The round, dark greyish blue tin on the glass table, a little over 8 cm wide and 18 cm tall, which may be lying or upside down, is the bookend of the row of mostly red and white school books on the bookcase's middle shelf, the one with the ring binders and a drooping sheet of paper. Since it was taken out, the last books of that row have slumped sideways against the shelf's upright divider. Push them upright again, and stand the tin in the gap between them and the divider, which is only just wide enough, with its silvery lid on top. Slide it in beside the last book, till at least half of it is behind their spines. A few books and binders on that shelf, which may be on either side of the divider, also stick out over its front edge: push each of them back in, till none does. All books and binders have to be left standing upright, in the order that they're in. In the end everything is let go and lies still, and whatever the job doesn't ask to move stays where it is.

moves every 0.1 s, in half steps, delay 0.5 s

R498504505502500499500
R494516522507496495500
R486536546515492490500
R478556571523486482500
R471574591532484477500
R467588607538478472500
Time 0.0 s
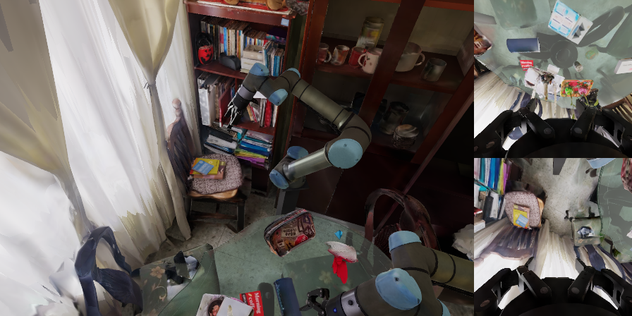C546 R491721527452588493513499401088 L551720304450587495511501401087

R467598618543474466500
R468606626545470461500
R469612628547468456500
R472614627548466453500
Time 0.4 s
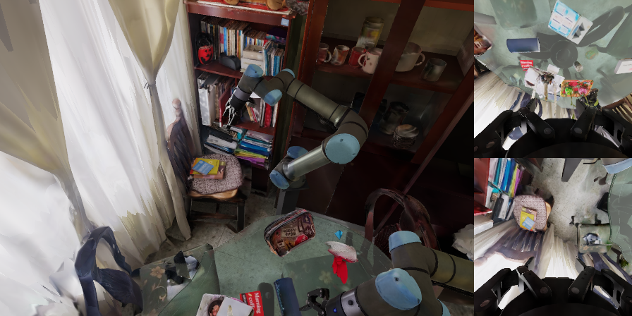C546 R487729538461592501521510403088 L551720304450587495511501401087

R475612622549464449500
R478608614548464447500
R482602602547464445500
R487594587545464444500
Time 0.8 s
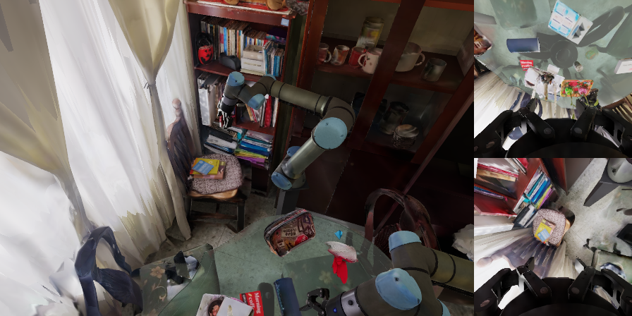C546 R481748560481595523542529414088 L551720304450587495511501401087

R491584575542468443500
R494572560538470444500
R497562546535474447500
R500550532530478452500
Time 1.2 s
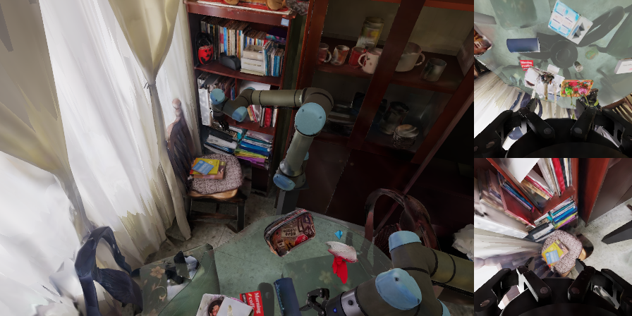C546 R477767582503587550570534437088 L551720304450587495511501401087

R501540523527482459500
R502530516521486466500
R502522510516490474500
R501514504511494483500
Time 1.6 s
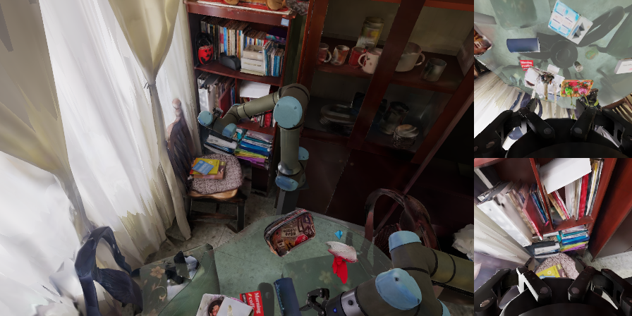C546 R476781594518567572590518460088 L551720304450587495511501401087

R501506502506496493500
hold
hold
hold
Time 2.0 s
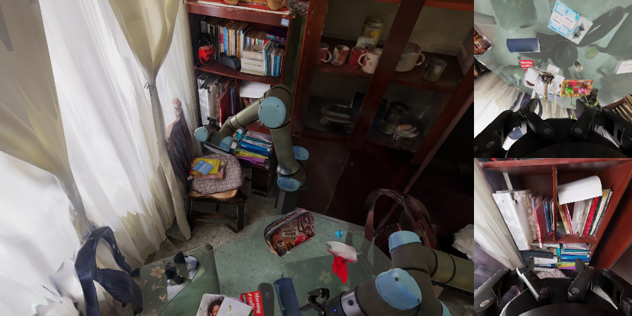C546 R476787597525551582595502470088 L551720304450587495511501401087

hold
R495506510
R481516540
R465532580
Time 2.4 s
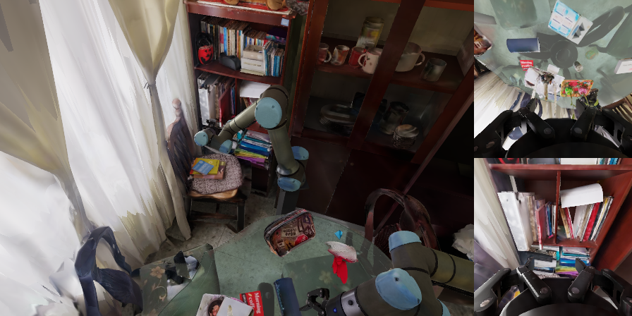C546 R476787597524548584596500472088 L551720304450587495511501401087

R455546621
R460560649
R470568664502500499500
R487574664506500498500
R502570647507500497500
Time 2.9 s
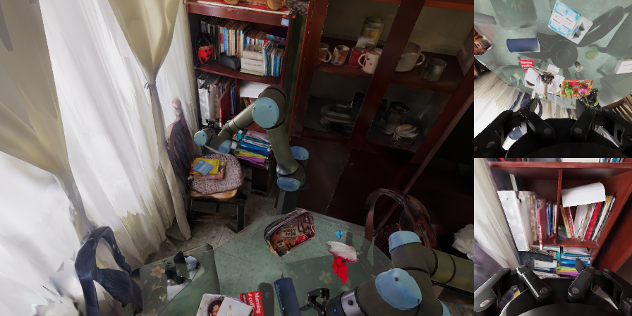C546 R473790603525548584596500472088 L551720304450587495511501401087

R512558618507500497500
R512536575
R507516534
R501504508
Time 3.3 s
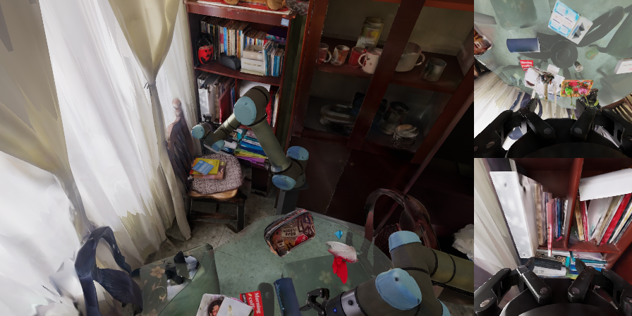C546 R468804635525546585596500472088 L551720304450587495511501401087

hold
hold
hold
hold
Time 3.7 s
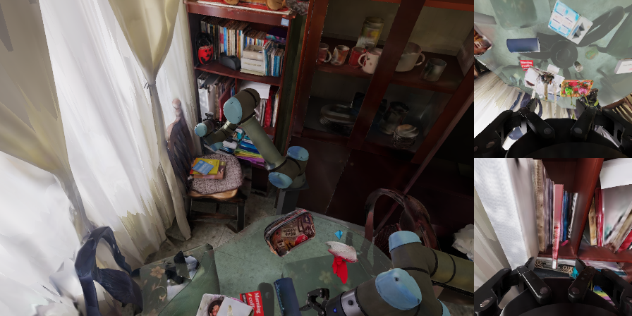C546 R469810647525544586596500472088 L551720304450587495511501401087

R501498508500500500460
R504500516500500500460
R508500520500500500460
R510502520500500500460
R510500520500500500460
R508500520500500500460
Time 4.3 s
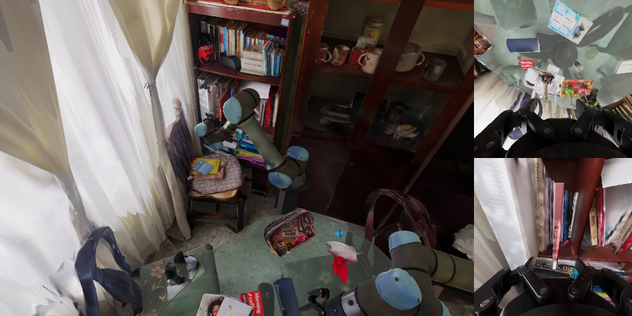C546 R469810648525544586596500472081 L551720304450587495511501401087

R508500520500500500461
R508500520500500500476
R509500522500500500491
R510500526
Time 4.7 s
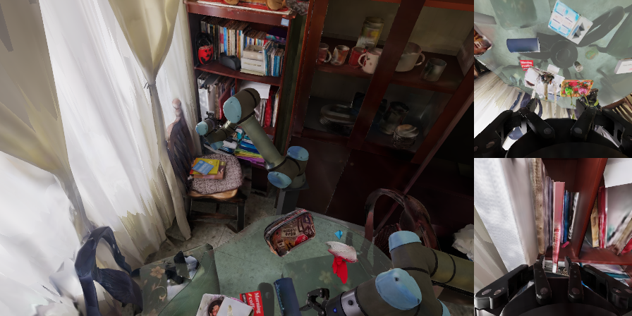C546 R471810652525544586596500472032 L551720304450587495511501401087

R511502528
R512502530
R512500530
R514500529
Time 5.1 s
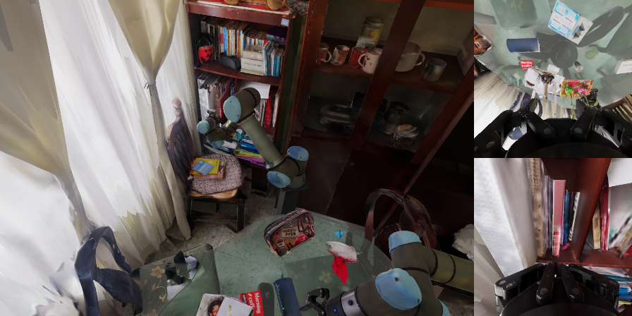C546 R472810655525544586596500472000 L551720304450587495511501401087

R514500529
R514502529
R512500530
R511500528
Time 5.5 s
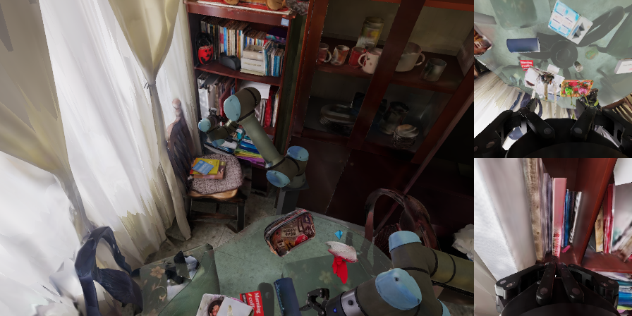C546 R474810660525544586596500472000 L551720304450587495511501401087

R512500530
R512502530
R514502529
R513500527
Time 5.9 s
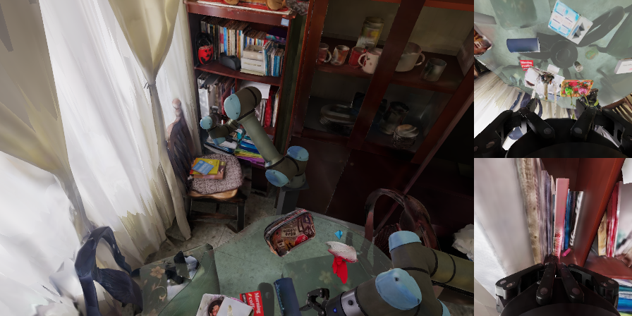C546 R476810666525544586596500472000 L551720304450587495511501401087

R514500529
R512500530
R512500530
R512500530
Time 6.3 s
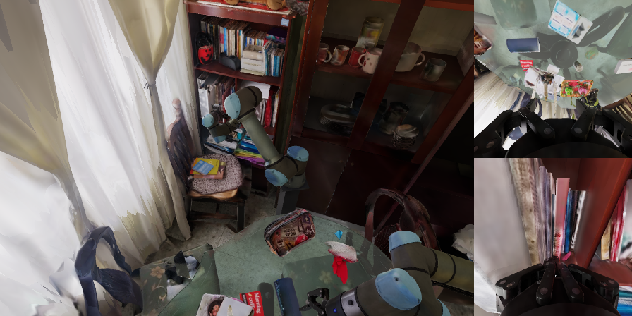C546 R478810671525544586596500472000 L551720304450587495511501401087

R508500520
R504502509
R496492484
R491480471
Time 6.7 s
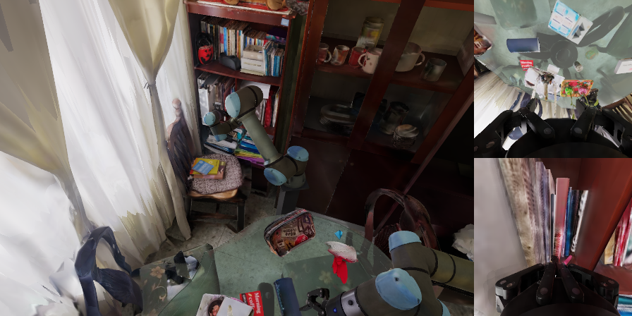C546 R480810675525544586596500472000 L551720304450587495511501401087

R481460445
R473448431
R469442420
R469442420
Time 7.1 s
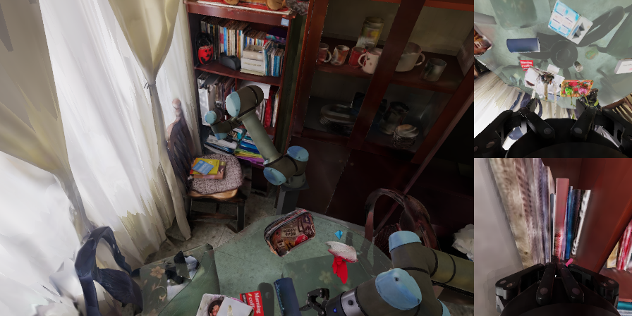C546 R480809676525544586596500472000 L551720304450587495511501401087

R471442421
R470440419
R482460449
R491482478
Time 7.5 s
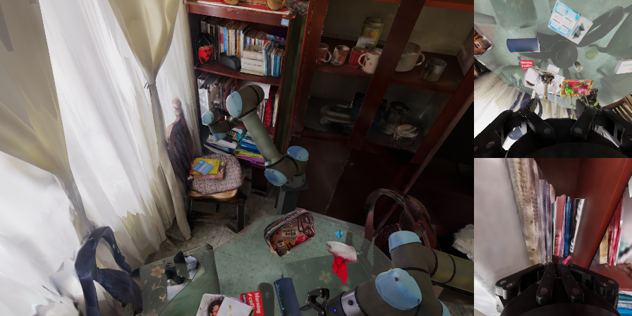C546 R476802666525544586596500472000 L551720304450587495511501401087

hold
hold
R486508503500496500500
R450528509502484499500
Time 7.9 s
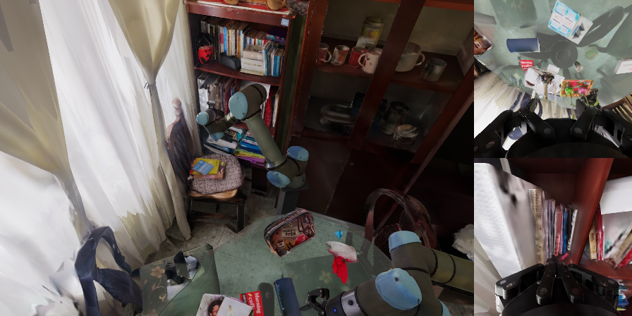C546 R471792653525544586596500472000 L551720304450587495511501401087

R403556515504470500500
R370576513511458500500
R367580505514456499500
R386570495516460496500
R424548493512472497500
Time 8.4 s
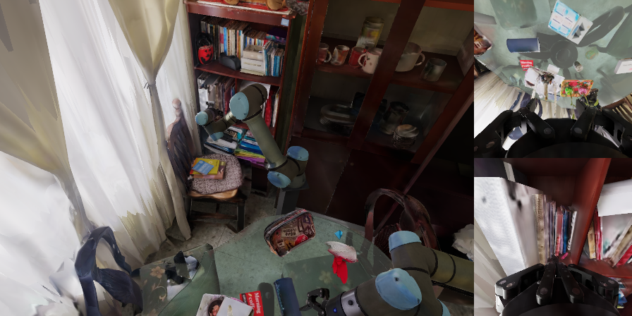C546 R468794653523544587597500475000 L551720304450587495511501401087

R464524495506486498500
R491506499
hold
hold
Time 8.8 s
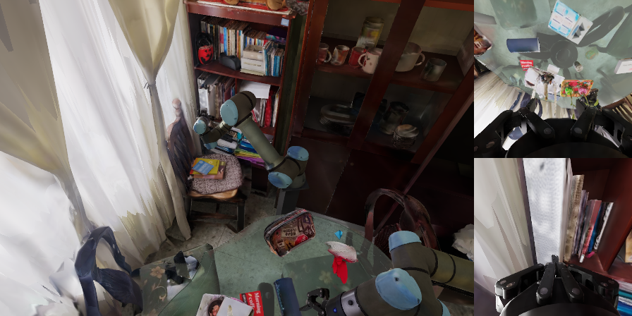C546 R444808655497535593600500503000 L551720304450587495511501401087

hold
R504498511
R509498522
R508498520
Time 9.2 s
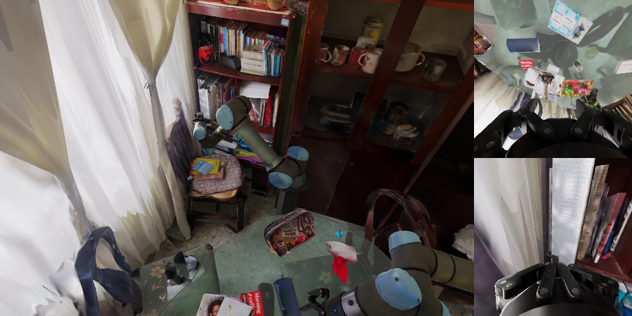C546 R441810654494534594600499507000 L551720304450587495511501401087

R508498520
R509500522
R508500520
R506502521
R510502524
R508502520
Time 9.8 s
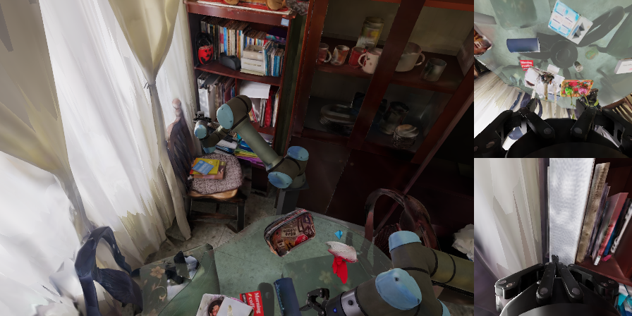C546 R443810658494534594600499507000 L551720304450587495511501401087

R511502522
R510502524
R509502522
R509502522
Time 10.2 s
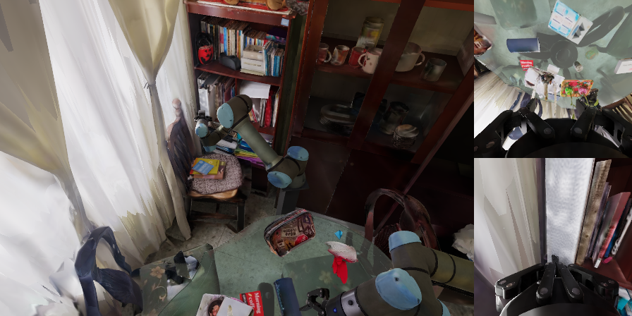C546 R444810661494534594600500507000 L551720304450587495511501401087

R509502522
R508502520
R509502522
R510502524
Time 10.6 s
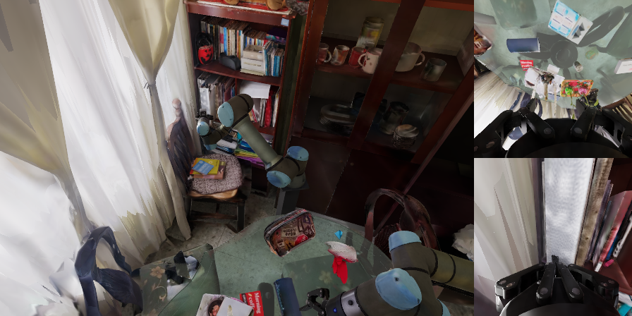C546 R446810665494534594600500507000 L551720304450587495511501401087

R509502522
R508502520
R510502524
R511504522
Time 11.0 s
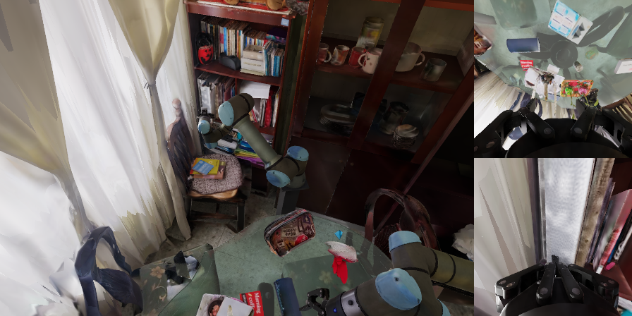C546 R447810668494534594600500507000 L551720304450587495511501401087

R511504522
R510502524
R509502522
R509502522
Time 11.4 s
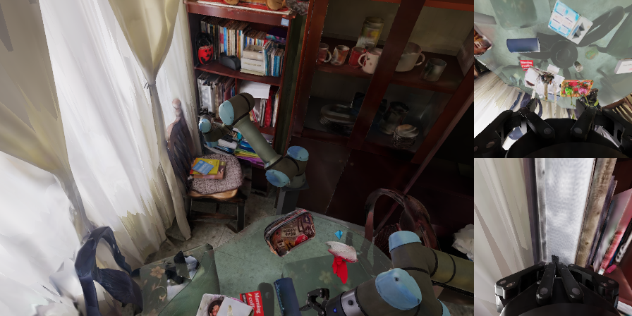C546 R449809673494534594600500507000 L551720304450587495511501401087

R509504522
R508502520
R511502522
R510502524
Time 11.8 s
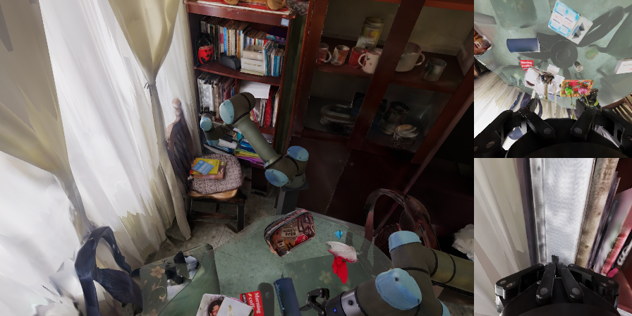C546 R450809677494534594600500507000 L551720304450587495511501401087

R509502522
R509504522
R510504524
R511504522
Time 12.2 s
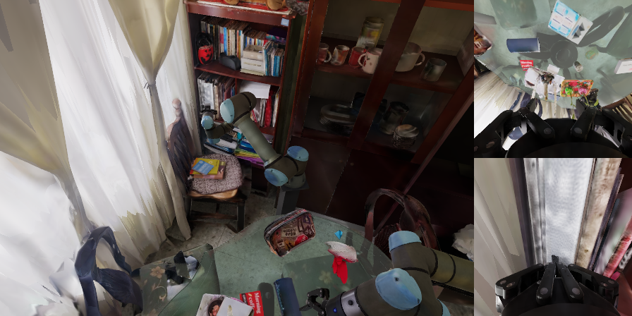C546 R451810680494534594600500507000 L551720304450587495511501401087

R506502510
hold
R495492487
R489482472
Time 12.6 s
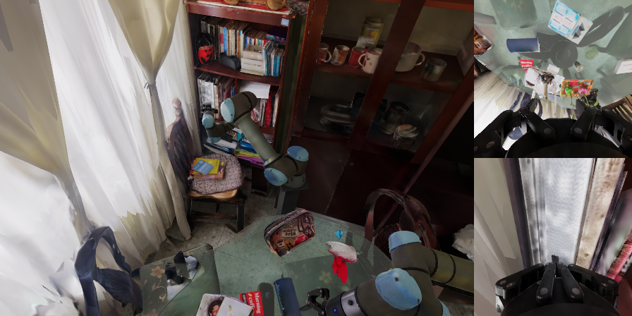C546 R453810684494534594600500507000 L551720304450587495511501401087

R478462444
R471448427
R479460446
R491480478
hold
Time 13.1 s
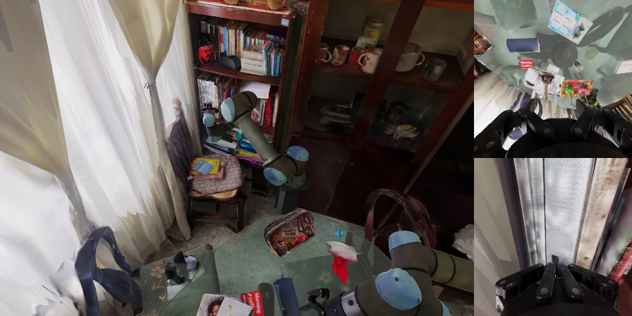C546 R453809683494534594600499507000 L551720304450587495511501401087

hold
hold
hold
R509504501
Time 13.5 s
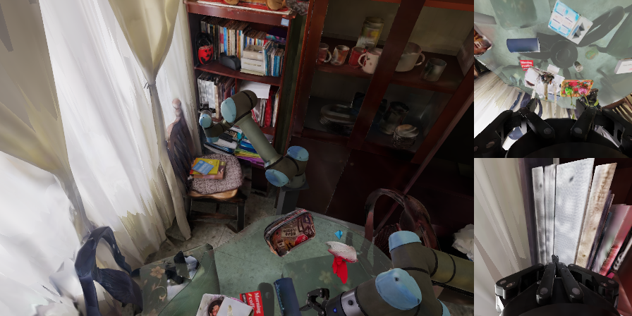C546 R449802674494534594600499507000 L551720304450587495511501401087

R532518500
R568536499501502502500
R606552495
R632562487503502503500
R651562475504500500500
R659554461506502500500
R661540450506502500500
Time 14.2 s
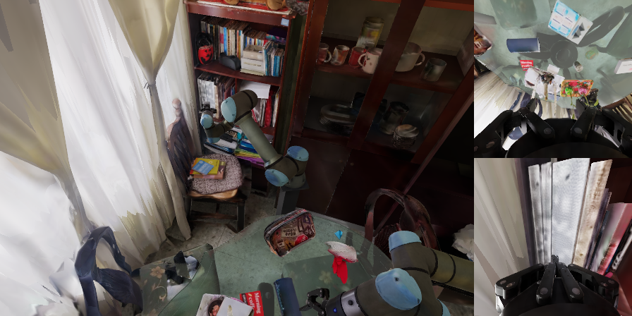C546 R454805674494534594600500507000 L551720304450587495511501401087

R651528441506502500500
R635514438506500500500
R610504442
R584498450504500499500
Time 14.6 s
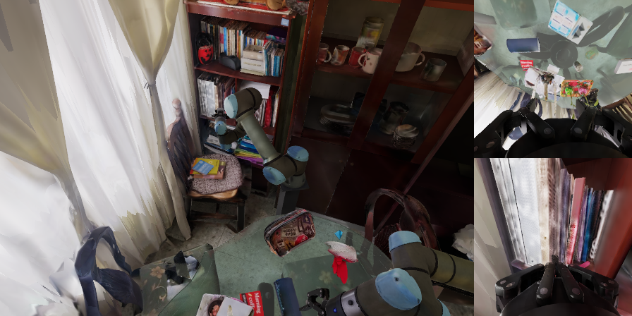C546 R480815671494531595600501506000 L551720304450587495511501401087

R551498467
R522500485
R505504496
hold
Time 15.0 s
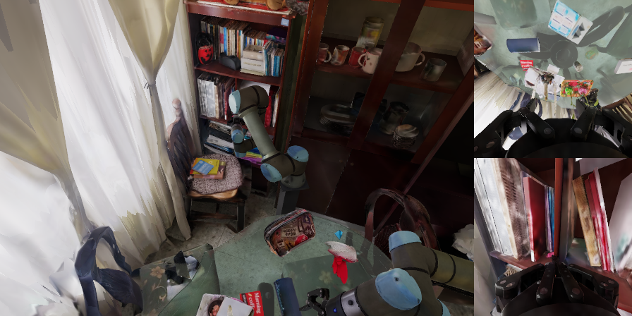C546 R505817660495527596600501505000 L551720304450587495511501401087

hold
hold
hold
hold
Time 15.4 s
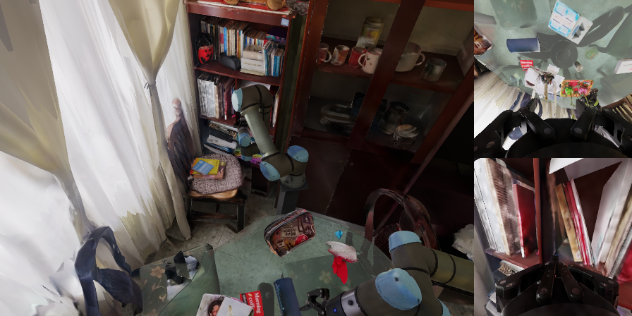C546 R512817656495526596600500505000 L551720304450587495511501401087

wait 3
R504500511
R507500523
R507500523
R506500521
R508502525
R511502532
R509502533
R506502521
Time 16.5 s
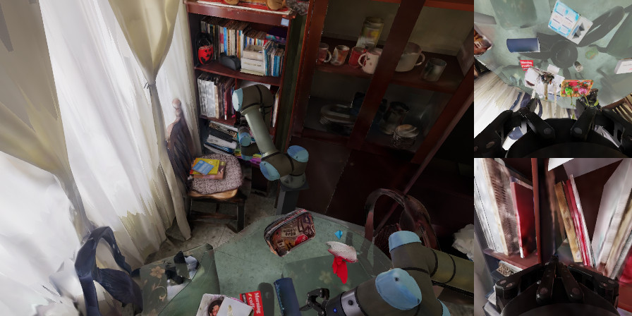C546 R512817659495526596600500505000 L551720304450587495511501401087

R506502521
R510502524
R508500520
R506502521
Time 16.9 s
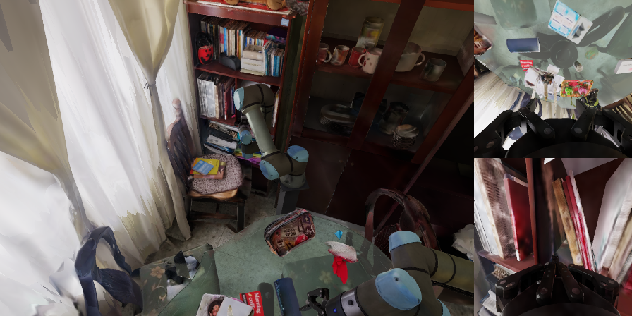C546 R514818663495526596600500505000 L551720304450587495511501401087

R507502523
R507500523
R508500520
R508502525
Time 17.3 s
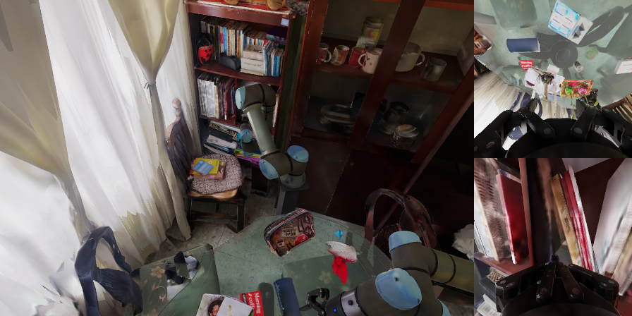C546 R515818667495526596600500505000 L551720304450587495511501401087

R509502533
R509502533
R506502521
R509502522
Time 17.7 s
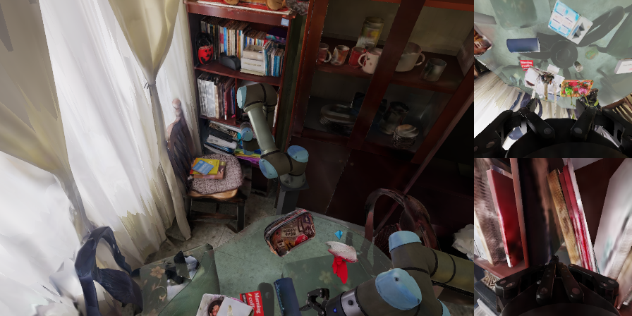C546 R516818670495526596600500505000 L551720304450587495511501401087

R508502525
R508500520
R506502521
R509502522
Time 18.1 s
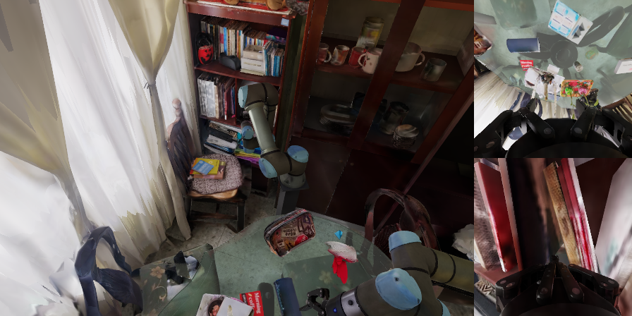C546 R517818676495526596600500505000 L551720304450587495511501401087

R507502523
R507494517
R506488515500502500500
R507470512500504500500
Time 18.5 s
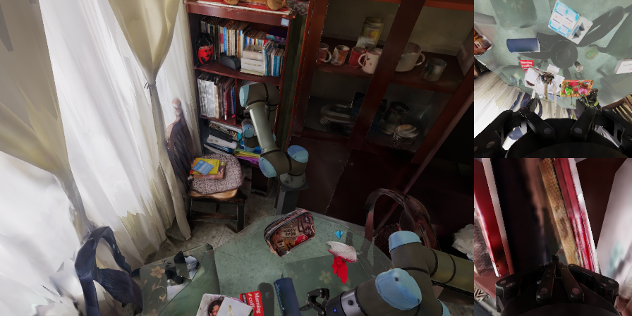C546 R518818679495526596600500505000 L551720304450587495511501401087

R503456507502506499500
R501446502
R502446499500504500500
R504446499500506500500
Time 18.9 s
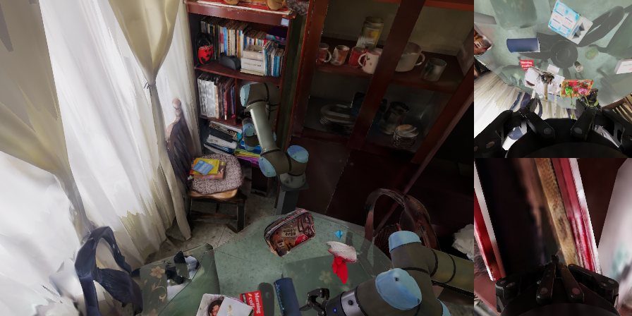C546 R519818683496527596600500504000 L551720304450587495511501401087

R504448499500508500500
R509460496500514500500
R517468495500518500500
R521474494501522502500
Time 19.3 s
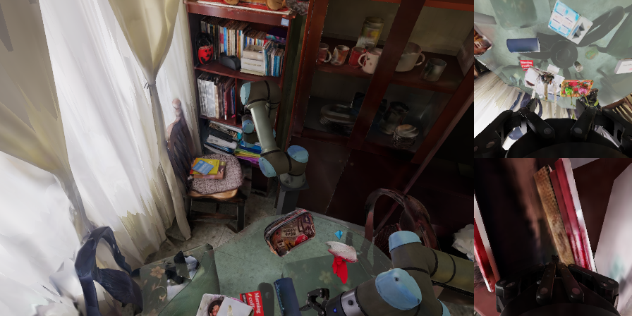C546 R520810683498526596600500502000 L551720304450587495511501401087

R521472494503522501500
R519474493503524501500
R519476493502524499500
R519474495500524500500
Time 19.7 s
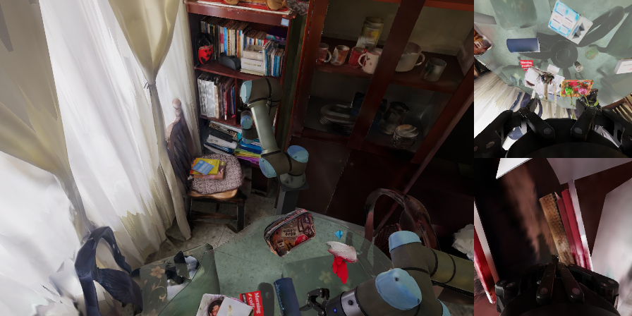C546 R521804683506527596600500494000 L551720304450587495511501401087

R521474494500524500500
R514480497500514500500
R506490498500506500500
R500496500
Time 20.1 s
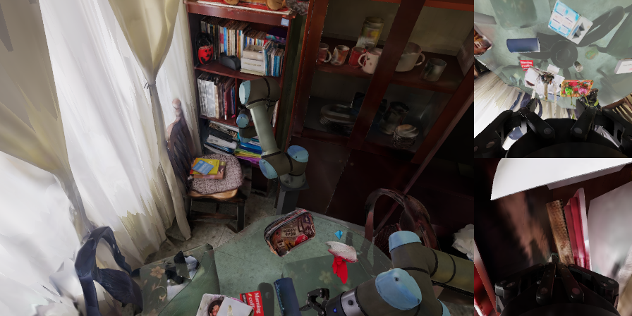C546 R525799681521526594598500478000 L551720304450587495511501401087

hold
hold
hold
hold
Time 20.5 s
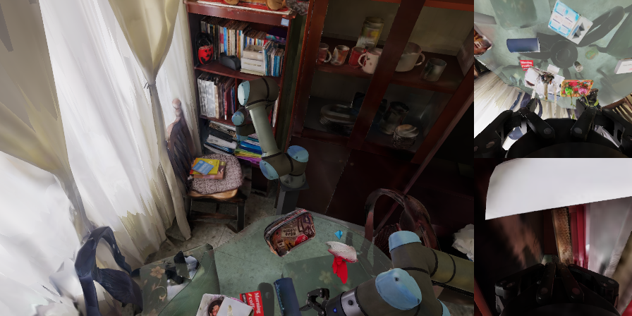C546 R527797681529526592596500471000 L551720304450587495511501401087

hold
hold
hold
R504500499
R507500497
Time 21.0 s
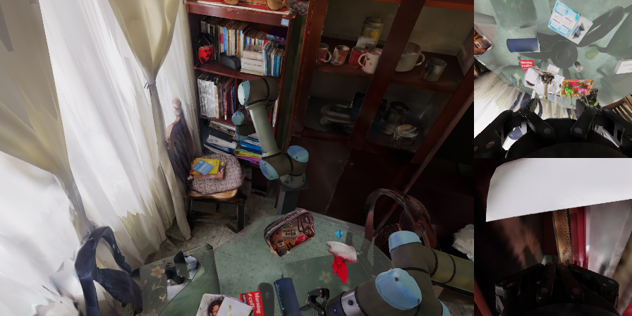C546 R527797681529526592595500470000 L551720304450587495511501401087

R509500496502502499500
R510500498
R510500498500504500500
R507502497
R509502496
R509500496
R510500498500502500500
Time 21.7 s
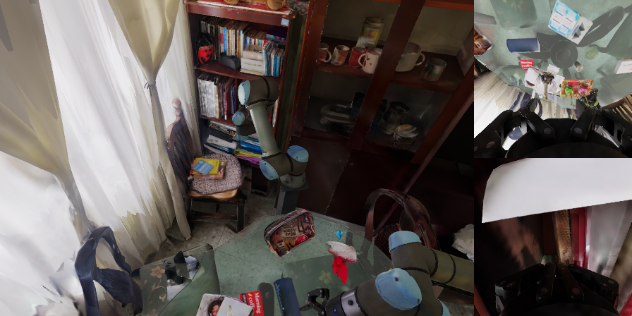C546 R528796680530526592595500469000 L551720304450587495511501401087

R510500498
R509500496500504500500
R509500496
R509500496
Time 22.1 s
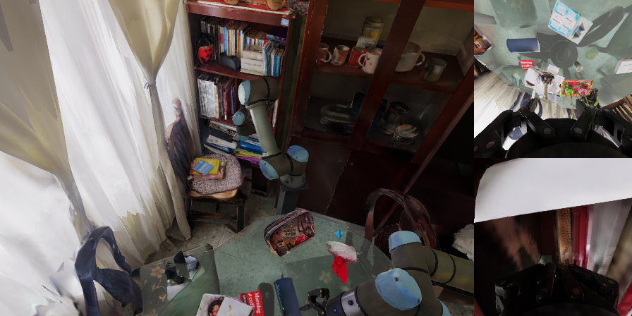C546 R530797679531526591595500468000 L551720304450587495511501401087

R509500496500502500500
R509500496
R509500496
R506500498
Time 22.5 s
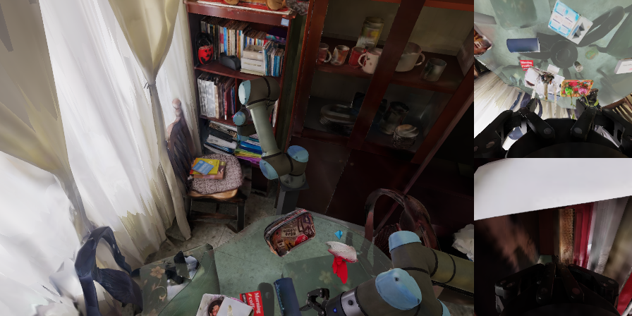C546 R532797679532526591594500466000 L551720304450587495511501401087

hold
R499500503
hold
R494500502
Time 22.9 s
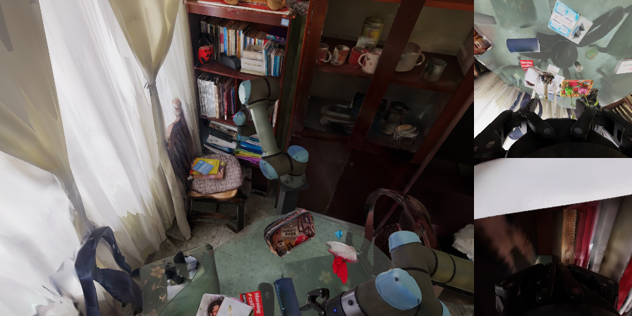C546 R533797678533526591594500466000 L551720304450587495511501401087

R494502500
R490502497
R489502494
R485502484
R484502481
R483502474
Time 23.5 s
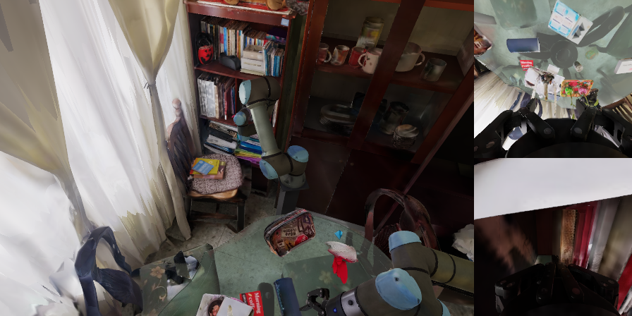C546 R533796678533526591594500466000 L551720304450587495511501401087

R485500472
R489500478
R484484470500500500540
R477468458500502500540
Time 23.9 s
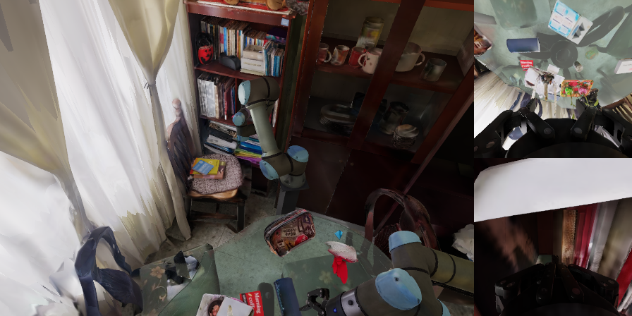C546 R531797676533526591594500466000 L551720304450587495511501401087

R468456441500500500540
R470458441503500501540
R471458443501498502540
R471458443498498501540
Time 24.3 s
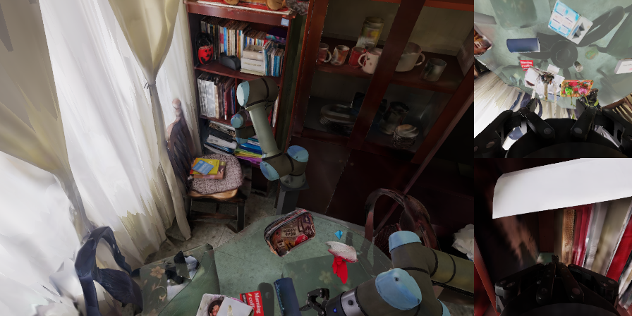C546 R528795670534526590594499465006 L551720304450587495511501401087

R471458443490492502540
R468458441486486503528
R468458441483482507517
R468458441485482506505
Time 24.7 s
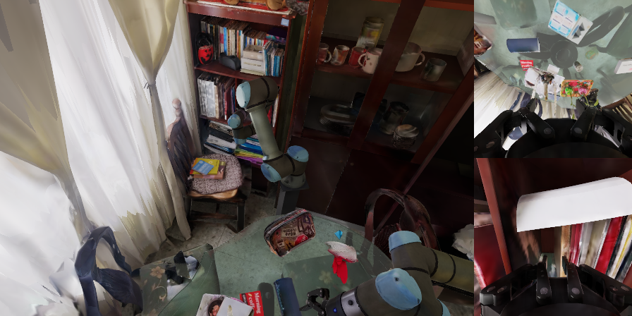C546 R523789661533526591594500465047 L551720304450587495511501401087

R481474462491488504500
R492488484496494501500
hold
hold
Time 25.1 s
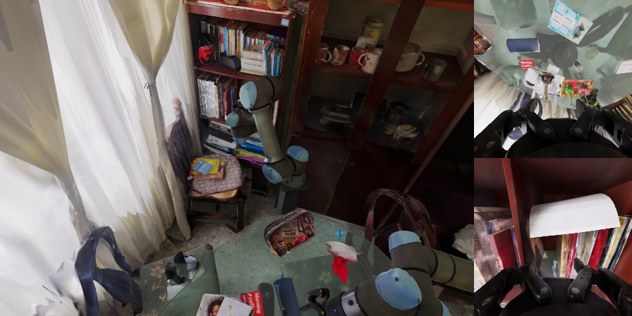C546 R518781651527533591596499472088 L551720304450587495511501401087

hold
hold
R487500494497498499500
R457500478494488496500
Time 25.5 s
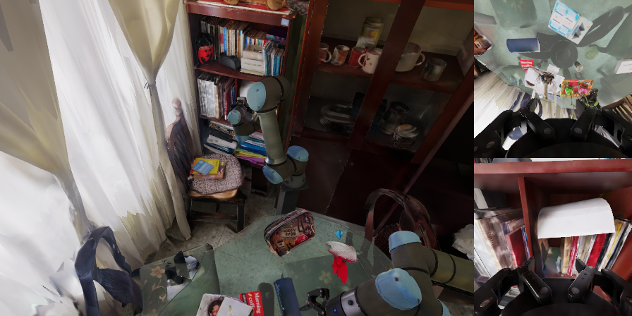C546 R516778646521537590597500477088 L551720304450587495511501401087

R410498452490476491500
R365498420488462485500
R334498383483450479500
R315496345482440475500
R310494306479432469500
R317494269481426467500
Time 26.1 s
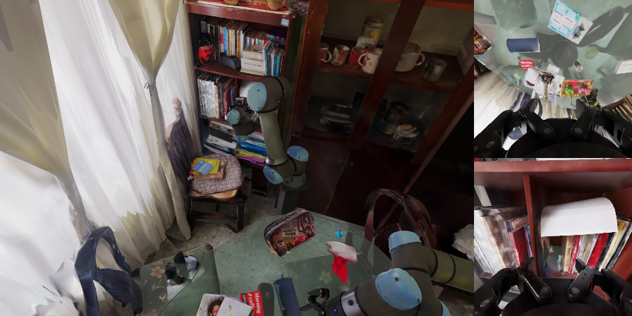C546 R509778643516540590599497484088 L551720304450587495511501401087

R340494236482422464500
R370494214484420463500
R428494311490450476500
R453494308493450477500
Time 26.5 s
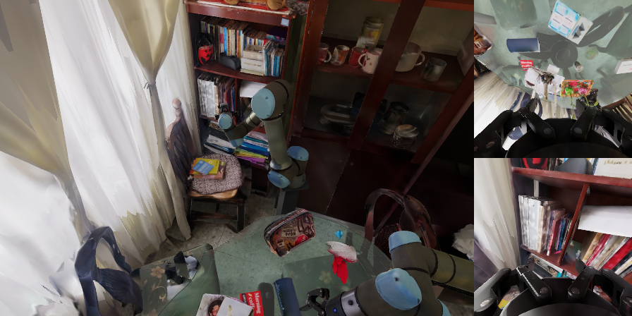C546 R478778617492550586596482519088 L551720304450587495511501401087

R472494286496444474500
R479490212494424464500
R510488240496432467500
R530488275497442471500
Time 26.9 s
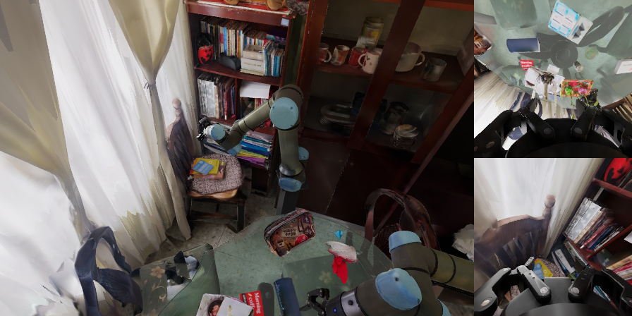C546 R454777570467563571571467562088 L551720304450587495511501401087

R542490316499452477500
R539492364502464482500
R528494418500476489500
R510496466500490496500
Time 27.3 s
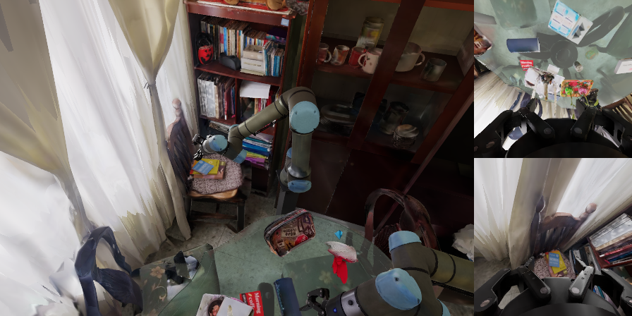C546 R451777528457572554536459584088 L551720304450587495511501401087

R501496491
hold
hold
hold
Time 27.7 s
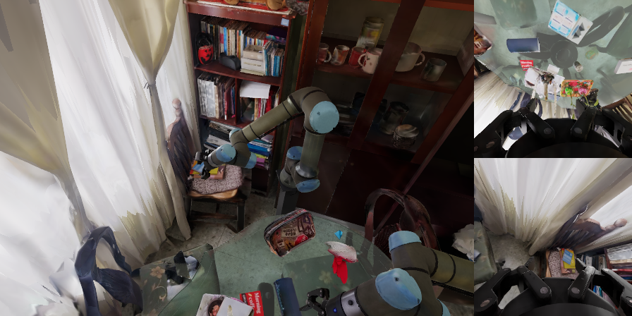C546 R458775501454578543508456589088 L551720304450587495511501401087

R497500486500496500500
R494504451500488496500
R490510399501474487500
R494518341503460480500
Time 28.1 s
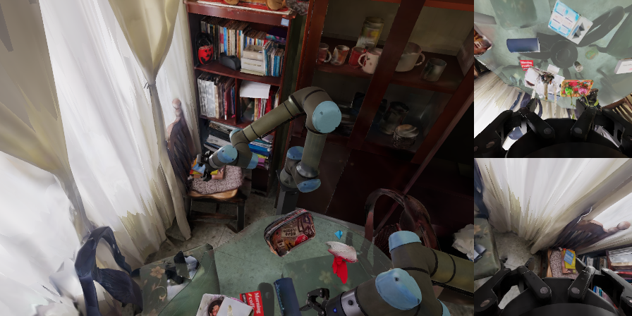C546 R458775500454578542507456589088 L551720304450587495511501401087

R506524291505448474500
R531530249508440471500
R561534218510432466500
R601540200512426465500
R578528304508450477500
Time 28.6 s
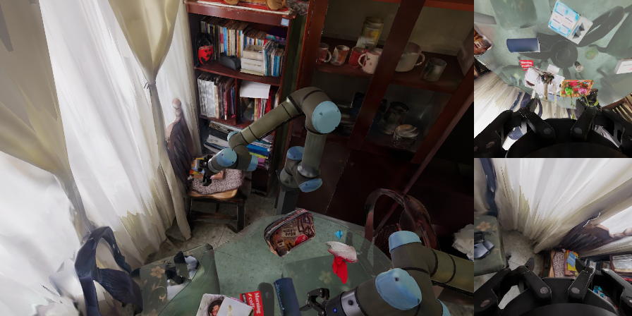C546 R457777480454582535487455588088 L551720304450587495511501401087

R607530303511450479500
R647536290514442475500
R634532310513448478500
R651534333513450478500
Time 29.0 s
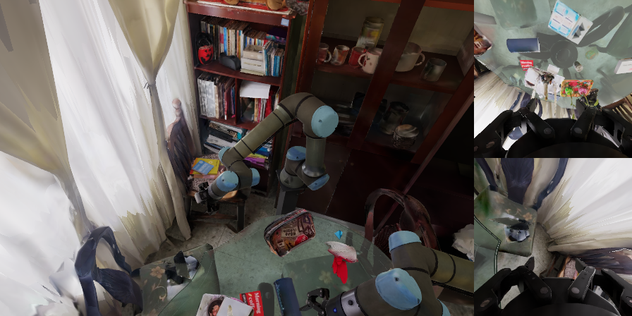C546 R467782437459588523449457574088 L551720304450587495511501401087

R688536334517448478500
R668532352514452482500
R672532381515456483500
R688534394517454483500
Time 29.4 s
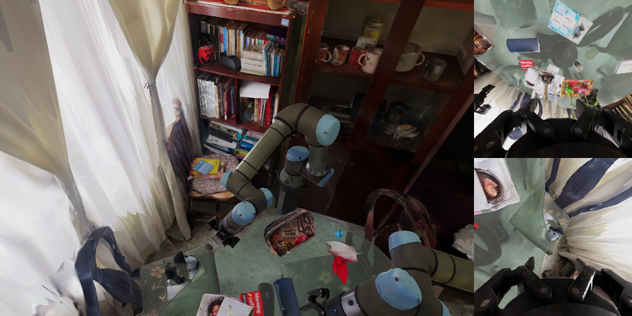C546 R490788399465592516421462548088 L551720304450587495511501401087

R750540372520444479500
R713534412518454485500
R664526442513466489500
R602518471510478492500
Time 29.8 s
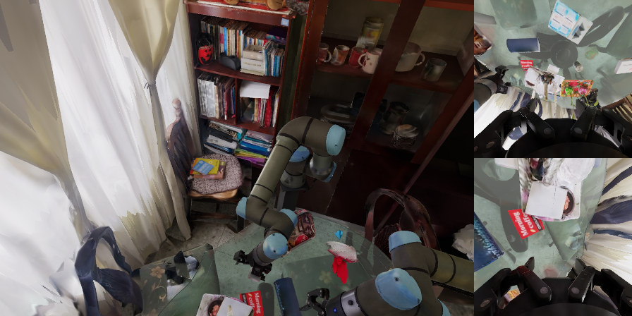C546 R522794373472595516406469517088 L551720304450587495511501401087

R545510489505490496500
R512504497
hold
hold
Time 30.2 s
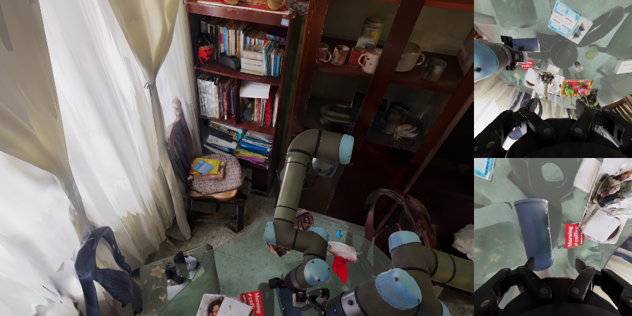C546 R559799357476595519403478488088 L551720304450587495511501401087

hold
R496512495
R493522492
R493522494
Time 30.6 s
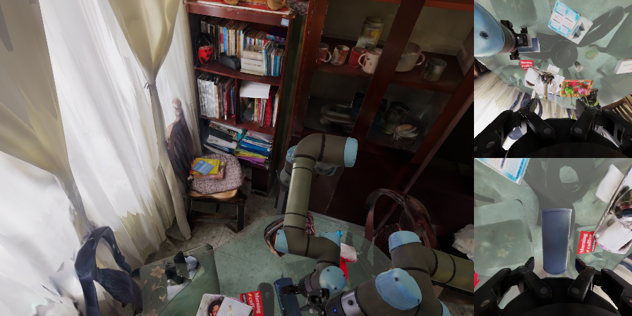C546 R562800356477595519403479485088 L551720304450587495511501401087

R491522495
R491524495
R491524495
R492522497
R491526495
R491522495
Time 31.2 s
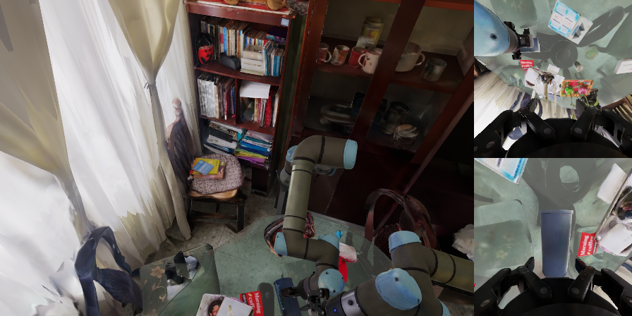C546 R562803355477595519403479485088 L551720304450587495511501401087

R494524500
R493524505
R490532508
R490534508
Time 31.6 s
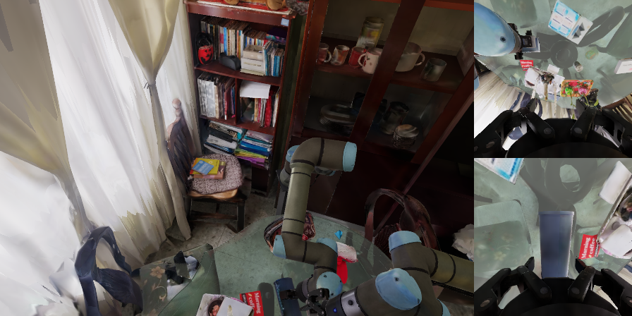C546 R560808354477595519403479485088 L551720304450587495511501401087

R490532508
R492530507
R492526507
R492524507
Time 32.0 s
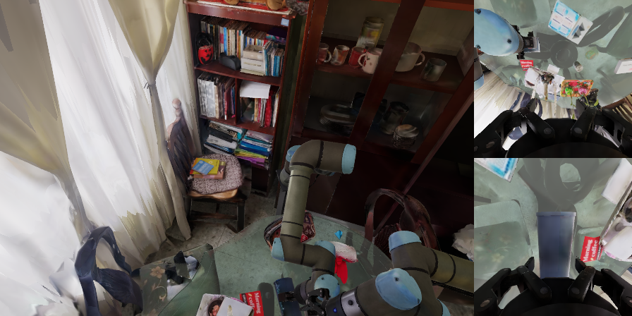C546 R559813354477595519403479485088 L551720304450587495511501401087

R494520507
R494518507
R496514506
R495512504
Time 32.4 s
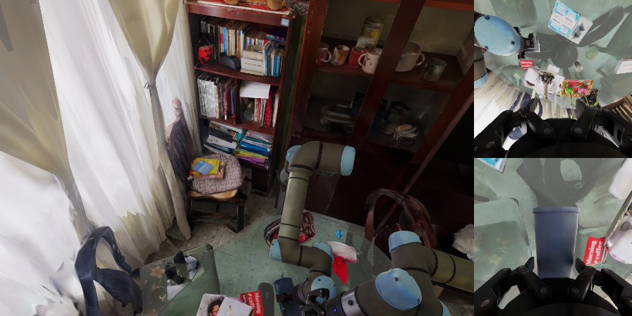C546 R558817355477595519403479485088 L551720304450587495511501401087

R497508503
R499504503
R499502503500500500460
R499500503500500500460
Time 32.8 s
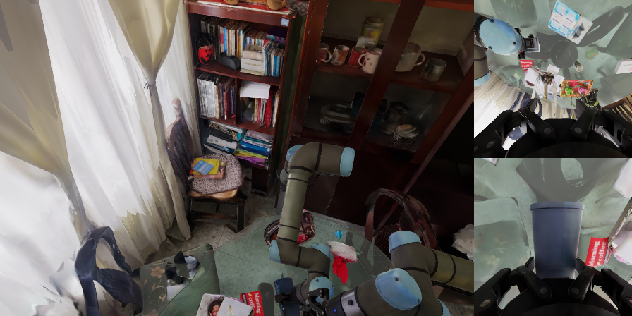C546 R557820356477595519403479485088 L551720304450587495511501401087

R499500503500500500460
R499498503500500500460
R498496501500500500460
R498496501500500500460
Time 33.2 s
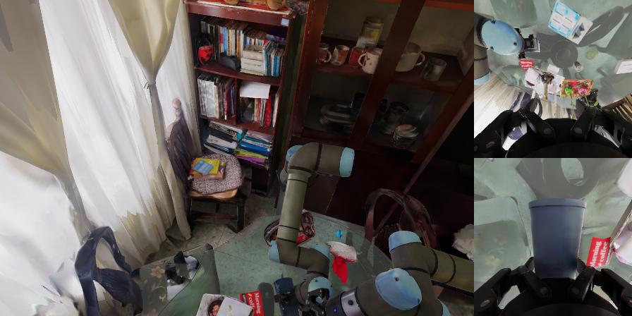C546 R557821356477595519403479485088 L551720304450587495511501401087

R499496503
R500498500
hold
hold
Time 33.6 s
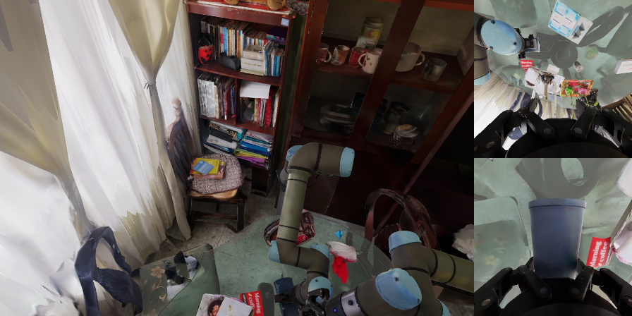C546 R557821356476595519403479485085 L551720304450587495511501401087

R497478503
R497460508
R492426518
R490410523498502501490
R473402536491506506490
R460410546487512510490
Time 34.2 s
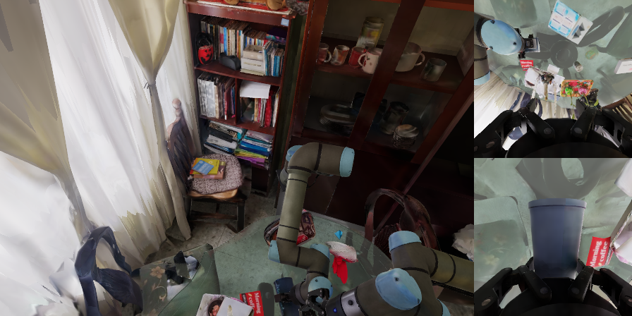C546 R557820356477595519403479485085 L551720304450587495511501401087

R441420562479520517490
R432426568473524519490
R424430575470526522490
R423428573469524521490
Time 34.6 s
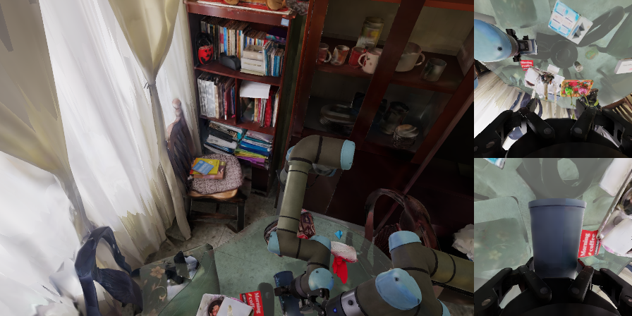C546 R554804361475595517403477487085 L551720304450587495511501401087

R424428575470526522490
R424428575469526521490
R424430575470526522490
R422430576469526521490
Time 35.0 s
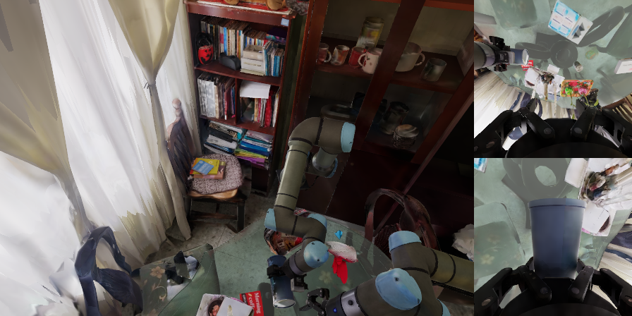C546 R543792372467594507406467503085 L551720304450587495511501401087

R453456549482516514490
R478480521491508506490
hold
hold
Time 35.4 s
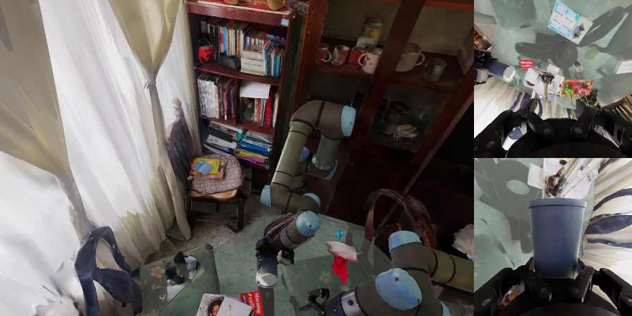C546 R529779385455589496413457525085 L551720304450587495511501401087

hold
hold
hold
hold
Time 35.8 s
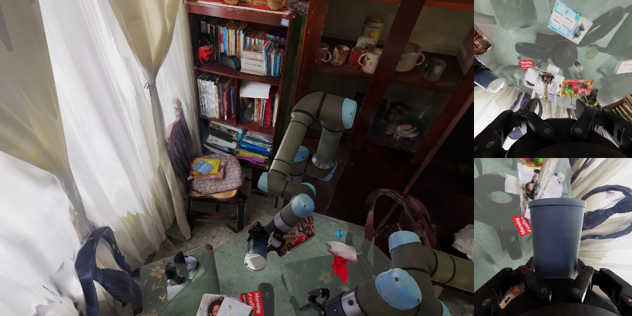C546 R523774391449586492418455535085 L551720304450587495511501401087

hold
R491500504498502501490
R461506515494510502490
R418516537488522503490
R375526564482534503490
R343532594476544505490
R319534625471554509490
R310536656468560512490
R310534689465564516490
R320530719464566518490
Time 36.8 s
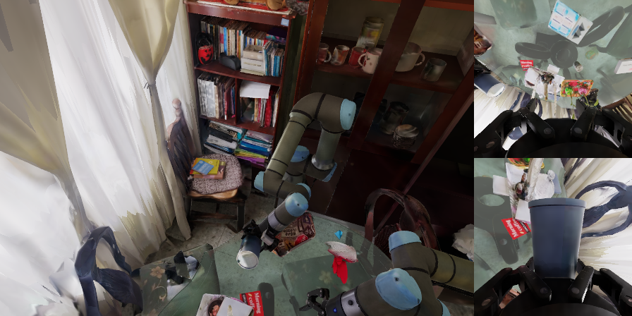C546 R511775396447584492424456547085 L551720304450587495511501401087

R340522743466568522490
R368518760466570524490
R401512769470568527490
R434506764472564528490
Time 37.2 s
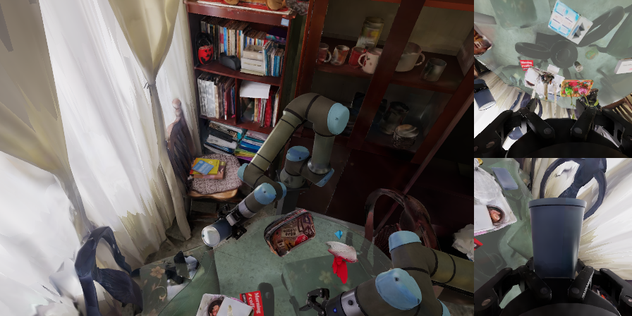C546 R477781422439579497450464578085 L551720304450587495511501401087

R463498751478558530490
R489494728481552529490
R507492697484546526490
R518492661488538520490
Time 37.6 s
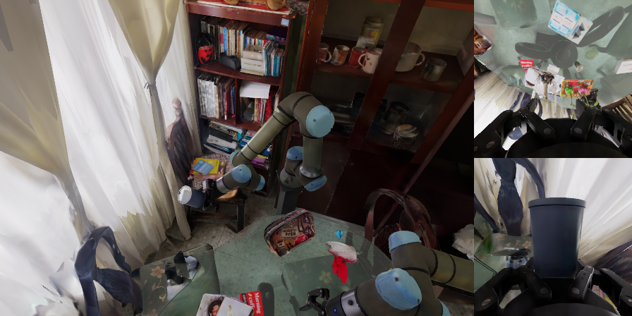C546 R451784468428569510493479598085 L551720304450587495511501401087

R520494617491528516490
R515496571495516510490
R508500531497508503490
R503502507
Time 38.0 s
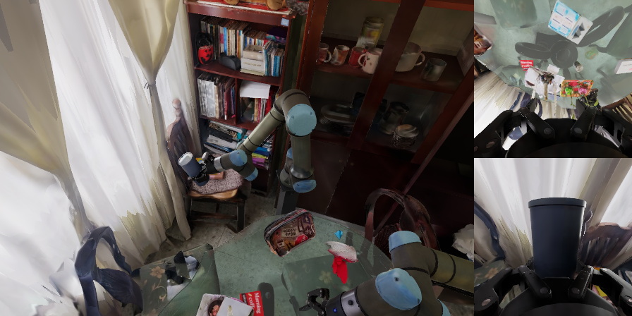C546 R447782514423557529532495595085 L551720304450587495511501401087

hold
hold
hold
R497500514501502502490
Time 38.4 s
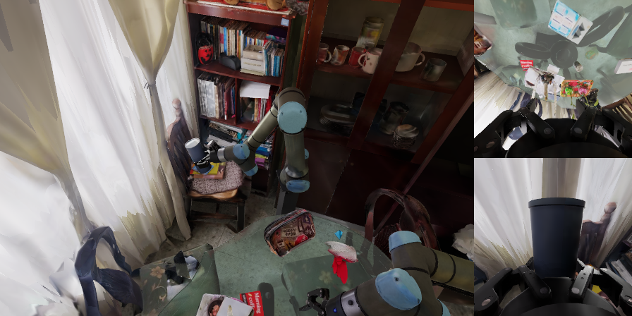C546 R450782526423553535542500591085 L551720304450587495511501401087

R490506556503510503490
R482516619505522507490
R484528684506536510490
R500538736509546512490
R528548775511554513490
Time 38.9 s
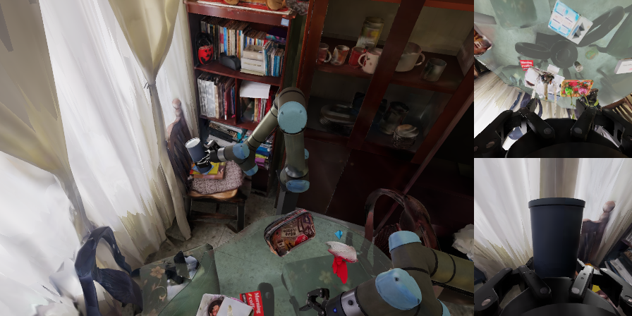C546 R449782528423553536543500590085 L551720304450587495511501401087

R566556799513560512490
R555540695510540509490
R584544693509540507490
R619550705512544508490
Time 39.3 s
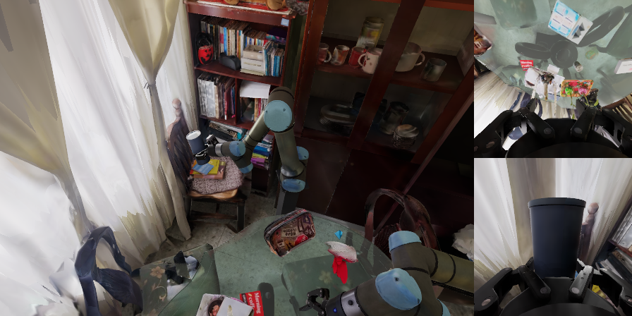C546 R447786555429547552559500581085 L551720304450587495511501401087

R609546685511542506490
R624546658510540505490
R647548651512542504490
R706566686515554505490
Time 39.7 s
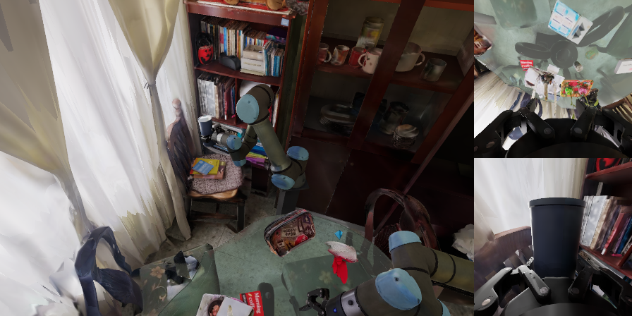C546 R456793595443538573579500561085 L551720304450587495511501401087

R684556634514544503490
R649544590510534503490
R595528551505522502490
R543514522503510501490
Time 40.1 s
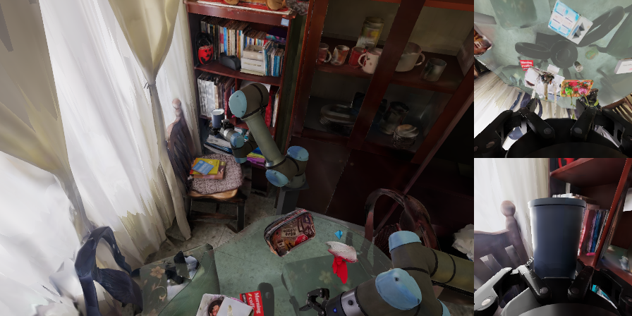C546 R486804635470529591595500531085 L551720304450587495511501401087

R510506505
hold
hold
hold
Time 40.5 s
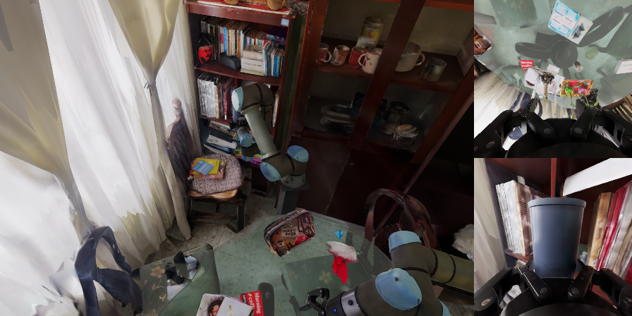C546 R510811651488523597599500512085 L551720304450587495511501401087

hold
R504502511
R509504522
R510504531
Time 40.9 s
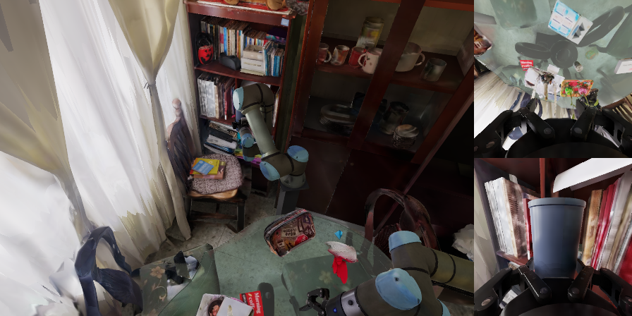C546 R511811651489522597599500512085 L551720304450587495511501401087

R510506531
R509506529
R512506530
R511504528
R512504530
R509506529
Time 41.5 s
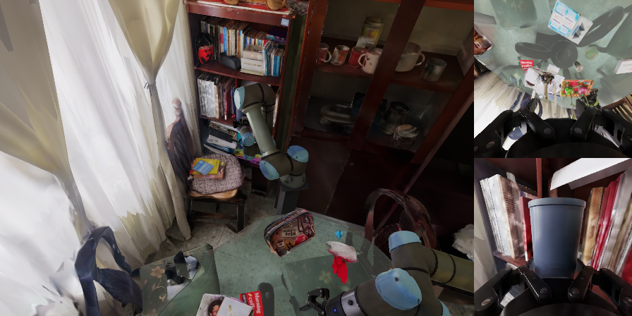C546 R513812656489522597599500512085 L551720304450587495511501401087

R510506531
R509506529
R512504530
R509508522
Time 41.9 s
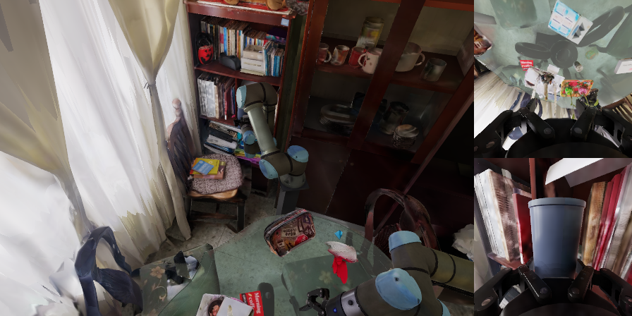C546 R514812661489522597599500512085 L551720304450587495511501401087

R507512517
R500512506
R501508502
hold
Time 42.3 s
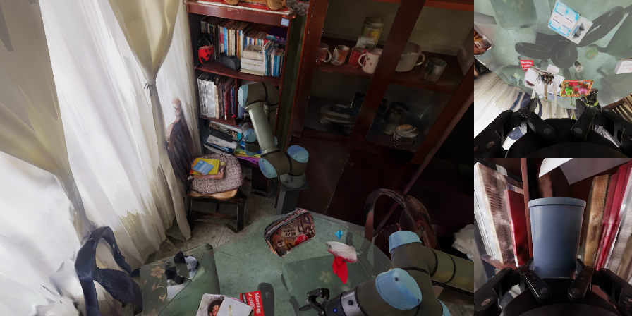C546 R516813666489522597599500512085 L551720304450587495511501401087

hold
R500500500500500500514
hold
hold
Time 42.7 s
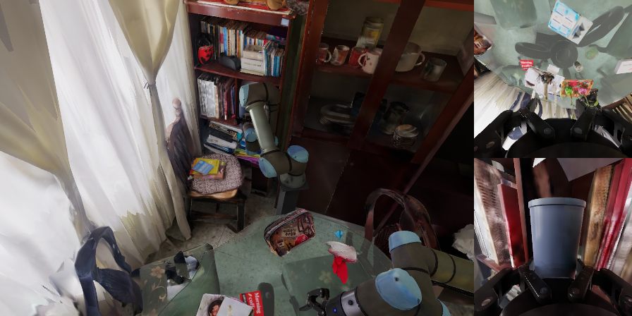C546 R517815668489523597599500512085 L551720304450587495511501401087

hold
hold
hold
hold
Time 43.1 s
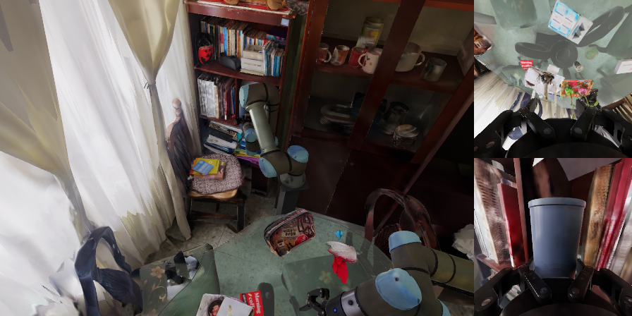C546 R517815668489522597599500512085 L551720304450587495511501401087

hold
hold
hold
hold
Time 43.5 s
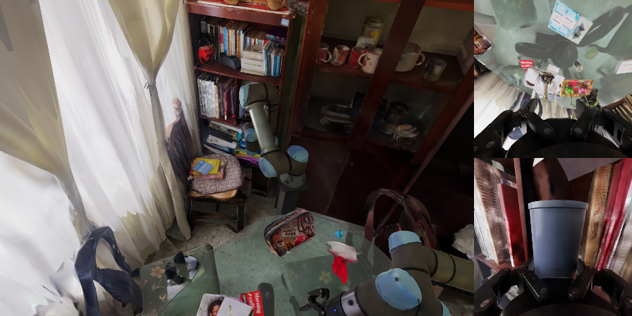C546 R517815668489522597599500511088 L551720304450587495511501401087

R500498489
R502494478
R503492469
R503490469
R503490469
R503490469
R502496471500504500492
R500500472500508500492
R496510474500516500476
R494516474500518500483
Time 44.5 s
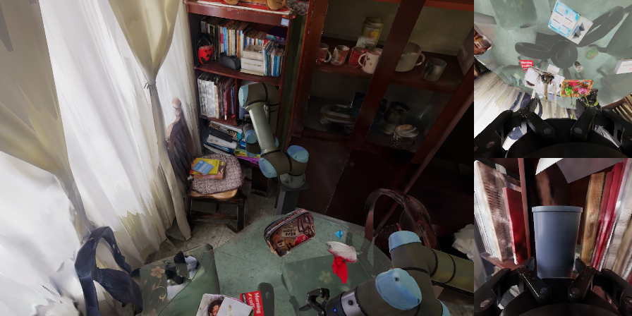C546 R517814662489523597599500511088 L551720304450587495511501401087

R492522475500522500468
R492520475500522500481
R493522477500520500467
R493520481500518500481
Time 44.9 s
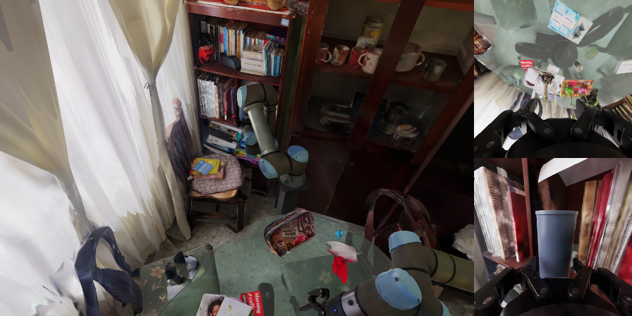C546 R517814657495523597600500505073 L551720304450587495511501401087

R497518497500512500484
R498514512500508500500
R505508524
R509504529
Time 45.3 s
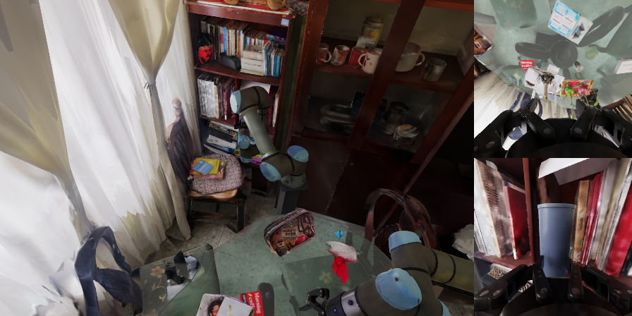C546 R516817653507522597600500493047 L551720304450587495511501401087

R512502530500504500500
R512502532
R512502530
R512502530500502500500
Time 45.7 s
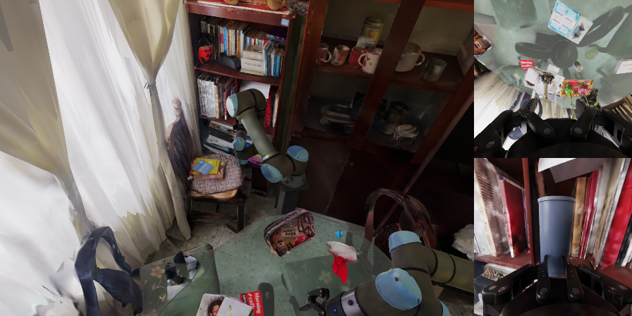C546 R516820654512522597599500487031 L551720304450587495511501401087

R510500531
R512500530500504500500
R512500530
R512500530500504500500
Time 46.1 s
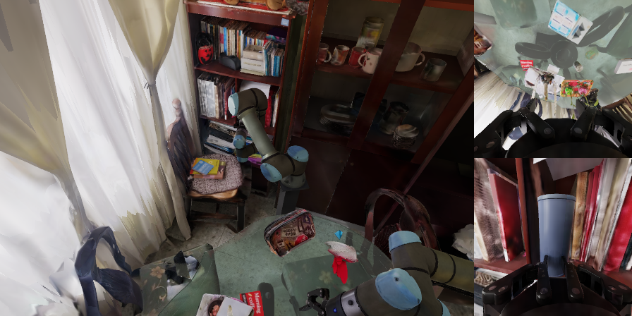C546 R518820659514522596599500486031 L551720304450587495511501401087

R512500532
R511500532500504500500
R512500530
R512500530
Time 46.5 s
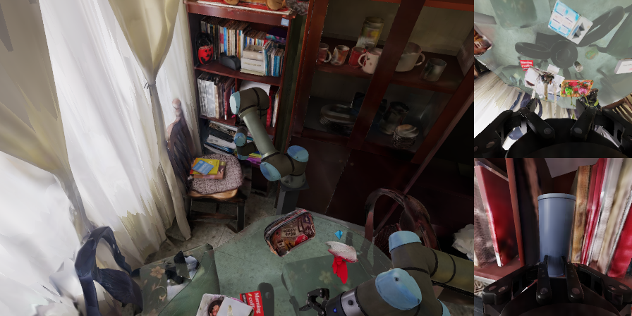C546 R520820665516522596599500484031 L551720304450587495511501401087

R514502529500502500500
R509502529
R507502519500504500500
R504500509
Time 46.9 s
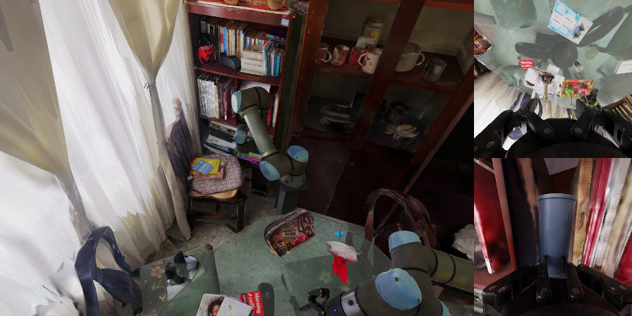C546 R522820671518522596598500482031 L551720304450587495511501401087

hold
R493490483
R487478466
R482468453
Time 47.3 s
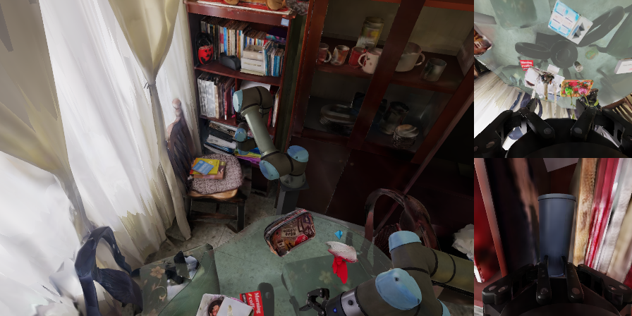C546 R523820675519522596598500481031 L551720304450587495511501401087

R482466455
R489478472
R495490487
hold
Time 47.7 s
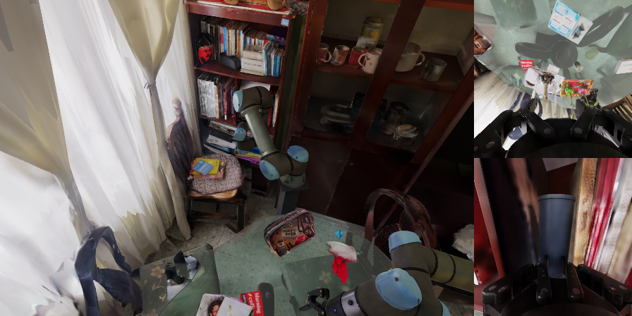C546 R522818672520522595598500480031 L551720304450587495511501401087

hold
R493488483
R488476468
R477456440494500500509
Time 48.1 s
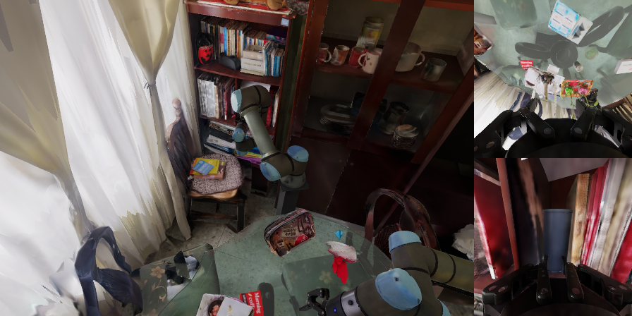C546 R521815667520522596598500480031 L551720304450587495511501401087

R471446426490500502509
R466436413484502504525
R466438414483502505517
R466436414481504505532
R466438414481502505521
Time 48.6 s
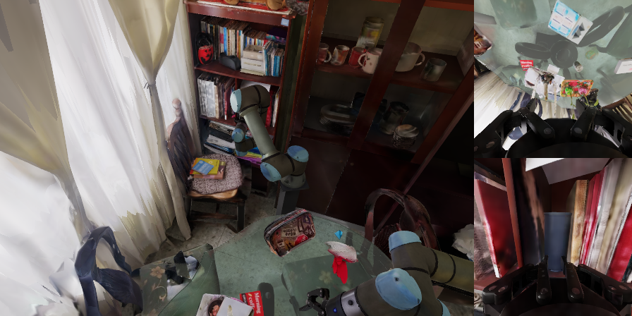C546 R519812662520523595598500480031 L551720304450587495511501401087

R466438413481504505532
R468438414480502504520
R480460443486502503515
R492482475494500502505
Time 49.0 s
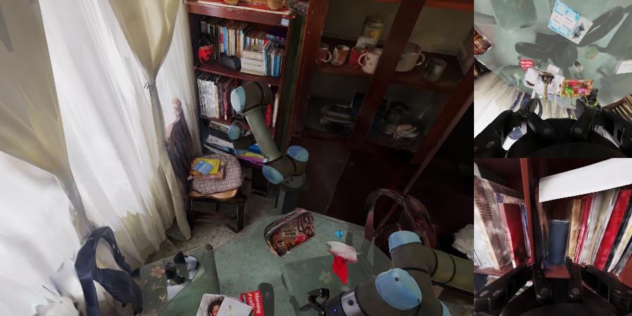C546 R513801647520534592598500479056 L551720304450587495511501401087

hold
hold
hold
hold
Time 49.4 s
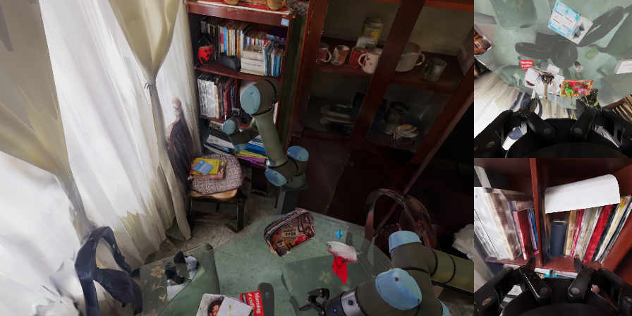C546 R507790632521545587597500477088 L551720304450587495511501401087

hold
hold
hold
hold
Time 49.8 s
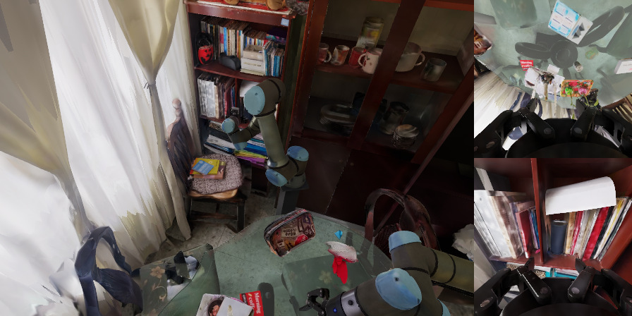C546 R507790632520545587597500477088 L551720304450587495511501401087

hold
hold
hold
hold
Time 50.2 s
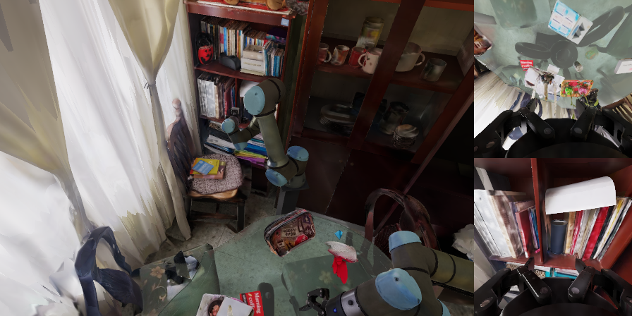C546 R507790632520545587597500477088 L551720304450587495511501401087

hold
hold
hold
hold
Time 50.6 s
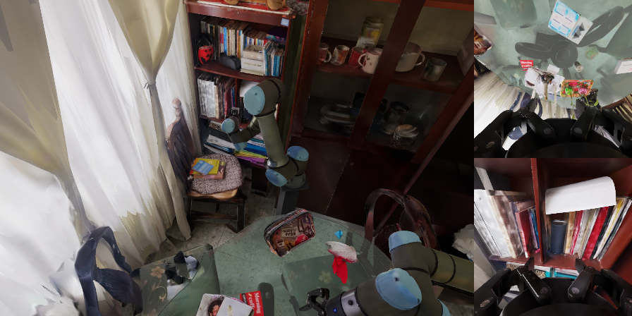C546 R507790632520545587597500477088 L551720304450587495511501401087

done
